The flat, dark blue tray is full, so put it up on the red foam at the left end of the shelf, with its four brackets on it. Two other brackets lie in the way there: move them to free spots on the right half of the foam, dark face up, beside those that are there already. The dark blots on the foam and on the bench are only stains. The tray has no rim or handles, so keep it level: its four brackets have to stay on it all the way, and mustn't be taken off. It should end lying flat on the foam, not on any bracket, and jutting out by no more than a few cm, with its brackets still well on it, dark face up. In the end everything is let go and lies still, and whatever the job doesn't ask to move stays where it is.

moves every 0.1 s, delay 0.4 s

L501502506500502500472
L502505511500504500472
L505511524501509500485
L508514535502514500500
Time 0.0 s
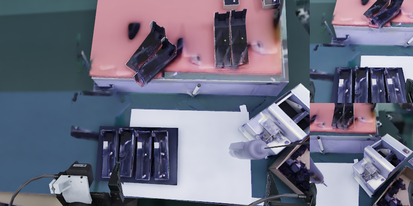C574 R550637246501554584600501498098 L443641252501557582600499499098

L508510531503513500500
L510508534504515501500
L512506536506517501500
L513508541506519501500
L513511544505520500500
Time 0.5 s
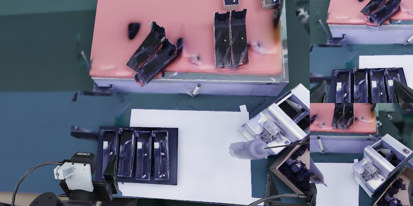C574 R550637246501554584600501498098 L443646258506560580600498494071

L514508545506520500500
L515503544508520500500
L515498546509521501500
L515496546510521501500
L514497546510521501500
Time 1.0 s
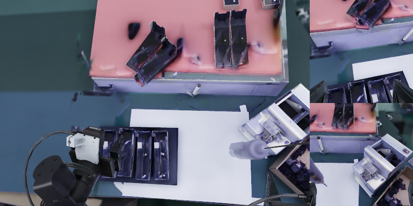C574 R550637246501554584600501498098 L445655271521561576597496477071

L515501544509521500500
L515502543508521500500
L515502540507520499500
L513498529507516499500
L512498523506514499500
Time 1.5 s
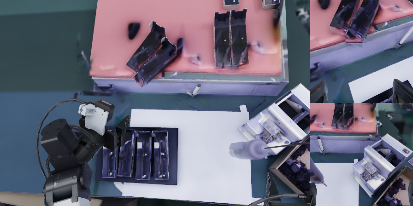C574 R550637246501554584600501498098 L449662288537560571590496457071

L512497519505513499500
L511498520504512499500
L511502516502511498500
L510504512501510498500
L510502508501509498500
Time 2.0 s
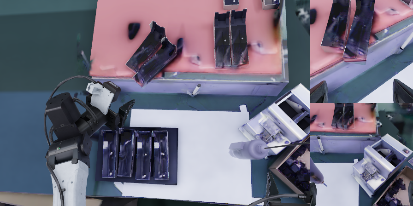C574 R550637246501554584600501498098 L451666301548557566582498442071

L509501507501508498500
L509500507500508498500
L509501508500508498500
L509502508500507497500
L509503504499506497500
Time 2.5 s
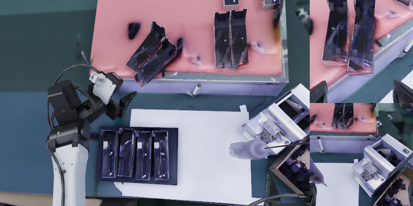C574 R550637246501554584600501498098 L452668307553556564576500436071

L509502502499505497500
L508499501500505497500
L507498500500504497500
L507498500500504497500
L506498500500504498500
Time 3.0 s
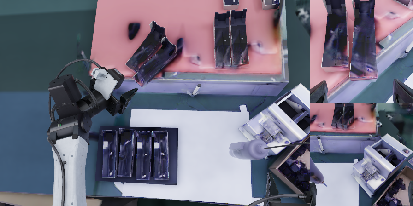C574 R550637246501554584600501498098 L453669310556556561574500432071

L506499500500503498500
L504500500
L503501499
hold
hold
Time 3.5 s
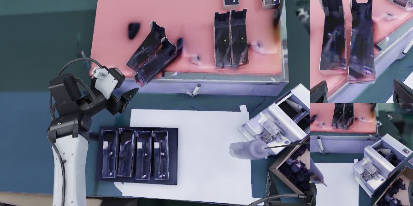C574 R550637246501554584600501498098 L454668310558555560572500430071

hold
L500509502
L501518504
L503529506
L504539507
L502532505
L502526507
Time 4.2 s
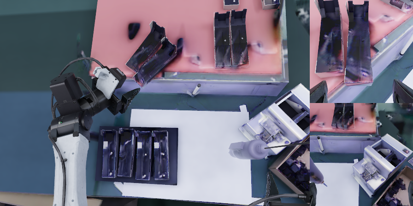C574 R550637246502554584600501498098 L455669310560554559571499430071

L502519508
L502514507
L504514507
L504512507
L504510509
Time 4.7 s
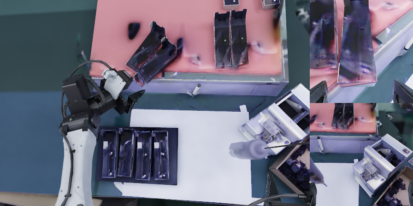C574 R550637246502554584600501498098 L457679312561554558570498428071

L504508509499497501500
L501506508499497501500
L499502510500497501500
L499499511501496501500
L500499511501496502500
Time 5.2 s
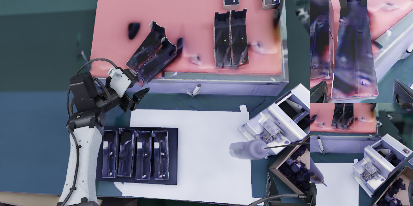C574 R550637246502554584600501498098 L461682314562553557569498427071

L502499511501497502500
L502499512501497502500
L499499510501497501500
L497500507500496501500
L496500506501496501500
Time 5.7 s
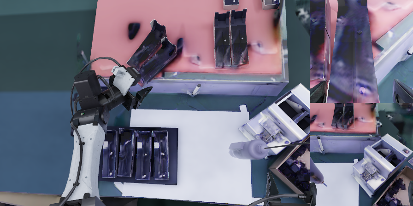C574 R550637246502554584600501498098 L463683316562554557569497427071

L496500506501497502500
L496500505501497502500
L496500505501497502500
L496500505501497501500
L497500504
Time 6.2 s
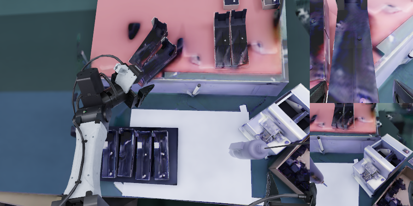C574 R550637246502554584600501498098 L464683317562554557569497427071

L498500502
hold
hold
hold
hold
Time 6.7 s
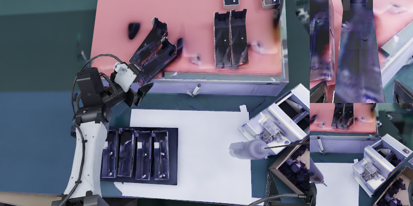C574 R550637246502554584600501498098 L463683318560554559570499429071

L500501499499500500460
L500501499499500500460
L500501499499500500468
L500501499499500500477
L501501499499500500477
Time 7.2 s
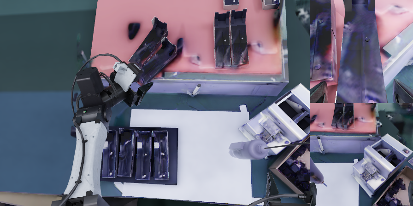C574 R550637246502554584600501498098 L463683319560554559571499429062

L500501499499500500477
L501495499
L501489498
L504475499
L506462499500499500490
L517451503501494500490
L527444506503490499490
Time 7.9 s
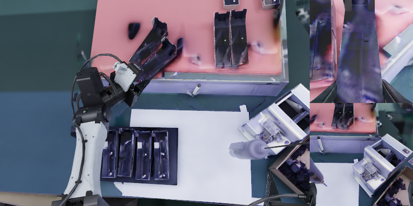C574 R550637246502554584600501498098 L463683319560554559571499429044

L536442510505486499490
L538438514507483499490
L528438517510482500490
L522442526512479500490
L520447532512476499490
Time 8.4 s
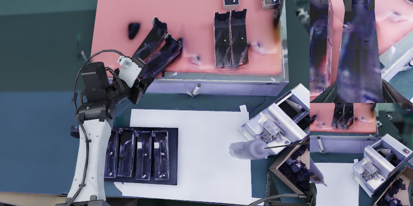C574 R550637246502554584600501498098 L470679319555560558575494435044

L514451531513478499490
L515459536512478499490
L517474540510477499490
L513483537508479499490
L511492537507480498490
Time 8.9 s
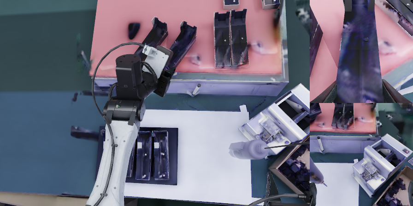C574 R550637246502554584600501498098 L484671324542562566586496449044

L508493538507481498490
L503486533508485498490
L499491533508487499490
L497496531507490499490
L499493529507492499490
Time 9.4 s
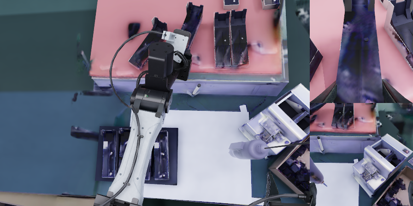C574 R550637246502554584600501498098 L494671335527560576594499467044

L500498524506494499490
L501498519505496499490
L501494518507497499490
L501489516507497499490
L500489512507497499490
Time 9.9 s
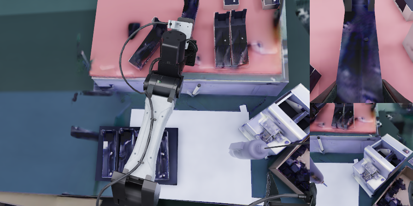C574 R550637246502554584600501498098 L495677346518558579598500479044

L500492510506498499490
L500494508506498499490
L500497509506498499490
L500499509505498499490
L499501508505498499490
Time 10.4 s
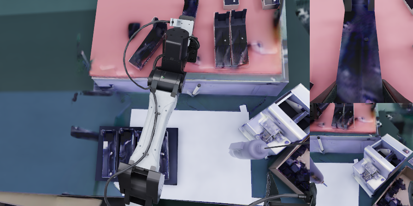C574 R550637246502554584600501498098 L496681350516558580598499480044

L499503507504498500490
L499502505504498500490
L499502505503499500490
L499501504503499500490
L499501503
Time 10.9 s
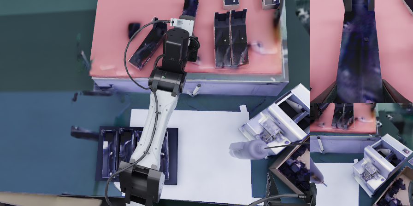C574 R550637246502554584600501498098 L496682352516556581598499481044

L499501503
L499500503
L499500502
L499500502
L499499501
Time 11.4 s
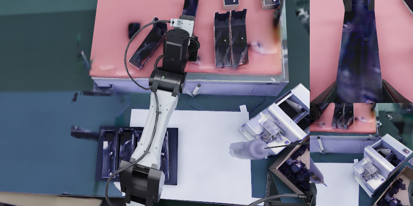C574 R550637246502554584600501498098 L496682352516555582598499481044

hold
hold
hold
hold
hold
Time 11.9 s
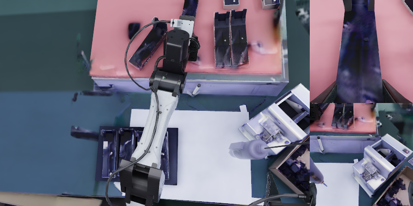C574 R550637246502554584600501498098 L497683353516554583598499481044

hold
hold
hold
L499499500500500500523
L499499500500500500523
L500499500500500500519
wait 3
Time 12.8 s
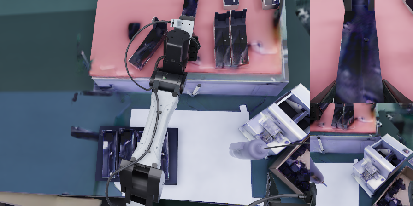C574 R550637246502554584600501498098 L496683353515554583598500482056

L500495498
L500490496
L499477491
L499464486
L497447480
L495430477
L486426473503504499500
L477433471503507499500
L468453471501512499500
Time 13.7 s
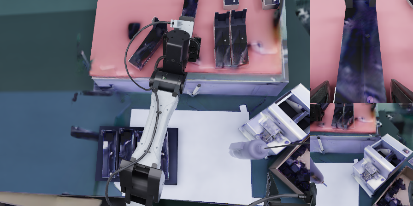C574 R550637246502554584600501498098 L496683352515556582598500482066

L459470474500514500500
L458482476500516501500
L463486476501519501500
L469482476503521500500
L472475476504522500500
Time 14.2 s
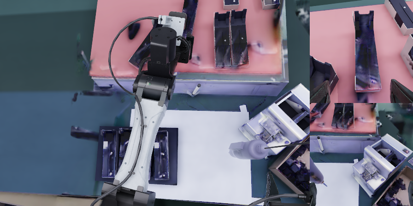C574 R550637246502554584600501498098 L489663344519554582597499477066

L482472480505519499500
L483475478505519499500
L485480476504519500500
L484483475503518500500
L487484477502515500500
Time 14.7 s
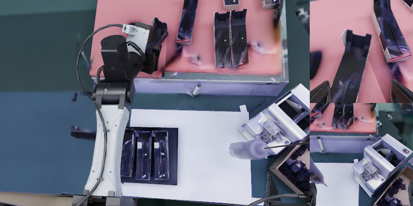C574 R550637246502554584600501498098 L469665338531557576593498463066

L491488479502513499500
L497489482502512499500
L500491484502511499500
L500492485502509499500
L499494486501507499500
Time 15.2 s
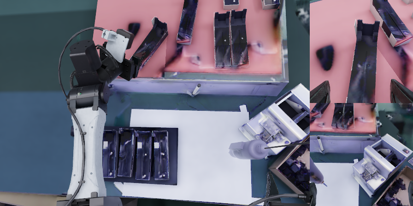C574 R550637246502554584600501498098 L458665334542556571587499450066

L501493488501506499500
L503492490502505498500
L504493491502504498500
L504495491502504498500
L503489493503504499500
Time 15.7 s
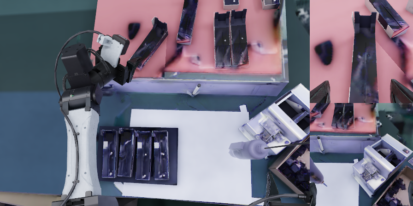C574 R550637246502554584600501498098 L455667332547556568583499444066

L503484494504503499500
L502481495504503499500
L502482495504503499500
L502481494504503499500
L502481494504503499500
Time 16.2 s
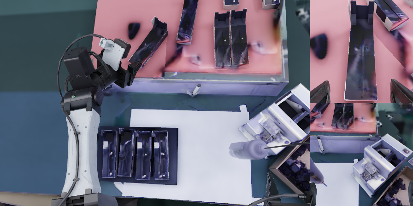C574 R550637246502554584600501498098 L456671330548557566582498443066

L502482495503503499500
L502485496503502499500
L502492497
L501498498
L500502499
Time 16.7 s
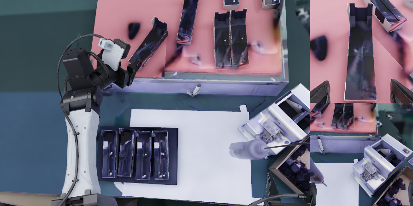C574 R550637246502554584600501498098 L456669330549556567581498442066

L500505500
L500505500
L499505500
L499504500
L500503501
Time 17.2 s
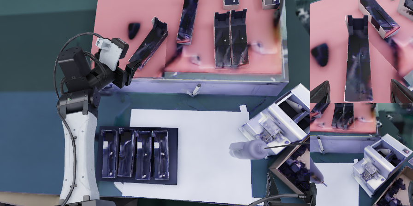C574 R550637246502554584600501498098 L457665329551553568580499440066

L500503501
L499503501
L499503501
L499503500
L499503500
L500503500
L500502500
L500502500
L499502501
hold
L502508505
L503514509
L505524514
L506532517
L505533515
L506532511
L506526507
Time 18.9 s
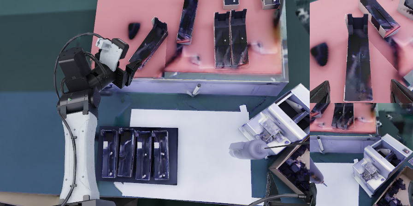C574 R550637246502554584600501498098 L456666330551553568580499440066

L504523507
L504521506
L504518506
L504519505
L504519505
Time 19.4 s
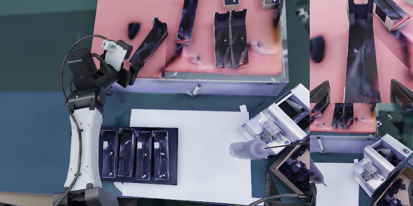C574 R550637246502554584600501498098 L457674332550554567580499441066

L504520505
L504521505
L504519505
L504516504
L504514504
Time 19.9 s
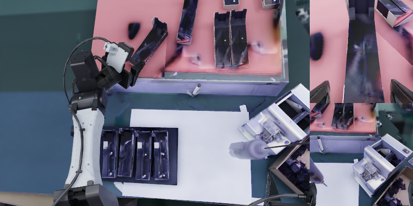C574 R550637246502554584600501498098 L457678332550553568581500441066

L504513503
L504513503
L504513503
L504511503
L503507502
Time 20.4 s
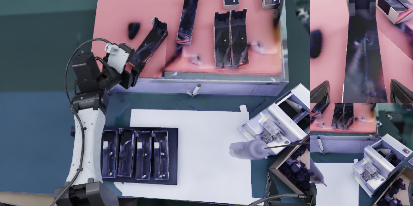C574 R550637246502554584600501498098 L457679333550553568581500441066

L501502501
L499498501
L499497500
L499498500
L499498500
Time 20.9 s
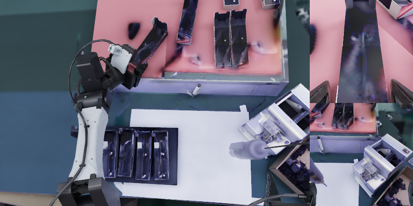C574 R550637246502554584600501498098 L458683333550554567580499441066

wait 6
L500499500500501500460
L500498500500500500460
L501498500500501500473
L501499500500501500476
L500499500500500500476
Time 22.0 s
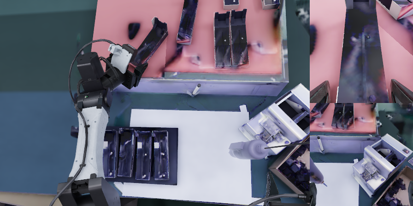C574 R550637246502554584600501498098 L458683333550554567581499441057

L500499500500500500476
L501493500
L500488500
L501475500
L501463500
L508451501502496500490
L515444501504493500490
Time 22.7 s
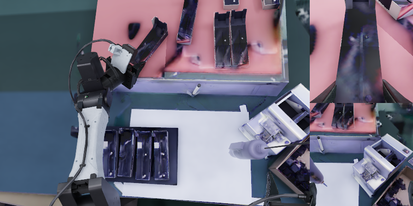C574 R550637246502554584600501498098 L458683333551554567580498441045

L530443498504488500490
L541434496505483500490
L531437497508486500490
L528444497508485499490
L525457497507483499490
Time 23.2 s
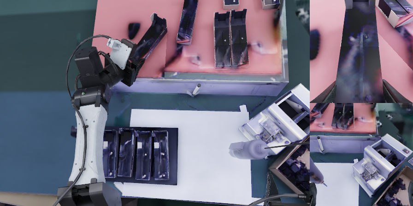C574 R550637246502554584600501498098 L460678333547558566583496444045

L517467499506482499490
L524469499507482499490
L533465500509482499490
L530461500511483499490
L531458501512482499490
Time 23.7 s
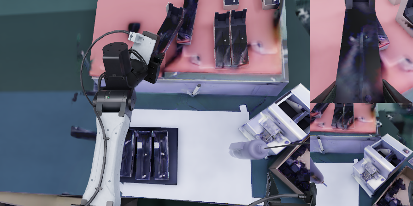C574 R550637246502554584600501498098 L476667331537560571590497456045

L528458501512482498490
L525458502512482498490
L521457504512483497490
L517459506512484497490
L512466507511485497490
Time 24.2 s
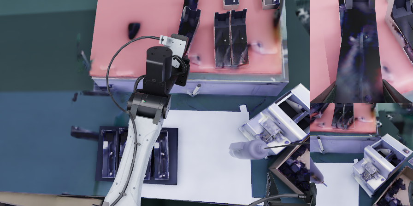C574 R550637246502554584600501498098 L493669328524563573595499470045

L508476506508487498490
L505485506506489499490
L503488506505491499490
L503487506505492499490
L504485506506492498490
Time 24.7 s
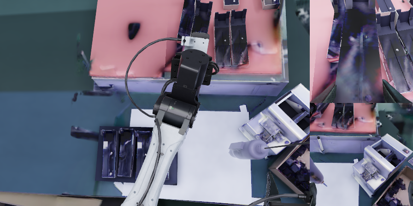C574 R550637246502554584600501498098 L504661326514558580598500483045

L506483506507493498490
L507483505507493498490
L505483506506494498490
L501483507506494498490
L498484507506495499490
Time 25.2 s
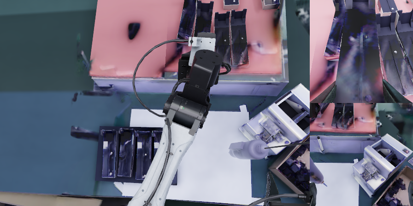C574 R550637246502554584600501498098 L507662326508559580599501489045

L496484506506495499490
L497485506506496499490
L498484506506496498490
L499485506506497498490
L500487505505498498490
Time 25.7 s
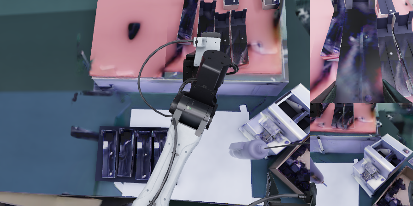C574 R550637246502554584600501498098 L509662326506559581600501492045

L501491504504499499490
L502495502
L502497501
L501499501
L501500500
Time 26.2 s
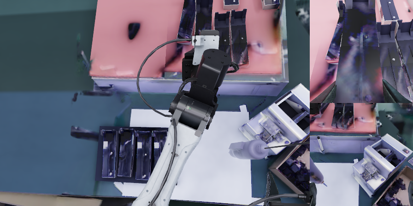C574 R550637246502554584600501498098 L508659327504556583600501495045

hold
hold
L501510500
L502520500500499500490
L502532500
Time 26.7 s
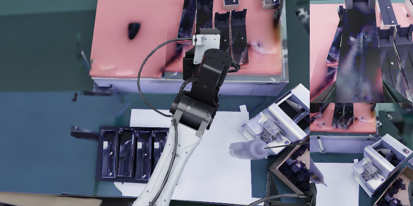C574 R550637246502554584600501498098 L508658328504554584600500495045

L501544498497499501490
L500543498497499501490
L499536500
L500531500
L500529499
L500526499
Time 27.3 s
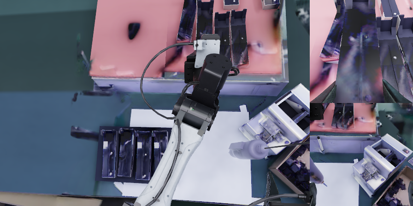C574 R550637246502554584600501498098 L509666328503555584600500496045

L499524499
L499522498
L499520497
L498521497
L498522497
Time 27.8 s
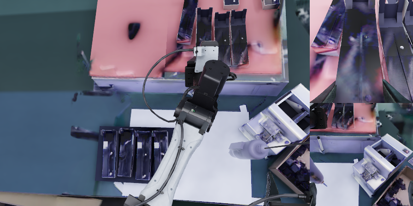C574 R550637246502554584600501498098 L509674328503554584600500496045

L498523497497500501490
L498523496497500501490
L498520496497500501490
L498517496497500501490
L498515496497500501490
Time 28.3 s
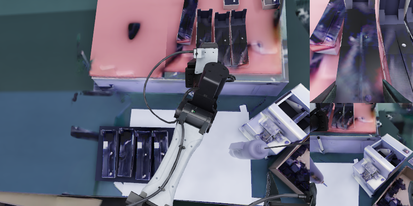C574 R550637246502554584600501498098 L509677328503553585600499496045

L498515496497500501490
L498515496496500501490
L498514496497500501490
L499510497
L499506497
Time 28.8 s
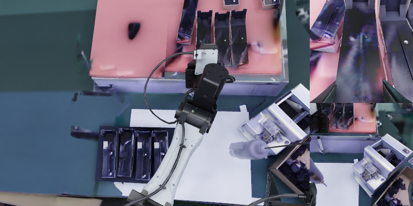C574 R550637246502554584600501498098 L509679328503553585600499496045

hold
hold
hold
R498503497500500501500 L500499500500500500514
R496506495500500502500 L500499500500500500511
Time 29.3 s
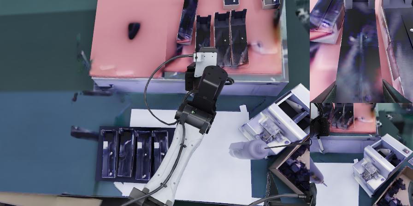C574 R550637246502554584600501498098 L509683327503555583600500497045

R491514489499500505500 L500494499500500500509
R486519485498501508500 L499491497
R479524481498501511500 L499480495
R474528479498501513500 L499468493
R481524484497502511500 L499467493
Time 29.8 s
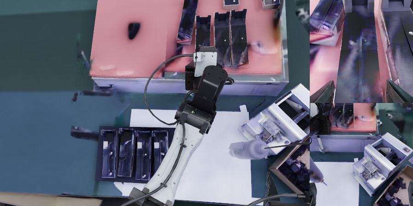C574 R550638245501554584600501498098 L509682328503554584600500497055

R480523487497503511500 L497457489
R477524490497504511500 L494451485499501501500
R479522491497503510500 L494453486
R478518495499506510500 L487456480499503500540
R477515500500508510500 L479465472497505501540
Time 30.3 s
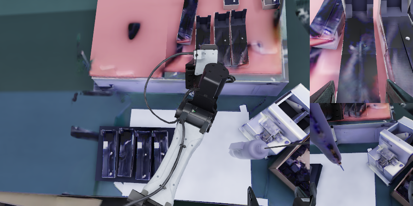C574 R541646237494554584599512500098 L509679328503555583600500497055

R479514501500507508500 L480477472496506502526
R484510504501509508500 L474488469494508503500
R487507508502512508500 L470498467493509504500
R480509508502510508500 L467505462492511504500
R488506507502509506500 L477499472495509503500
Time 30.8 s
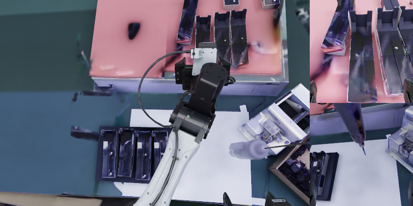C574 R527656233483558580597524504098 L507666323505554584600499495095

R489507509501510506500 L480494473497510502500
R486507509502509507500 L480494471497512502500
R477511508501507508500 L473499463495513503500
R484508507501506506500 L478495472497510502500
R485506508502507507500 L479495472497511502500
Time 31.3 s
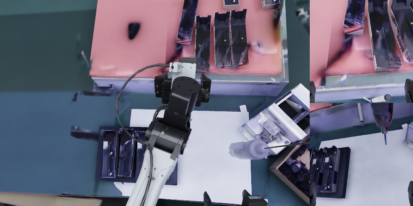C574 R518661234481558579595531501098 L494667313508560580599501489097

R482506508502507507500 L480499468496512502500
R474510506502506508500 L475505461494514503500
R482508506501506506500 L480501470495511502500
R483507508502507507500 L481500469495511502500
R482505509503507508500 L482503466495513502500
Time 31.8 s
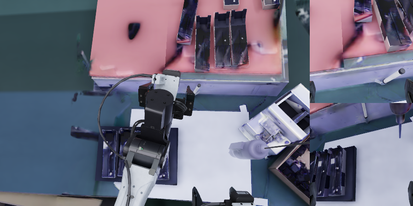C574 R510665235479557579593537497098 L484667304514563577598502480097

R476508509502505508500 L477508458493514502500
R483507507502505506500 L481505466494511502500
R485504511502505507500 L483503466494512502500
R485503513502505508500 L484506463493514501500
R482504516502504509500 L479510456492515501500
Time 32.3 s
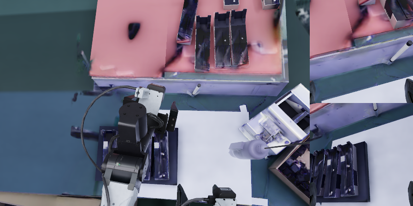C574 R500670236477557579590543495098 L473668295519566573596503472097

R486503512502503507500 L483507463493512501500
R488504515501503507500 L487506463493513501500
R487501518501502508500 L487507461493515500500
R484504522501501508500 L481509455492515500500
R487501517501501507500 L487508462493512499500
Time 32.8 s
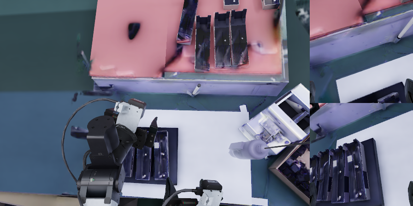C574 R493674240475557578587549492098 L461669285523569568593504465097

R487497519501500508500 L491507461493514499500
R488496522501500509500 L491507459493515499500
R487497528501501509500 L484508454493516499500
R487493522502500508500 L490504462494513498500
R485489522503499509500 L494503462494514498500
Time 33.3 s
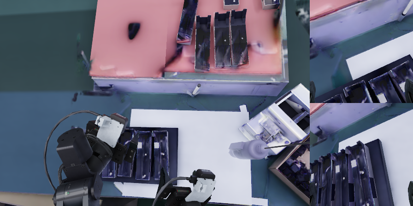C574 R488678245474556578584553490098 L450671276526573563590506457097

R485489523503499509500 L493501461495515497500
R485493528502500509500 L486500457495516497500
R488493521502500508500 L492497467496513497500
R489494518503500507500 L495499468495514496500
R489495517503500507500 L495502465494515495500
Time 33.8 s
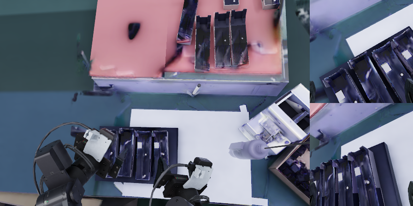C574 R486680254471556578580559488098 L439675264530578555585505447097

R489499519502500507500 L487502460494515494500
R491498516502500506500 L494500468495512494500
R492497514503500506500 L499504469496513494500
R492497513503500506500 L500508468496514494500
R493498511503500505500 L500507472496511493500
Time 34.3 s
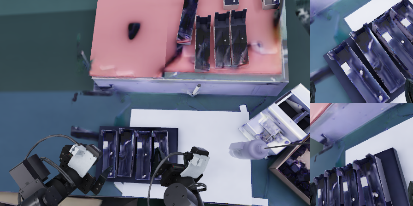C574 R484683259469555577577562487098 L428676255531581549580506440097

R495500508502500504500 L503513478497509493500
R496499506502500503500 L509516484498508493500
R498501505 L511518486498506493500
R499502504 L512521487497504492500
R500502503 L512519490498503493500
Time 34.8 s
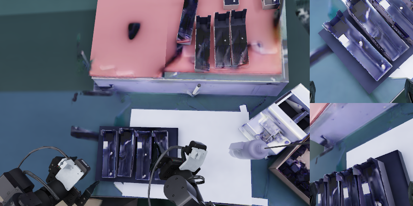C574 R482685263466554577575565487098 L420680246534584542574504432097

R500502502 L512515492498502493500
R501502502 L512512492498501493500
R501503502 L511511492498501493500
R501503501 L512508492498501493500
R500502500 L512508492497501493500
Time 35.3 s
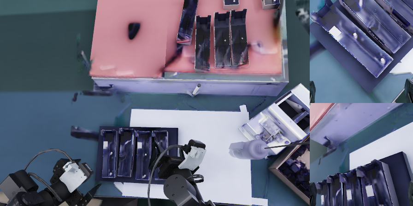C574 R481684263465552578574566489098 L419688244537584540570504428097

L513508491497501492500
L513510491497501492500
L514508490497501492500
L514504491497501492500
L514501491497501492500
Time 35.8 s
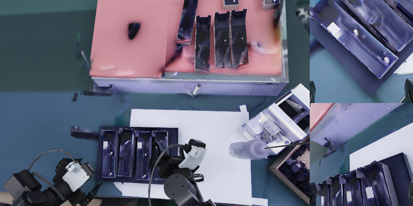C574 R481685264465551578573567488098 L419692244536584541570506428097

L514501491497500492500
L514501490497500492500
L515501490497501491500
L514499491497501492500
L513498493497501493500
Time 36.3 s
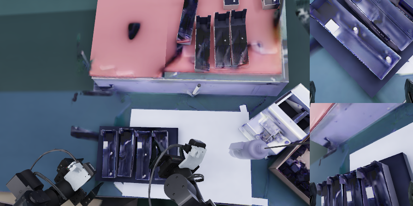C574 R481685264465552578573567488098 L419693244536584541569506428097

L511498495498500494500
L507498497499500495500
L504499499
L502499500
hold
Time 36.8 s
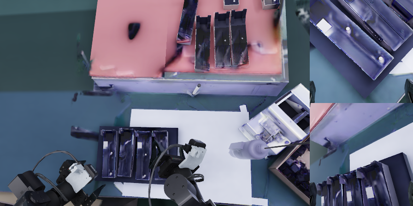C574 R481685264465552578573567488098 L421694242539584539569501428097

hold
L498499501
L498499501
L498499501
L498499501
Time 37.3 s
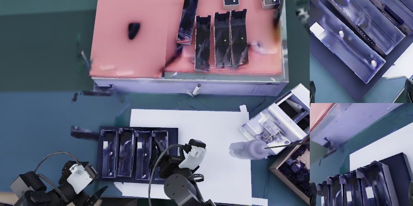C574 R481685264465552578573567488098 L423694242543582538569497428097

hold
L498499501
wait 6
R501515499 L499515501
R502530498 L499530500
R501532498 L499535499
R499527501 L501539498
R495513506505501504500 L499534500
R494509508506501505500 L499531501
R496504507506501504500 L500524500
R497502507505501504500 L500521500
R497500507505501504500 L501519499
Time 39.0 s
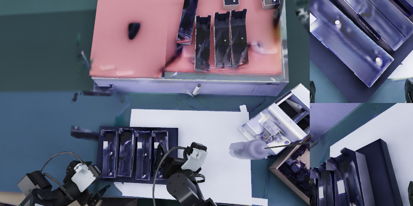C574 R483699262468557576576563485098 L422703242543582538569497428097

R497501506504501503500 L503519498
R498500504504501502500 L504515497
R498500503503501502500 L504513497
R500503503 L504513497
R500507502 L505515496
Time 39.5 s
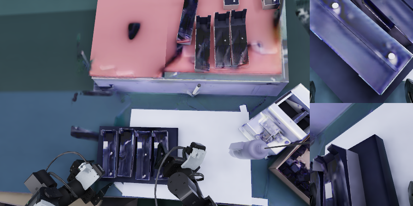C574 R482704262467555577575565486098 L421710242542582539569499428097

R501510501 L505517496
R502511499 L505514496
R503511497 L505511496
R503512496497500498500 L505510495
R504512496497500498500 L505510495
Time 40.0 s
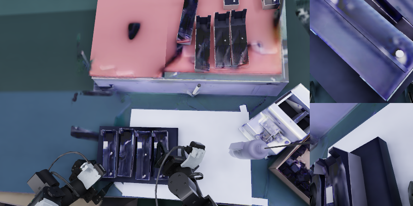C574 R481704264466550579573568489098 L421713243541582539569500428097

R504512496497500497500 L505510495
R503512495497500497500 L505510495
R503512495496500497500 L505510496
R504512496496500497500 L505510496
R504511495496500497500 L505510495
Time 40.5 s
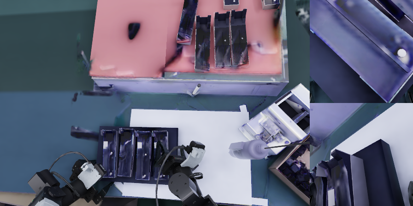C574 R481704265465548580572569490098 L421714243541582540569500428097

R495499499498500498500 L509504500
R488488502500499499500 L514498503
R486485503 L515496504497500499500
R482484501500497501500 L518497503
R479484500501494502500 L517497502
R483488498501495502500 L513497501
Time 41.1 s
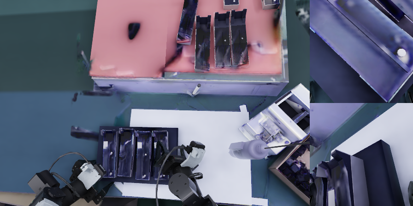C574 R481704265466548581572569490098 L421714243542582540570500428097

R486493496499495502500 L510496501499499500500
R486492496500495503500 L510496501
R485490496500494503500 L509496501
R485489497501494504500 L509496501
R484487497501494504500 L510496501
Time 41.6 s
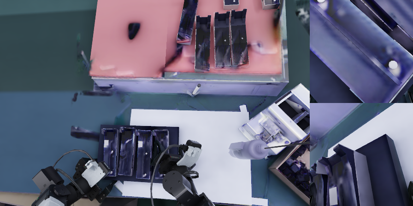C574 R479705265468551580575565488098 L424713244541583538569499428098

R486484497502496505500 L508495501
R487481498502497506500 L507494501501500497500
R488479498503498507500 L507493501501501497500
R488478498503498507500 L507493501501501497500
R488478499504498507500 L507493501501501497500
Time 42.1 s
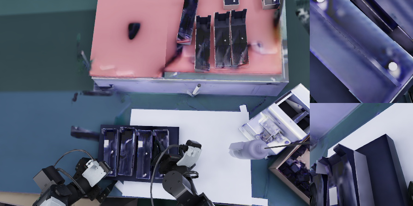C574 R479705265468551580575565488098 L424713244539584537570500428098

R488479500504497507500 L507493501501501497500
R488480500504497506500 L506493501501501497500
R488480500504497506500 L506493501501500497500
R489481500503497506500 L506493501502501497500
R488482499503497506500 L505494501502501497500
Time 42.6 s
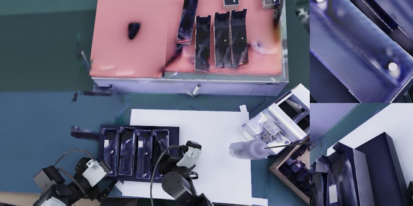C574 R480705265469552579575565487098 L424713244539584537570500429098

R488483499503497506500 L504496501502501498500
R488483499503496506500 L503496502
R488484499503496506500 L503497502
R488484499503496506500 L503497502
R488485498502496506500 L502497502
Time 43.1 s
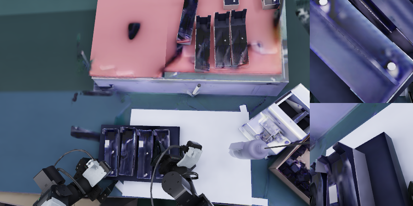C574 R480705265470552580575565486098 L425713244539584537570499429098

R488485498502496505500 L502498502
R488485498502496506500 L502498502
R487485498502496506500 L501499501
R487485498502495506500
R487486498502495506500
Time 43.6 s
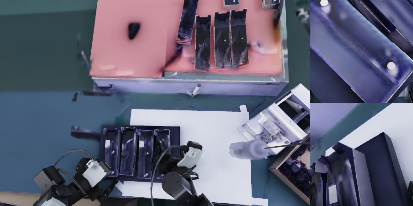C574 R480705265471552580575565485098 L425712244540584537570498429098

R486486499502496506500
R486486500503496506500
R486486501503496506500
R487486501503496506500
R485482503505496507500
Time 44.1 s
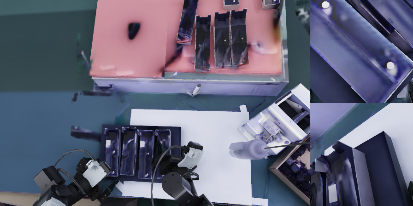C574 R481705264471553580575564485098 L426712244541583538570498428098

R484477505506496508500
R486480505506497507500
R487482504505497506500
R488483504505497506500
R489485504504498505500
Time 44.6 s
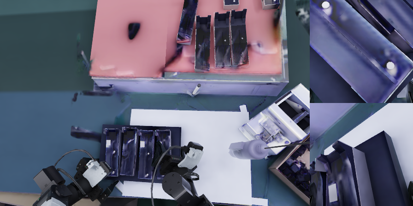C574 R481705264471553579575564485098 L426712244541583538570499428098

R490486503504498505500
R491488503504498504500
R492489503503498504500
R493490502503498504500
R493491502503498503500
R494492502503499503500
R494492502502499503500
R495493502502499503500
R495493502502499503500
R495493502502499503500
R495493501502499503500
R495493502502499503500
R495493502502499502500
R495493501502499502500
R495493502502499503500
R495493502502499503500
R490488501504497506500 L503500499499501498500
R485483501505494510500 L506501497498501496500
R479479500505492512500 L511500497498502494500
R472475500505490514500 L516499497498502491500
R467471501505488515500 L520498496498502490495
R463466501506487516500 L524497495498503488495
R463460504507487517500 L524495497499503488495
R462455507508488517500 L523493500500503488506
R462449513508488517500 L523488505501503489500
R463442518509489516500 L522483510501502489500
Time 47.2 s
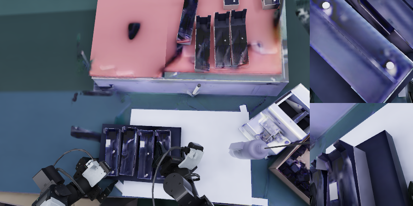C574 R481704263469553579575565486098 L425711244541583538569499428098

R463437522510489516500 L522479514502502489500
R463439519512489516500 L522483509501502489500
R463439518512489516500 L522483509501501489500
R464440517512489515500 L522483508500501489500
R464438519513489515500 L522481511500501490500
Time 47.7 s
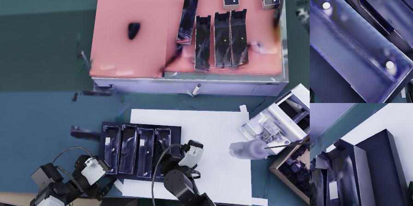C574 R481703265468555577574565484099 L425709247541583539568501426098

R464440516513489515500 L521483508501501490500
R464444512513488515500 L521488504500501490500
R464447508513488515500 L521492500500501489500
R464448508513488515500 L521493500500501489500
R463448508513488515500 L520493501500501490500
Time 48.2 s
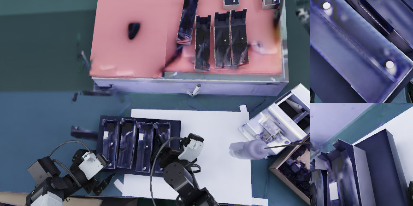C574 R481699269468554578573566484099 L425704251541582540567502426098

R463448508513488515500 L520493501500502490500
R464448509513489515500 L520493501500502490500
R463448509513489515500 L520493501500502490500
R463448509513489515500 L520494501501502490500
R464448509513489515500 L520494501501502490500
R463448509513489516500 L520494501501502490500
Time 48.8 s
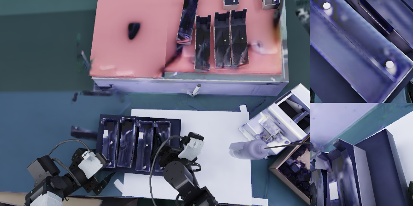C574 R481698270468555578574566484099 L425704252541582540568502426098

R466448510513489514500 L521491502501501489500
R468448510512490513500 L521487502501501487500
R467441511512490513500 L523480504502501484500
R465435513512489514500 L525473507503501482500
R464436514513489515500 L524477506503501483500
R463429516514489515500 L524475506503501482500
R463434513514489515500 L524482502501501484506
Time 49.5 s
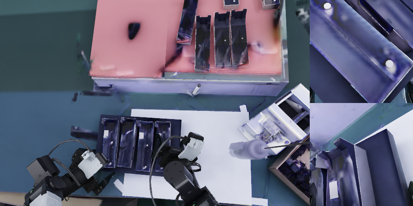C574 R481698269469556577574565484099 L425703251542582539568500426097

R463437512514489515500 L523486500501502485500
R463438512515489516500 L523492498500502486500
R462430514516489517500 L522484501500502484500
R461429515516489517500 L521484501500502485500
R461428515517489518500 L521487501500502486500
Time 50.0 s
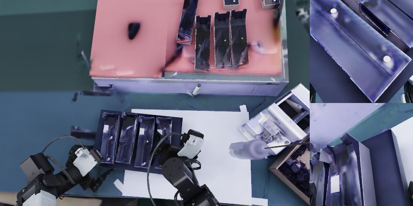C574 R481695271470558576576563482099 L426696255546578543568500427096

R466434515517491516500 L518497497498501489506
R495457518511501506500 L497500499496499496500
R512478521504507498500 L486497503496497499506
R516477525502510495500 L481492508497497500500
R518473527502511494500 L478492511497497501506
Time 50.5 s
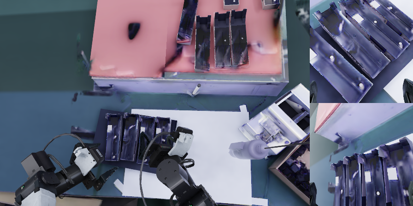C574 R467676271448541575564577502099 L435688257561566544564492423092

R521475528502511494500 L477494512496497500500
R522480529501511493500 L477494513497497501506
R518495534499511491500 L479497518497497500500
R514506539497510490500 L481500524497497500506
R513516546497510490500 L480508532498497501500
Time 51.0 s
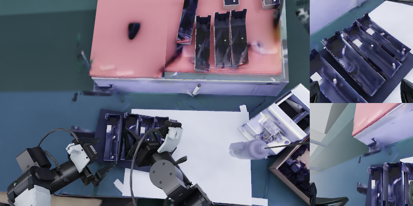C574 R463663274443534575559580508099 L435677262566558548563491423087

R516525550496510489500 L479514539500497502506
R519526543497510489500 L479519533499496504500
R519521545499510489500 L477521537500496504506
R518519549499510489500 L476522542500496504500
R518519545499511490500 L476522537499496505506
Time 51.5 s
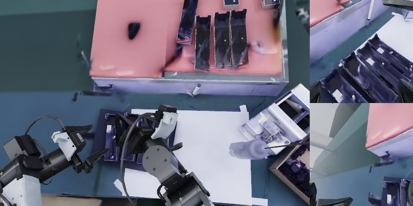C574 R460655282443532576558581508099 L433669271570550552563493422082

R520523549499511489500 L478524539499496505500
R520526550498511489500 L478524542500496504506
R521524545498511489500 L478523536499496505500
R522526548498511490500 L478526540500496505506
R522527549498511489500 L478526542499496504500
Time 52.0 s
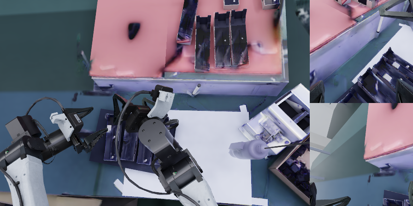C574 R459656294444534576558581508099 L433669284573543553561494421077

R520526556499511490500 L478526549501496504506
R521529557498511490500 L480528550501496504500
R523532554497511489500 L480530547500495504506
R524533552497512489500 L478529547500494505500
R525534550497512489500 L478529546500494505506
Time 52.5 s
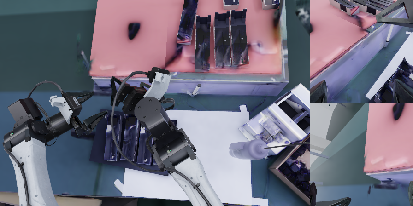C574 R456656307445533577559580508099 L432668297576536554559497420072

R526536550497512489500 L478530546500494505500
R527537549496512489500 L478532544499493505506
R528538548496512489500 L479534543499493506500
R529541543496511489500 L478537538498492506506
R529543539496511489500 L477539535498492507500
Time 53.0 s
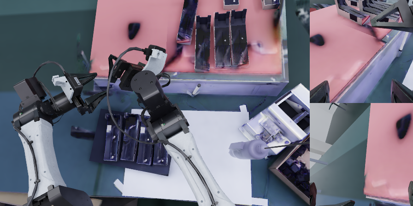C574 R454656322447532578559580507099 L433669312579529554557498418067

R529547532496511489500 L477542528497491508506
R530549529496511489500 L477544524496491508500
R533549525495512489500 L476544520495490509506
R535546525496512489500 L474544518495490510500
R537542524496513489500 L473542516495490510506
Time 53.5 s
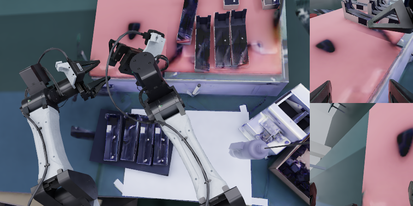C574 R454659334448532579560580507099 L433672323580526554556499417062

R536536523497512490500 L473539516496490511500
R536535522497512490500 L473538514495489511506
R536536521497512489500 L472539513495489511500
R537538521496512489500 L471541513494489511506
R536539520496512489500 L471541512494489511500
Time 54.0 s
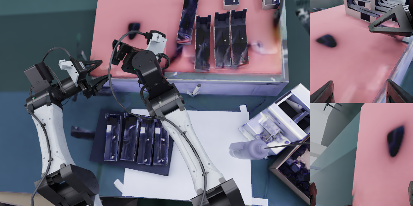C574 R455665336449535579561579504099 L433677325581526553556497417056

R536540520496513489500 L472542512493489511506
R536539520496513489500 L472543512493489511500
R536538519496513489500 L473543512493489511506
R536538519496513489500 L473542512493489511500
R535537519497513489500 L473541512494489511506
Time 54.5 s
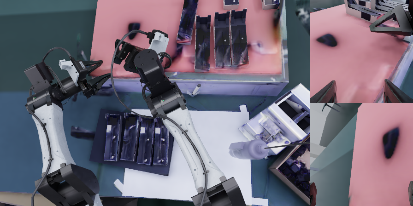C574 R456666337450536579562579503099 L433677325581526553556497417051

R535537519497513489500 L473541512494489510500
R535537519497512489500 L473540512494489510506
R532533517497511490500 L473540511494489510500
R525522512498509492500 L475537510494490510506
R514507506500507495500 L478531508495491509500
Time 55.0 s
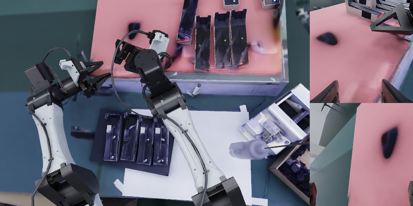C574 R456667337451537579562578502099 L433678325580526554556497417046

R507503503500505497500 L484520507496493508506
R504502501500504498500 L488517505496494507500
R503502501499503498500 L492516503495496506506
R501502500 L494516502495496505500
L495514501495497503506
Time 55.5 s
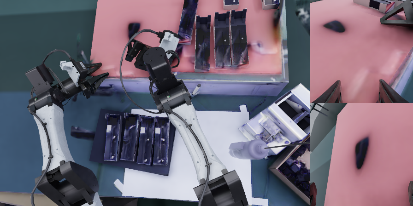C574 R464675341460542581568573496098 L429683327577530557560498420041

R499502499 L496513500495497503500
L497513499495498502506
L497512499495498502500
L498512498495498501506
L498512498495498501500
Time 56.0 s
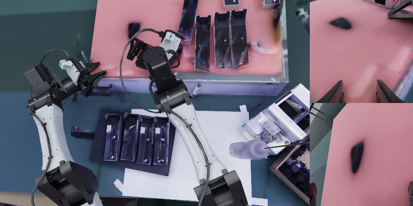C574 R466676342464543583569572493098 L427684329574532559562501421035

L499512498496499500506
L499512497495499500500
L500511497495499500506
L500511497495499500500
L500511497495499500506
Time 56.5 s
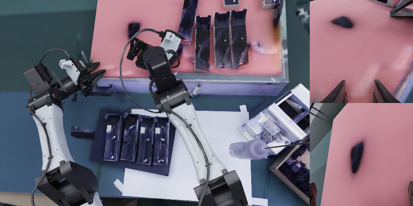C574 R466676342464543583569572493098 L427684329573533560563502422030

L500511497495499499500
L500512497495499499506
L500512496495499499500
L501512496495499499506
L501512496495499499500
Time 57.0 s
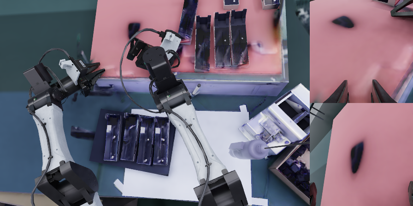C574 R466676342464543583569572493098 L426684329573533560563503422026

L501512496495499499506
L501512496495499499500
L501512496495499499506
L501512496494499499500
L502512496494499499506
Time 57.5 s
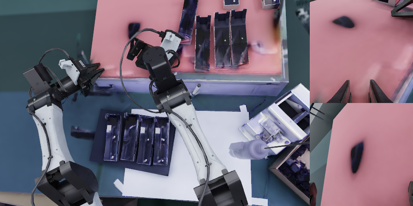C574 R466676342464543583569572493098 L426684329573533560563503422021

L502512496494499499500
L502512496494499499506
L502512495494499499500
L502512495494499499506
L502512495494499499500
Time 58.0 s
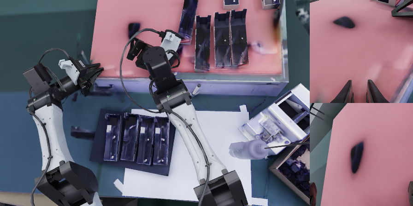C574 R466676342464543583569572493098 L426684330573533560563503422017

L502512495494499499506
L502512495494500499500
L503512495494500499506
L503512495493500499500
L503512495494500498506
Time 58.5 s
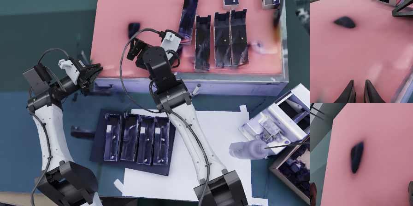C574 R466676342464543583569572493098 L426684330572533561563504422012

L503512495494500498500
L503512495495500498506
L503512495495500499500
L503512495495500499506
L503512495495500499500
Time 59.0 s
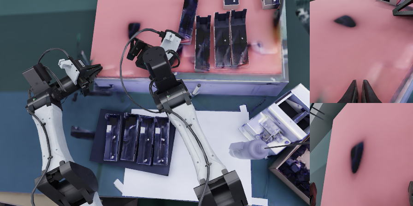C574 R466676342464543583569572493098 L426684330572534561563503423007

L504512495494500498506
L504512495494500498500
L504512495494500498506
L504512495495500498500
L504512495494500498506
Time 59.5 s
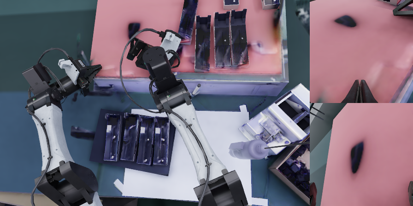C574 R466676342464543583569572493098 L425684330572534561563504423003

L504512495494500498500
L504512495494500498500
L504512495494500498500
R499498500501500501500 L505506494495500498530
R498494499 L505501494497501498530
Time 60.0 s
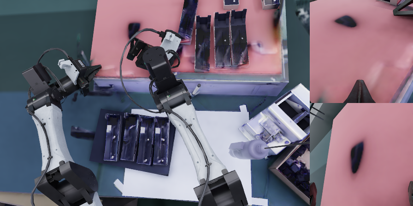C574 R466676342464543583569572493098 L425684330572534561563504423000

R496486497502499501500 L505488493500502499518
R495479496503498502500 L504475493503502501500
R495469489503498502500 L503463487505502502516
R495460483503498502500 L501451482505502502516
R497453471503499501500 L497447471504502504540
R499446463503499501500 L494442463503502507540
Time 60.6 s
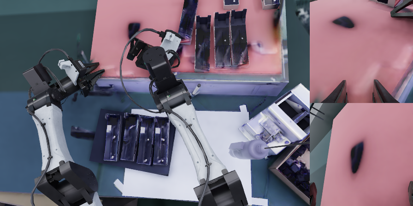C574 R466676342464543583569572493098 L426684329573533560563502422029

R502446458505501502500 L495444455502502509539
R505446458507502503500 L499447451502503511519
R506446470510503504500 L505453459504504510508
R507447474512504504500 L507463459503505510500
R508451474513505504500 L507472458501505511500
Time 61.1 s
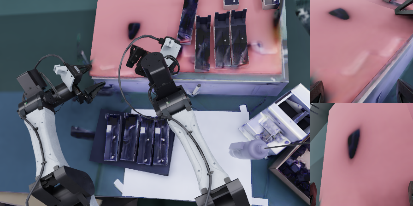C574 R465675331463551578571569489098 L422682320571540558564496423090

R508455473512505504500 L506475460501505511500
R507454471513505505500 L504474458501504512500
R507453471514505505500 L503472457501504513500
R508454474513506505500 L504472460502504512500
R508455474513506505500 L503473461502505512500
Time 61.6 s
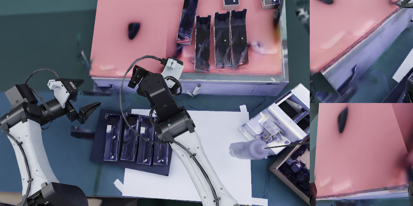C574 R468677317466556575573566483098 L420681305568551552563495423097

R509457473513506506500 L503477459501505512500
R509461473512506505500 L504478462501504511500
R508462472512506505500 L503479460500504512500
R508462472512506505500 L502479459500504512500
R508464474512506505500 L503479462500504512500
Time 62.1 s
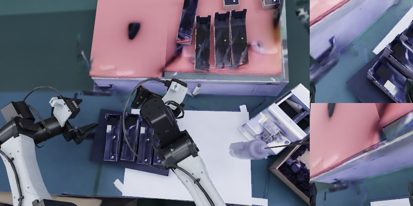C574 R472679300471558576574564480098 L418683288562565544562494422097

R509466474512506505500 L503482462500504511500
R509469473512506505500 L503486462500504511500
R509471477511506505500 L503486468501504510500
R507477478511506506500 L503492473502504509500
R506482480511506506500 L502497479503504508500
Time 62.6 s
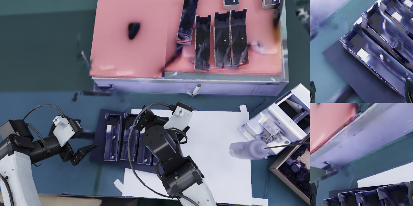C574 R475681285475560576575562476098 L416686271554576535561493421097

R505482485511505506500 L503495486505503506500
R502486489511504507500 L502498493507503506500
R500488493513504508500 L501498500510502506500
R499484496513503508500 L502494503510502505500
R497485499512503508500 L500489506511502505500
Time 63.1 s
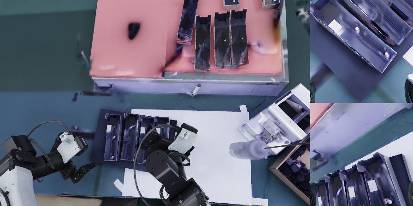C574 R478686273478562576576559474098 L416691259550582527560489421097

R495482505513503509500 L499485508511502505500
R495486505512503508500 L500484507511502504500
R496486505511503507500 L502482506510502503500
R495486507510503506500 L502480506510502503500
R495485508510503506500 L503479507509502502500
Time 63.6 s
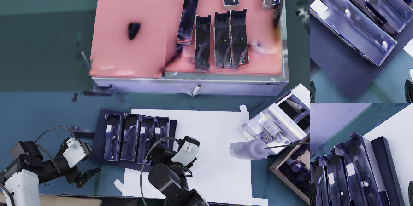C574 R479694266479560577575560474098 L416699256548584526560490421097

R495485509510502506500 L503478506509502502500
R496487508509502505500 L503477507509502502500
R496486508509502505500 L503478507509502502500
R495485508509502505500 L503479506508501502500
R495486507509502505500 L504483506507501501500
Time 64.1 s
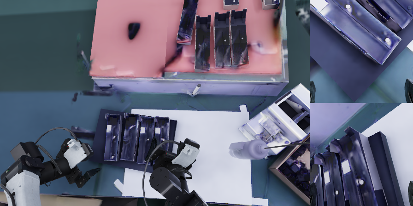C574 R479698266478559578574562474098 L416700256548584526560491420097

R495484507509502505500 L504490504504500499500
R496482507509502505500 L503497503
R496479508509502505500 L502501501
R497478508509502505500 L502501500
R497478507508502505500 L501502500
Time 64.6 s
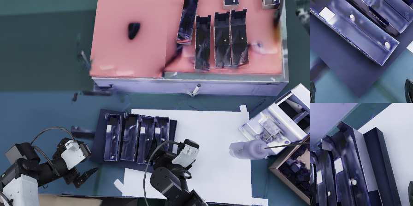C574 R479702266478559578574562474098 L416695257545583531559498419097

R497479507508502504500 L501502500
R497481506507502504500 L500502499
R498483505506501504500 L500502499
R499487503504501503500
R500490502503500502500 L500502499
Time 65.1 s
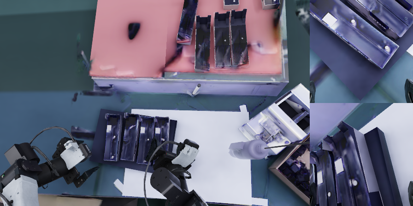C574 R478702266478557579574563475098 L416694257546582533559499419097

R500494501
R500498500
hold
hold
hold
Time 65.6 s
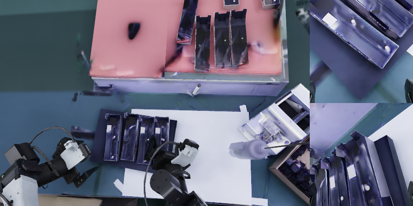C574 R477697268477551583571567478098 L416694257546582533559499419097

hold
hold
hold
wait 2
R493501501
R487501502
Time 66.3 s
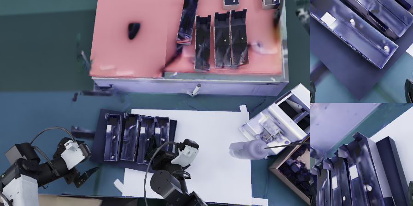C574 R478697268477551583571567478098 L416694257547582532559498419097

R482501503
R479501505
R481504505
R483506504498502499500
R484506504498502499500
R483506504498502500500
R482506505
R481505505
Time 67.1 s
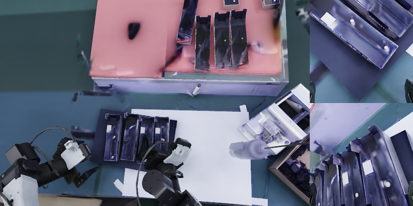C574 R472696268475550583572567481098 L416694257547582532559498419097

R483505503
R486504502
R499504502
R511503502
R510503502
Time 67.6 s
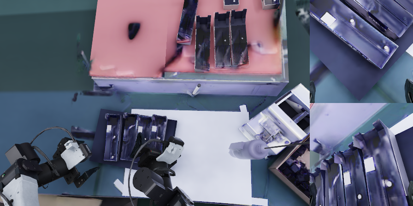C574 R467696270478551583573566479098 L416694257547582532559498419097

R514501501
R513496503
R514494503501499503500
R512494503
R508495503
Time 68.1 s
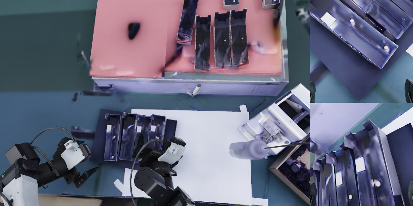C574 R469698269479553582573565478098 L416694257547582532559498419097

R506496502
R505496502
R505496502
R505495502
R505495502
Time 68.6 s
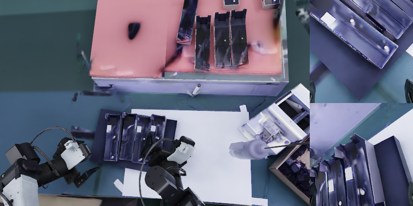C574 R476698270479553582572565477098 L416694257547582532559498419097

R502496502
R499496502
R497497502
R498497502
R498497502
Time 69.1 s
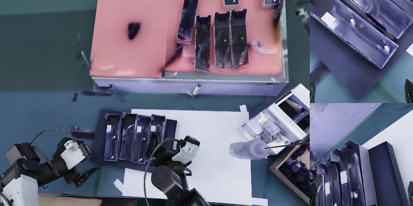C574 R479697270479552582572565477098 L416694257547582532559498419097

R498497502
R498498502
R499498501
hold
hold
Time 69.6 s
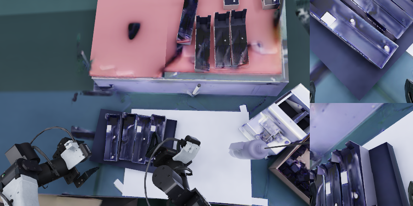C574 R479697270478552582572566478098 L416694257547582532559498419097

hold
R500502500 L501515500
R500504500 L501529500
R500504500 L501532500
R501510500 L501535499
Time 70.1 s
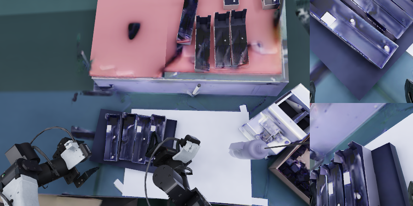C574 R479696270477551582571567479098 L416694257547582532559498419097

R501515499 L499531501
R501518499 L498529502502500502500
R501520499 L499524502
R501521499 L499520501
R500521500 L499517500
R500521500 L500516500
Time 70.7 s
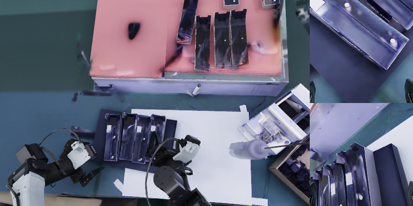C574 R478696270476550583570568480098 L417705257548582531559496419097

R501518500 L501513499
R501516499 L502513499
R501516499 L502513498
R501519499 L502514498
R501521498498500498500 L502515497
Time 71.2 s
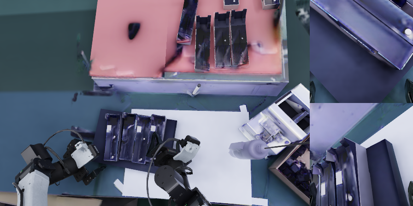C574 R478701270476550583570568480098 L416711257547583532559498419097

R501518499498500498500 L502512498
R501514499 L502509498
R501511499 L503509497
R501511499 L503509496
R502512498497500498500 L503509496
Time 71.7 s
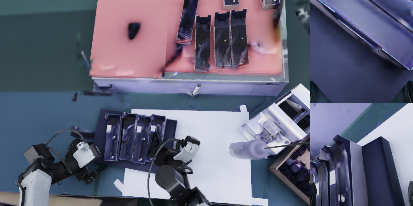C574 R478704270476550583570568480098 L416713258546583532559498419097

R502511498497500498500 L503508495
R502510497497500498500 L503508495
R502510497497500498500 L503508495
R502510497497500497500 L503508495
R502510497497500497500 L503508495
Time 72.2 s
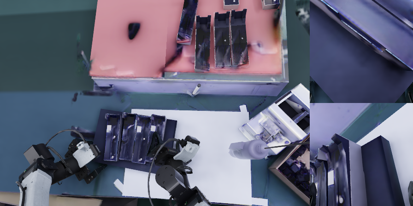C574 R478704271475549584570569480098 L416714258546582533559500419097

R503510497497500497500 L503508495
R496499501498501498500 L510502500499500499500
R490490505499502498500 L516497504500500498500
R490489505 L516496504
R488489504500500500500 L518497502
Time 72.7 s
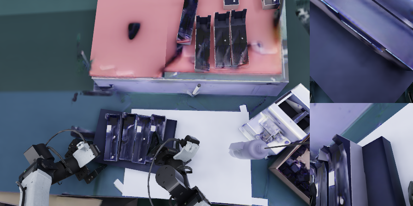C574 R478704271475548584570569481098 L416714258546582533559500419097

R484488502502497501500 L519497501
R485491500501496502500 L516498500499499499500
R486494497500496502500 L512499500
R486493497501496503500 L510499500
R486491498501496504500 L510499500
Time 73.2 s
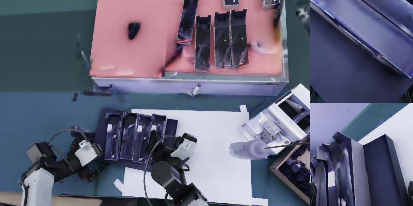C574 R477705272478552582572565478098 L418714259546582533559500419097

R486489498502496504500 L510499500
R485488498502496504500 L510499500
R486484498503497506500 L509498500
R487482498504498506500 L509498500
R489479499504500507500 L508497500
R489478499504500507500 L508497500
R488479498504499507500 L508497500
R488479498504499507500 L508497500
R488480498504499507500 L508496500
R489481498504499507500 L508496500
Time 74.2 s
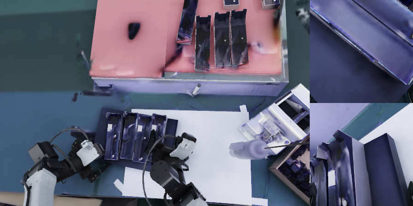C574 R477705272478553582573565478098 L419714259546583533559500419098

R489481498504498506500 L508496500
R489482498504498506500 L508496500
R489483498503498506500 L508496500
R490484498503498506500 L508496500
R490484498503498506500 L507496500
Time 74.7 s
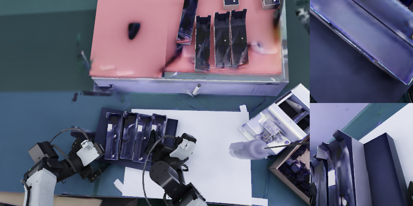C574 R477705272479552582573565477098 L419714259545583533559499419098

R490485498503499505500 L507496500
R491485498503499505500 L507496500
R490486498503499505500 L507496500
R490485498503498505500 L506496499
R490485498503498506500 L505496500
R489486498503498506500 L505496500
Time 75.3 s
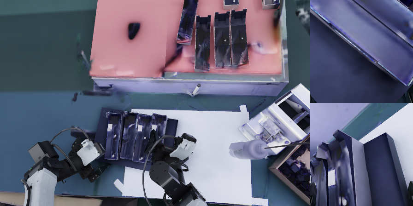C574 R477705272479552583573565477098 L419714259545583532560499420098

R489485498503498506500 L505497500
R490485498503498505500 L504497500
R490486498503498505500 L504497500
R490486499503498505500 L504497500
R490486501503498505500 L503497500
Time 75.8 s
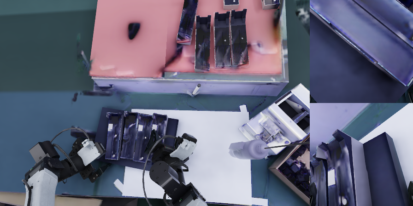C574 R477705272480552583573564477098 L420713259545583532560499420098

R491487502503498505500 L503497500
R491487503503498505500 L503497500
R491488503503498505500 L503497500
R491488503503498504500 L503497500
R488479507506498507500 L503497500
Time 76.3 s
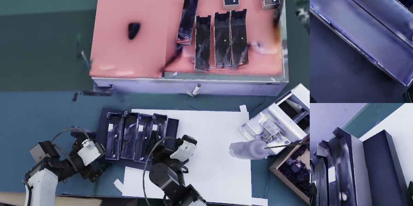C574 R477705271480553583573565476098 L420713259545583532560498420098

R485470510509498510500 L503497500
R486473509508498509500 L503497500
R487476508507498508500 L503497500
R488478508506499507500 L503497500
R489480507506499507500 L503497500
R490482506505499506500 L503497500
R491484506505499505500 L503497500
R492485505505499505500 L503497500
R493487505504499504500 L503497500
R494488504504499504500 L503497500
R494489504504499504500 L503497500
R495490503503499503500 L503497500
R495491503503499503500 L503497500
R495492503503499503500 L503497500
R496493503503499502500 L503497500
R496492503503499502500 L503497500
R496492503503499502500 L503497500
R496492503503499502500 L502497500
R496492503503499502500 L502497500
R496493503503499502500 L503498500
R496493503502499502500 L502498500
R496493503502499502500 L502497500
R496493503502499502500 L502497500
R490493500502497505500 L505496503502501497500
R484492497501495507500 L508494505503501494500
R478488497501493509500 L513493504502502492500
R471483497501491511500 L518492504502502490500
R467479497502489513500 L522492502502502488500
R462475497502488514500 L525492502501503487500
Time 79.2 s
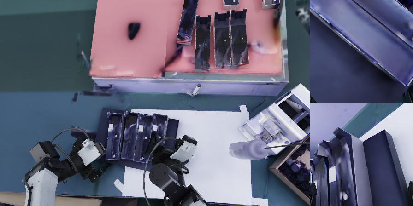C574 R477704271480553583572565476098 L420713259545583532560498420098

R462472499502488514500 L525490503502503487495
R462468502502488514500 L524489505502503487495
R462462507503488514500 L523484510503503488495
R462455513503488514500 L522479516504503488506
R462451517504488515500 L522474521505503489500
R463448518505488515500 L522473523505503489500
R463450516505488514500 L522474521504503489500
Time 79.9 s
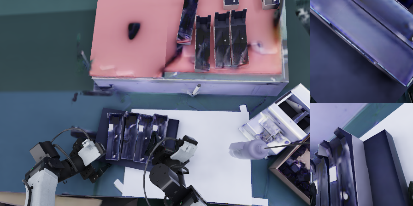C574 R477704271480553582572565476099 L420713259546583532560497420098

R463452514505488514500 L522475519504503489500
R463458509505488514500 L522481514504503489500
R464463505504488514500 L523486510503503489500
R464466503504488513500 L523490508503503489500
R464467503504488514500 L523490508503503489500
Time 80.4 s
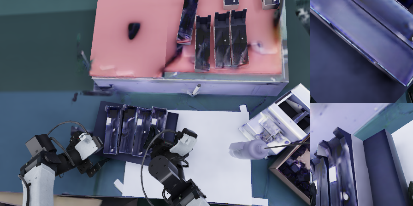C574 R477698276480553582572565476099 L420707264545583533560499420098

R464467503504488514500 L522490508503503489500
R464467502505488514500 L522490508503503489500
R464467502505488514500 L522490508503503489500
R464467502505488514500 L522490508503503489500
R464467502504488513500 L523485508504503488500
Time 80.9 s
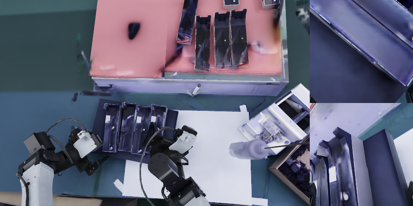C574 R477696277480553582572565476099 L420705265545583533560499420098

R466467501503488513500 L524481509505504486500
R466462501503488513500 L524472509507503485500
R466457502503488512500 L523464510509503484500
R466451502503488512500 L521456510511503484500
R465446502504488513500 L518449509512502484500
R466444502504488513500 L516445509513502484500
R467444502504488513500 L516444508513502484500
R467445502503488512500 L517445508513502485500
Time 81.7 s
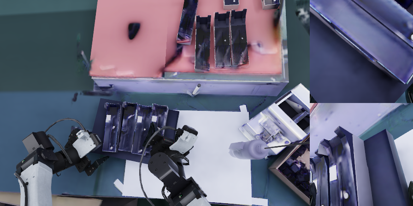C574 R478694277480554582573564475099 L421703265548581533560497420098

R468446501503488511500 L517446508513502485500
R469446501503487511500 L517447508512502486500
R468445501503487511500 L516446509512502486500
R467450505502487511500 L515452514512501486500
R466454509502486511500 L514457518511500485500
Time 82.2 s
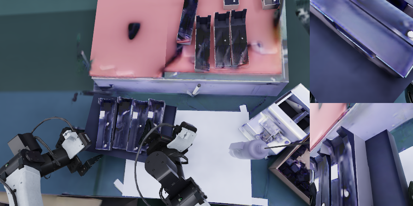C574 R477682278478552583572565477099 L419691267553575539561498421097

R466465514501486510500 L515466523509500485500
R465476516500486509500 L515474527508500485500
R465486515499487508500 L515483527506501485500
R466493512498487507500 L516489526505502486500
R467494508498487507500 L517489524505503488506
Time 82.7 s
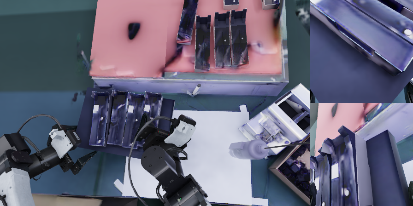C574 R476671282477551583572566479099 L419679269557568546562500422096

R467490507499487508500 L517486522507503490500
R466486507500488509500 L516484522508504492500
R465484506501488510500 L515485521508504492500
R465483506502488510500 L514487522508504493500
R466483506502488510500 L515489521508504493500
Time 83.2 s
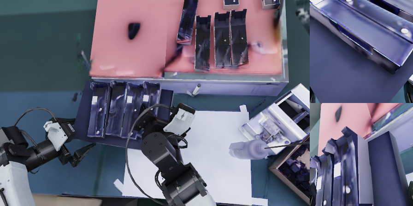C574 R476670288476553582573565479099 L419676275561563548564497423095

R465484505502488510500 L515489519507504493500
R465484503502488510500 L514489518508504494500
R465484502502488510500 L514490517508505494500
R465483501502488510500 L514490516508505494500
R465483501502488510500 L514490516508505494500
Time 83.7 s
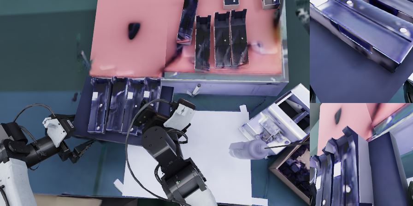C574 R476669290477553582573565479099 L419675277561562549564497423095

R465484500502488510500 L514490516508504494500
R465484500501488510500 L514490515507504494500
R465484500501488510500 L514490515507505494500
R465484500501488510500 L514490515507505494500
R465485500502488510500 L514490515507505494500
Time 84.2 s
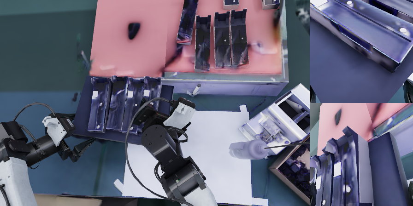C574 R476669291477552582573565479099 L419675278561562549564497423095

R465485500501488510500 L514491515508504495500
R465486499501488510500 L514491515508504495500
R464486502501487510500 L513491520509504495500
R463486504501486510500 L511491525510504496500
R462487510501486510500 L511490532511503496500
R461487515501485510500 L511490538512503496500
R460489520501485510500 L511489545513502496500
R459490523501485510500 L512488549514502496500
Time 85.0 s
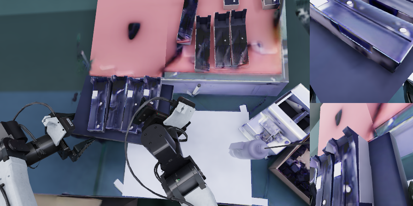C574 R476669292477553582573565479099 L419675278561562549564497423095

R458491524500485509500 L512487552515503496500
R457492525500484509500 L513486554516503496500
R456492524499484509500 L514485556517504496500
R456494523499483509500 L516484556517504496500
R455496522499483509500 L517483557518505496500
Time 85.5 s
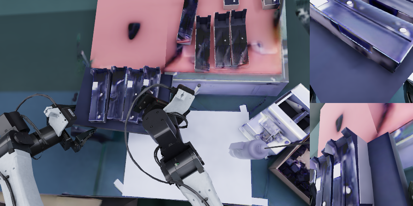C574 R476670302477552582573565479099 L419676287560561552566499425095

R455497520498483509500 L518482557519506495500
R454499519498483509500 L519481557520507495500
R454501518498483508500 L520480557521507494500
R455504517498484508500 L522479556521508494500
R455507516497484507500 L523478555522509494500
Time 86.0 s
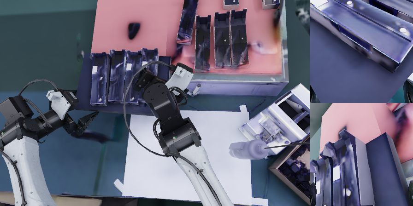C574 R475669316476551583572566480099 L419677299559558556569501427095

R456509514497484507500 L524477554523510494500
R457510512496484507500 L525476552524510494500
R458513508496484506500 L526477548524510495500
R458514506496485506500 L526478546524511496500
R459518502495485506500 L526479542523511498500
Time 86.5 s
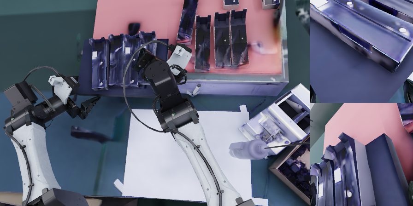C574 R475669330475548584571568482099 L419680312559553560571501429095

R459520499495486506500 L525480539523511499500
R461523495494486505500 L524482534521510500500
R463526493494487504500 L523486530519510501500
R465528491493487504500 L521488527516509501500
R467529489493487503500 L521490525515509501500
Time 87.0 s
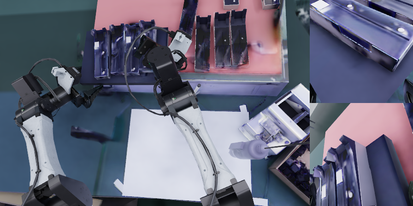C574 R475671340474546585571569484099 L419684321561547564572500431094

R468528489493488503500 L520492523513508500500
R469529489493489503500 L520493522512507500500
R471532489492489503500 L519494521511507500500
R472534489492490502500 L518495520510506500500
R472534489491490502500 L518495520510506500500
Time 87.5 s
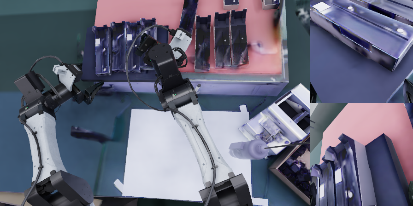C574 R475674342474546585571569484099 L419685324561545565571503430094

R473535488491490502500 L517496519510506500506
R474537488491490501500 L517497519509506500500
R475537488491490501500 L517497519509506500500
R475537488491490501500 L517496519509506500500
R474537488491490501500 L517496518509506500500
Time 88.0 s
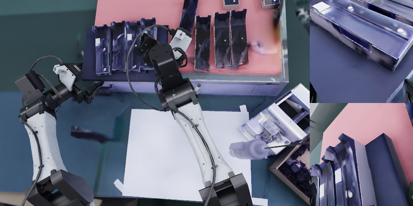C574 R475674343474546585570569484099 L419685325562544565571504430094

R474537488490490501500 L517496518509506500500
R475537488490490501500 L517497518509505500500
R475537488490490501500 L517496518509505500500
R474537488490490501500 L517497518509506500500
R474537488490490501500 L517497518509506500500
R482539490490493500500 L513498518509504501514
R490542493490495499500 L510499518509503502505
R504546497489499496500 L502502518508501503500
R517551501488503494500 L494505518508499506500
R523553503488504493500 L491506517508498507500
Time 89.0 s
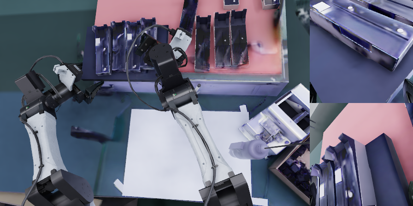C574 R475674343474546585571569484099 L419685325562544565571504430094

R529551505488506492500 L482509517507496508500
R535549507488508491500 L474512517506494510500
R532541506489507492500 L471512515505494510500
R529535504490507493500 L469513515505494510500
R524529501491505493500 L470511513504494509500
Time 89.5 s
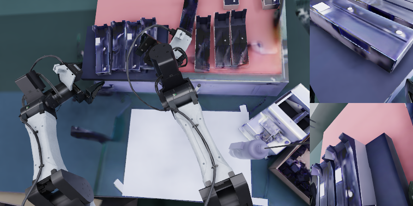C574 R475674343473546585570569485099 L419685325562543565572503430098

R522523500492505494500 L470511510504495508500
R519513498493504495500 L470508506503495507500
R516502497494503496500 L472505502503496507500
R514492491495503496500 L474501496503495506500
R512482485495502497500 L476496492503495505500
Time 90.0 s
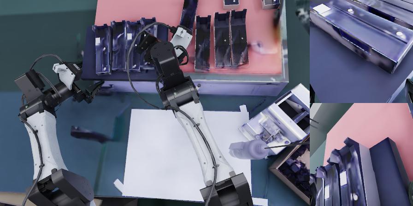C574 R475672344472544585570570486099 L419685325563543565571503430098

R514478479495504496500 L477490486502492505500
R520488477493505495500 L476482484503491506500
R526509482490507493500 L475478488505490508500
R528521483488508492500 L473475489506488509500
R527524483488509492500 L472475488506487509500
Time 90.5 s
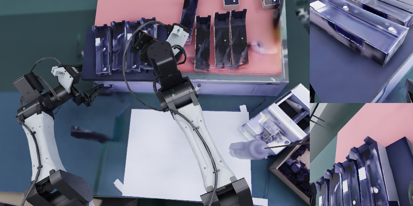C574 R471663341467540586568573493099 L419685321565543563570498429098

R527527486488509492500 L471480493506487510500
R527524491489509492500 L469483500507488510500
R529525496490510492500 L466489506507489511500
R531532500489510492500 L465495508506489511500
R531538502488510491500 L465497509506490511500
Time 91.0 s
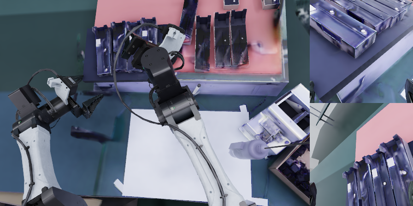C574 R468649332463536586566575498099 L421679311564542564573493432098

R530539503488510491500 L466495509506490512500
R530539504488510491500 L466494510506490512500
R530539504488510491500 L466494510506490512500
R530539504488510491500 L466494511507490512500
R527538503488510492500 L466495511506490512500
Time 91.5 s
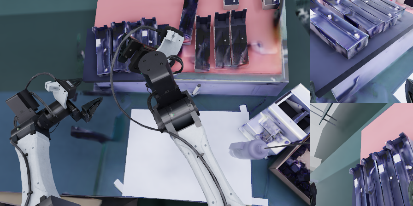C574 R468645329461534586566576499099 L422676308563542565574492433098

R523534501489508493500 L468496510506491512500
R518528501491506494500 L475497510505493511500
R511521500493504496500 L484498510504495509500
R504515499495502497500 L491498509503497507500
R499511499497500499500 L494497506503499505500
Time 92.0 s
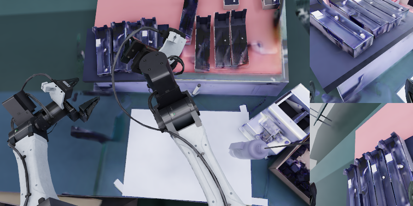C574 R470648329466538586568573494099 L418675309560541568576494436098

R497507500 L498497504502500503500
R496505501 L500497503
R496504501 L501497502
R497504501 L500497501
R498504501
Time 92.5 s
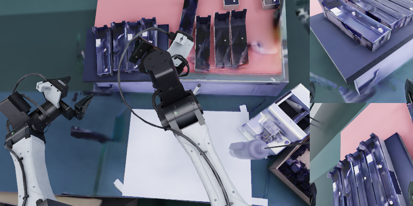C574 R475653329472545585570570486099 L413676311553544572580502440098

R498503501
R498502501 L502502499
R498501500 L502502499
R498499500 L501502499
R498498500 L501502499
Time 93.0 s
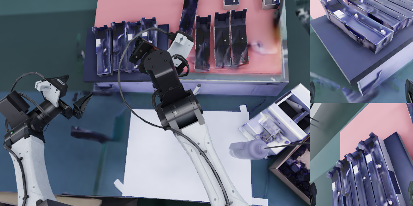C574 R475654329472546585570570485099 L413674311552544573580504440098

R499498500 L501502499
L501502499
R500498500 L501502499
L501502500
L501501500
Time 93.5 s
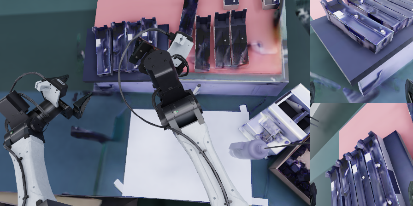C574 R475654329472546584570570485099 L413674311552544573580505440098

hold
hold
hold
R500498500
hold
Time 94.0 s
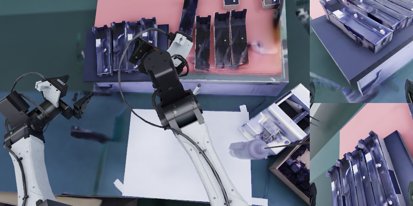C574 R475654329472546584570570486099 L413675311553544573580504440098

hold
hold
hold
hold
hold
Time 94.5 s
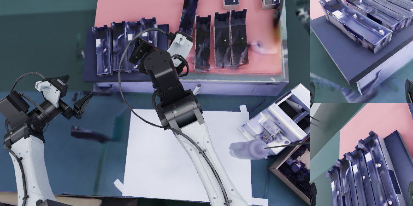C574 R475655329472546584570570486099 L413674311553544573580504440098

hold
hold
hold
hold
hold
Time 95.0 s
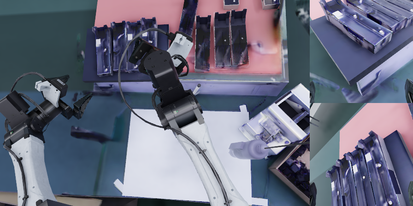C574 R475655329472546584570570486099 L413674311553543573580504440098

done
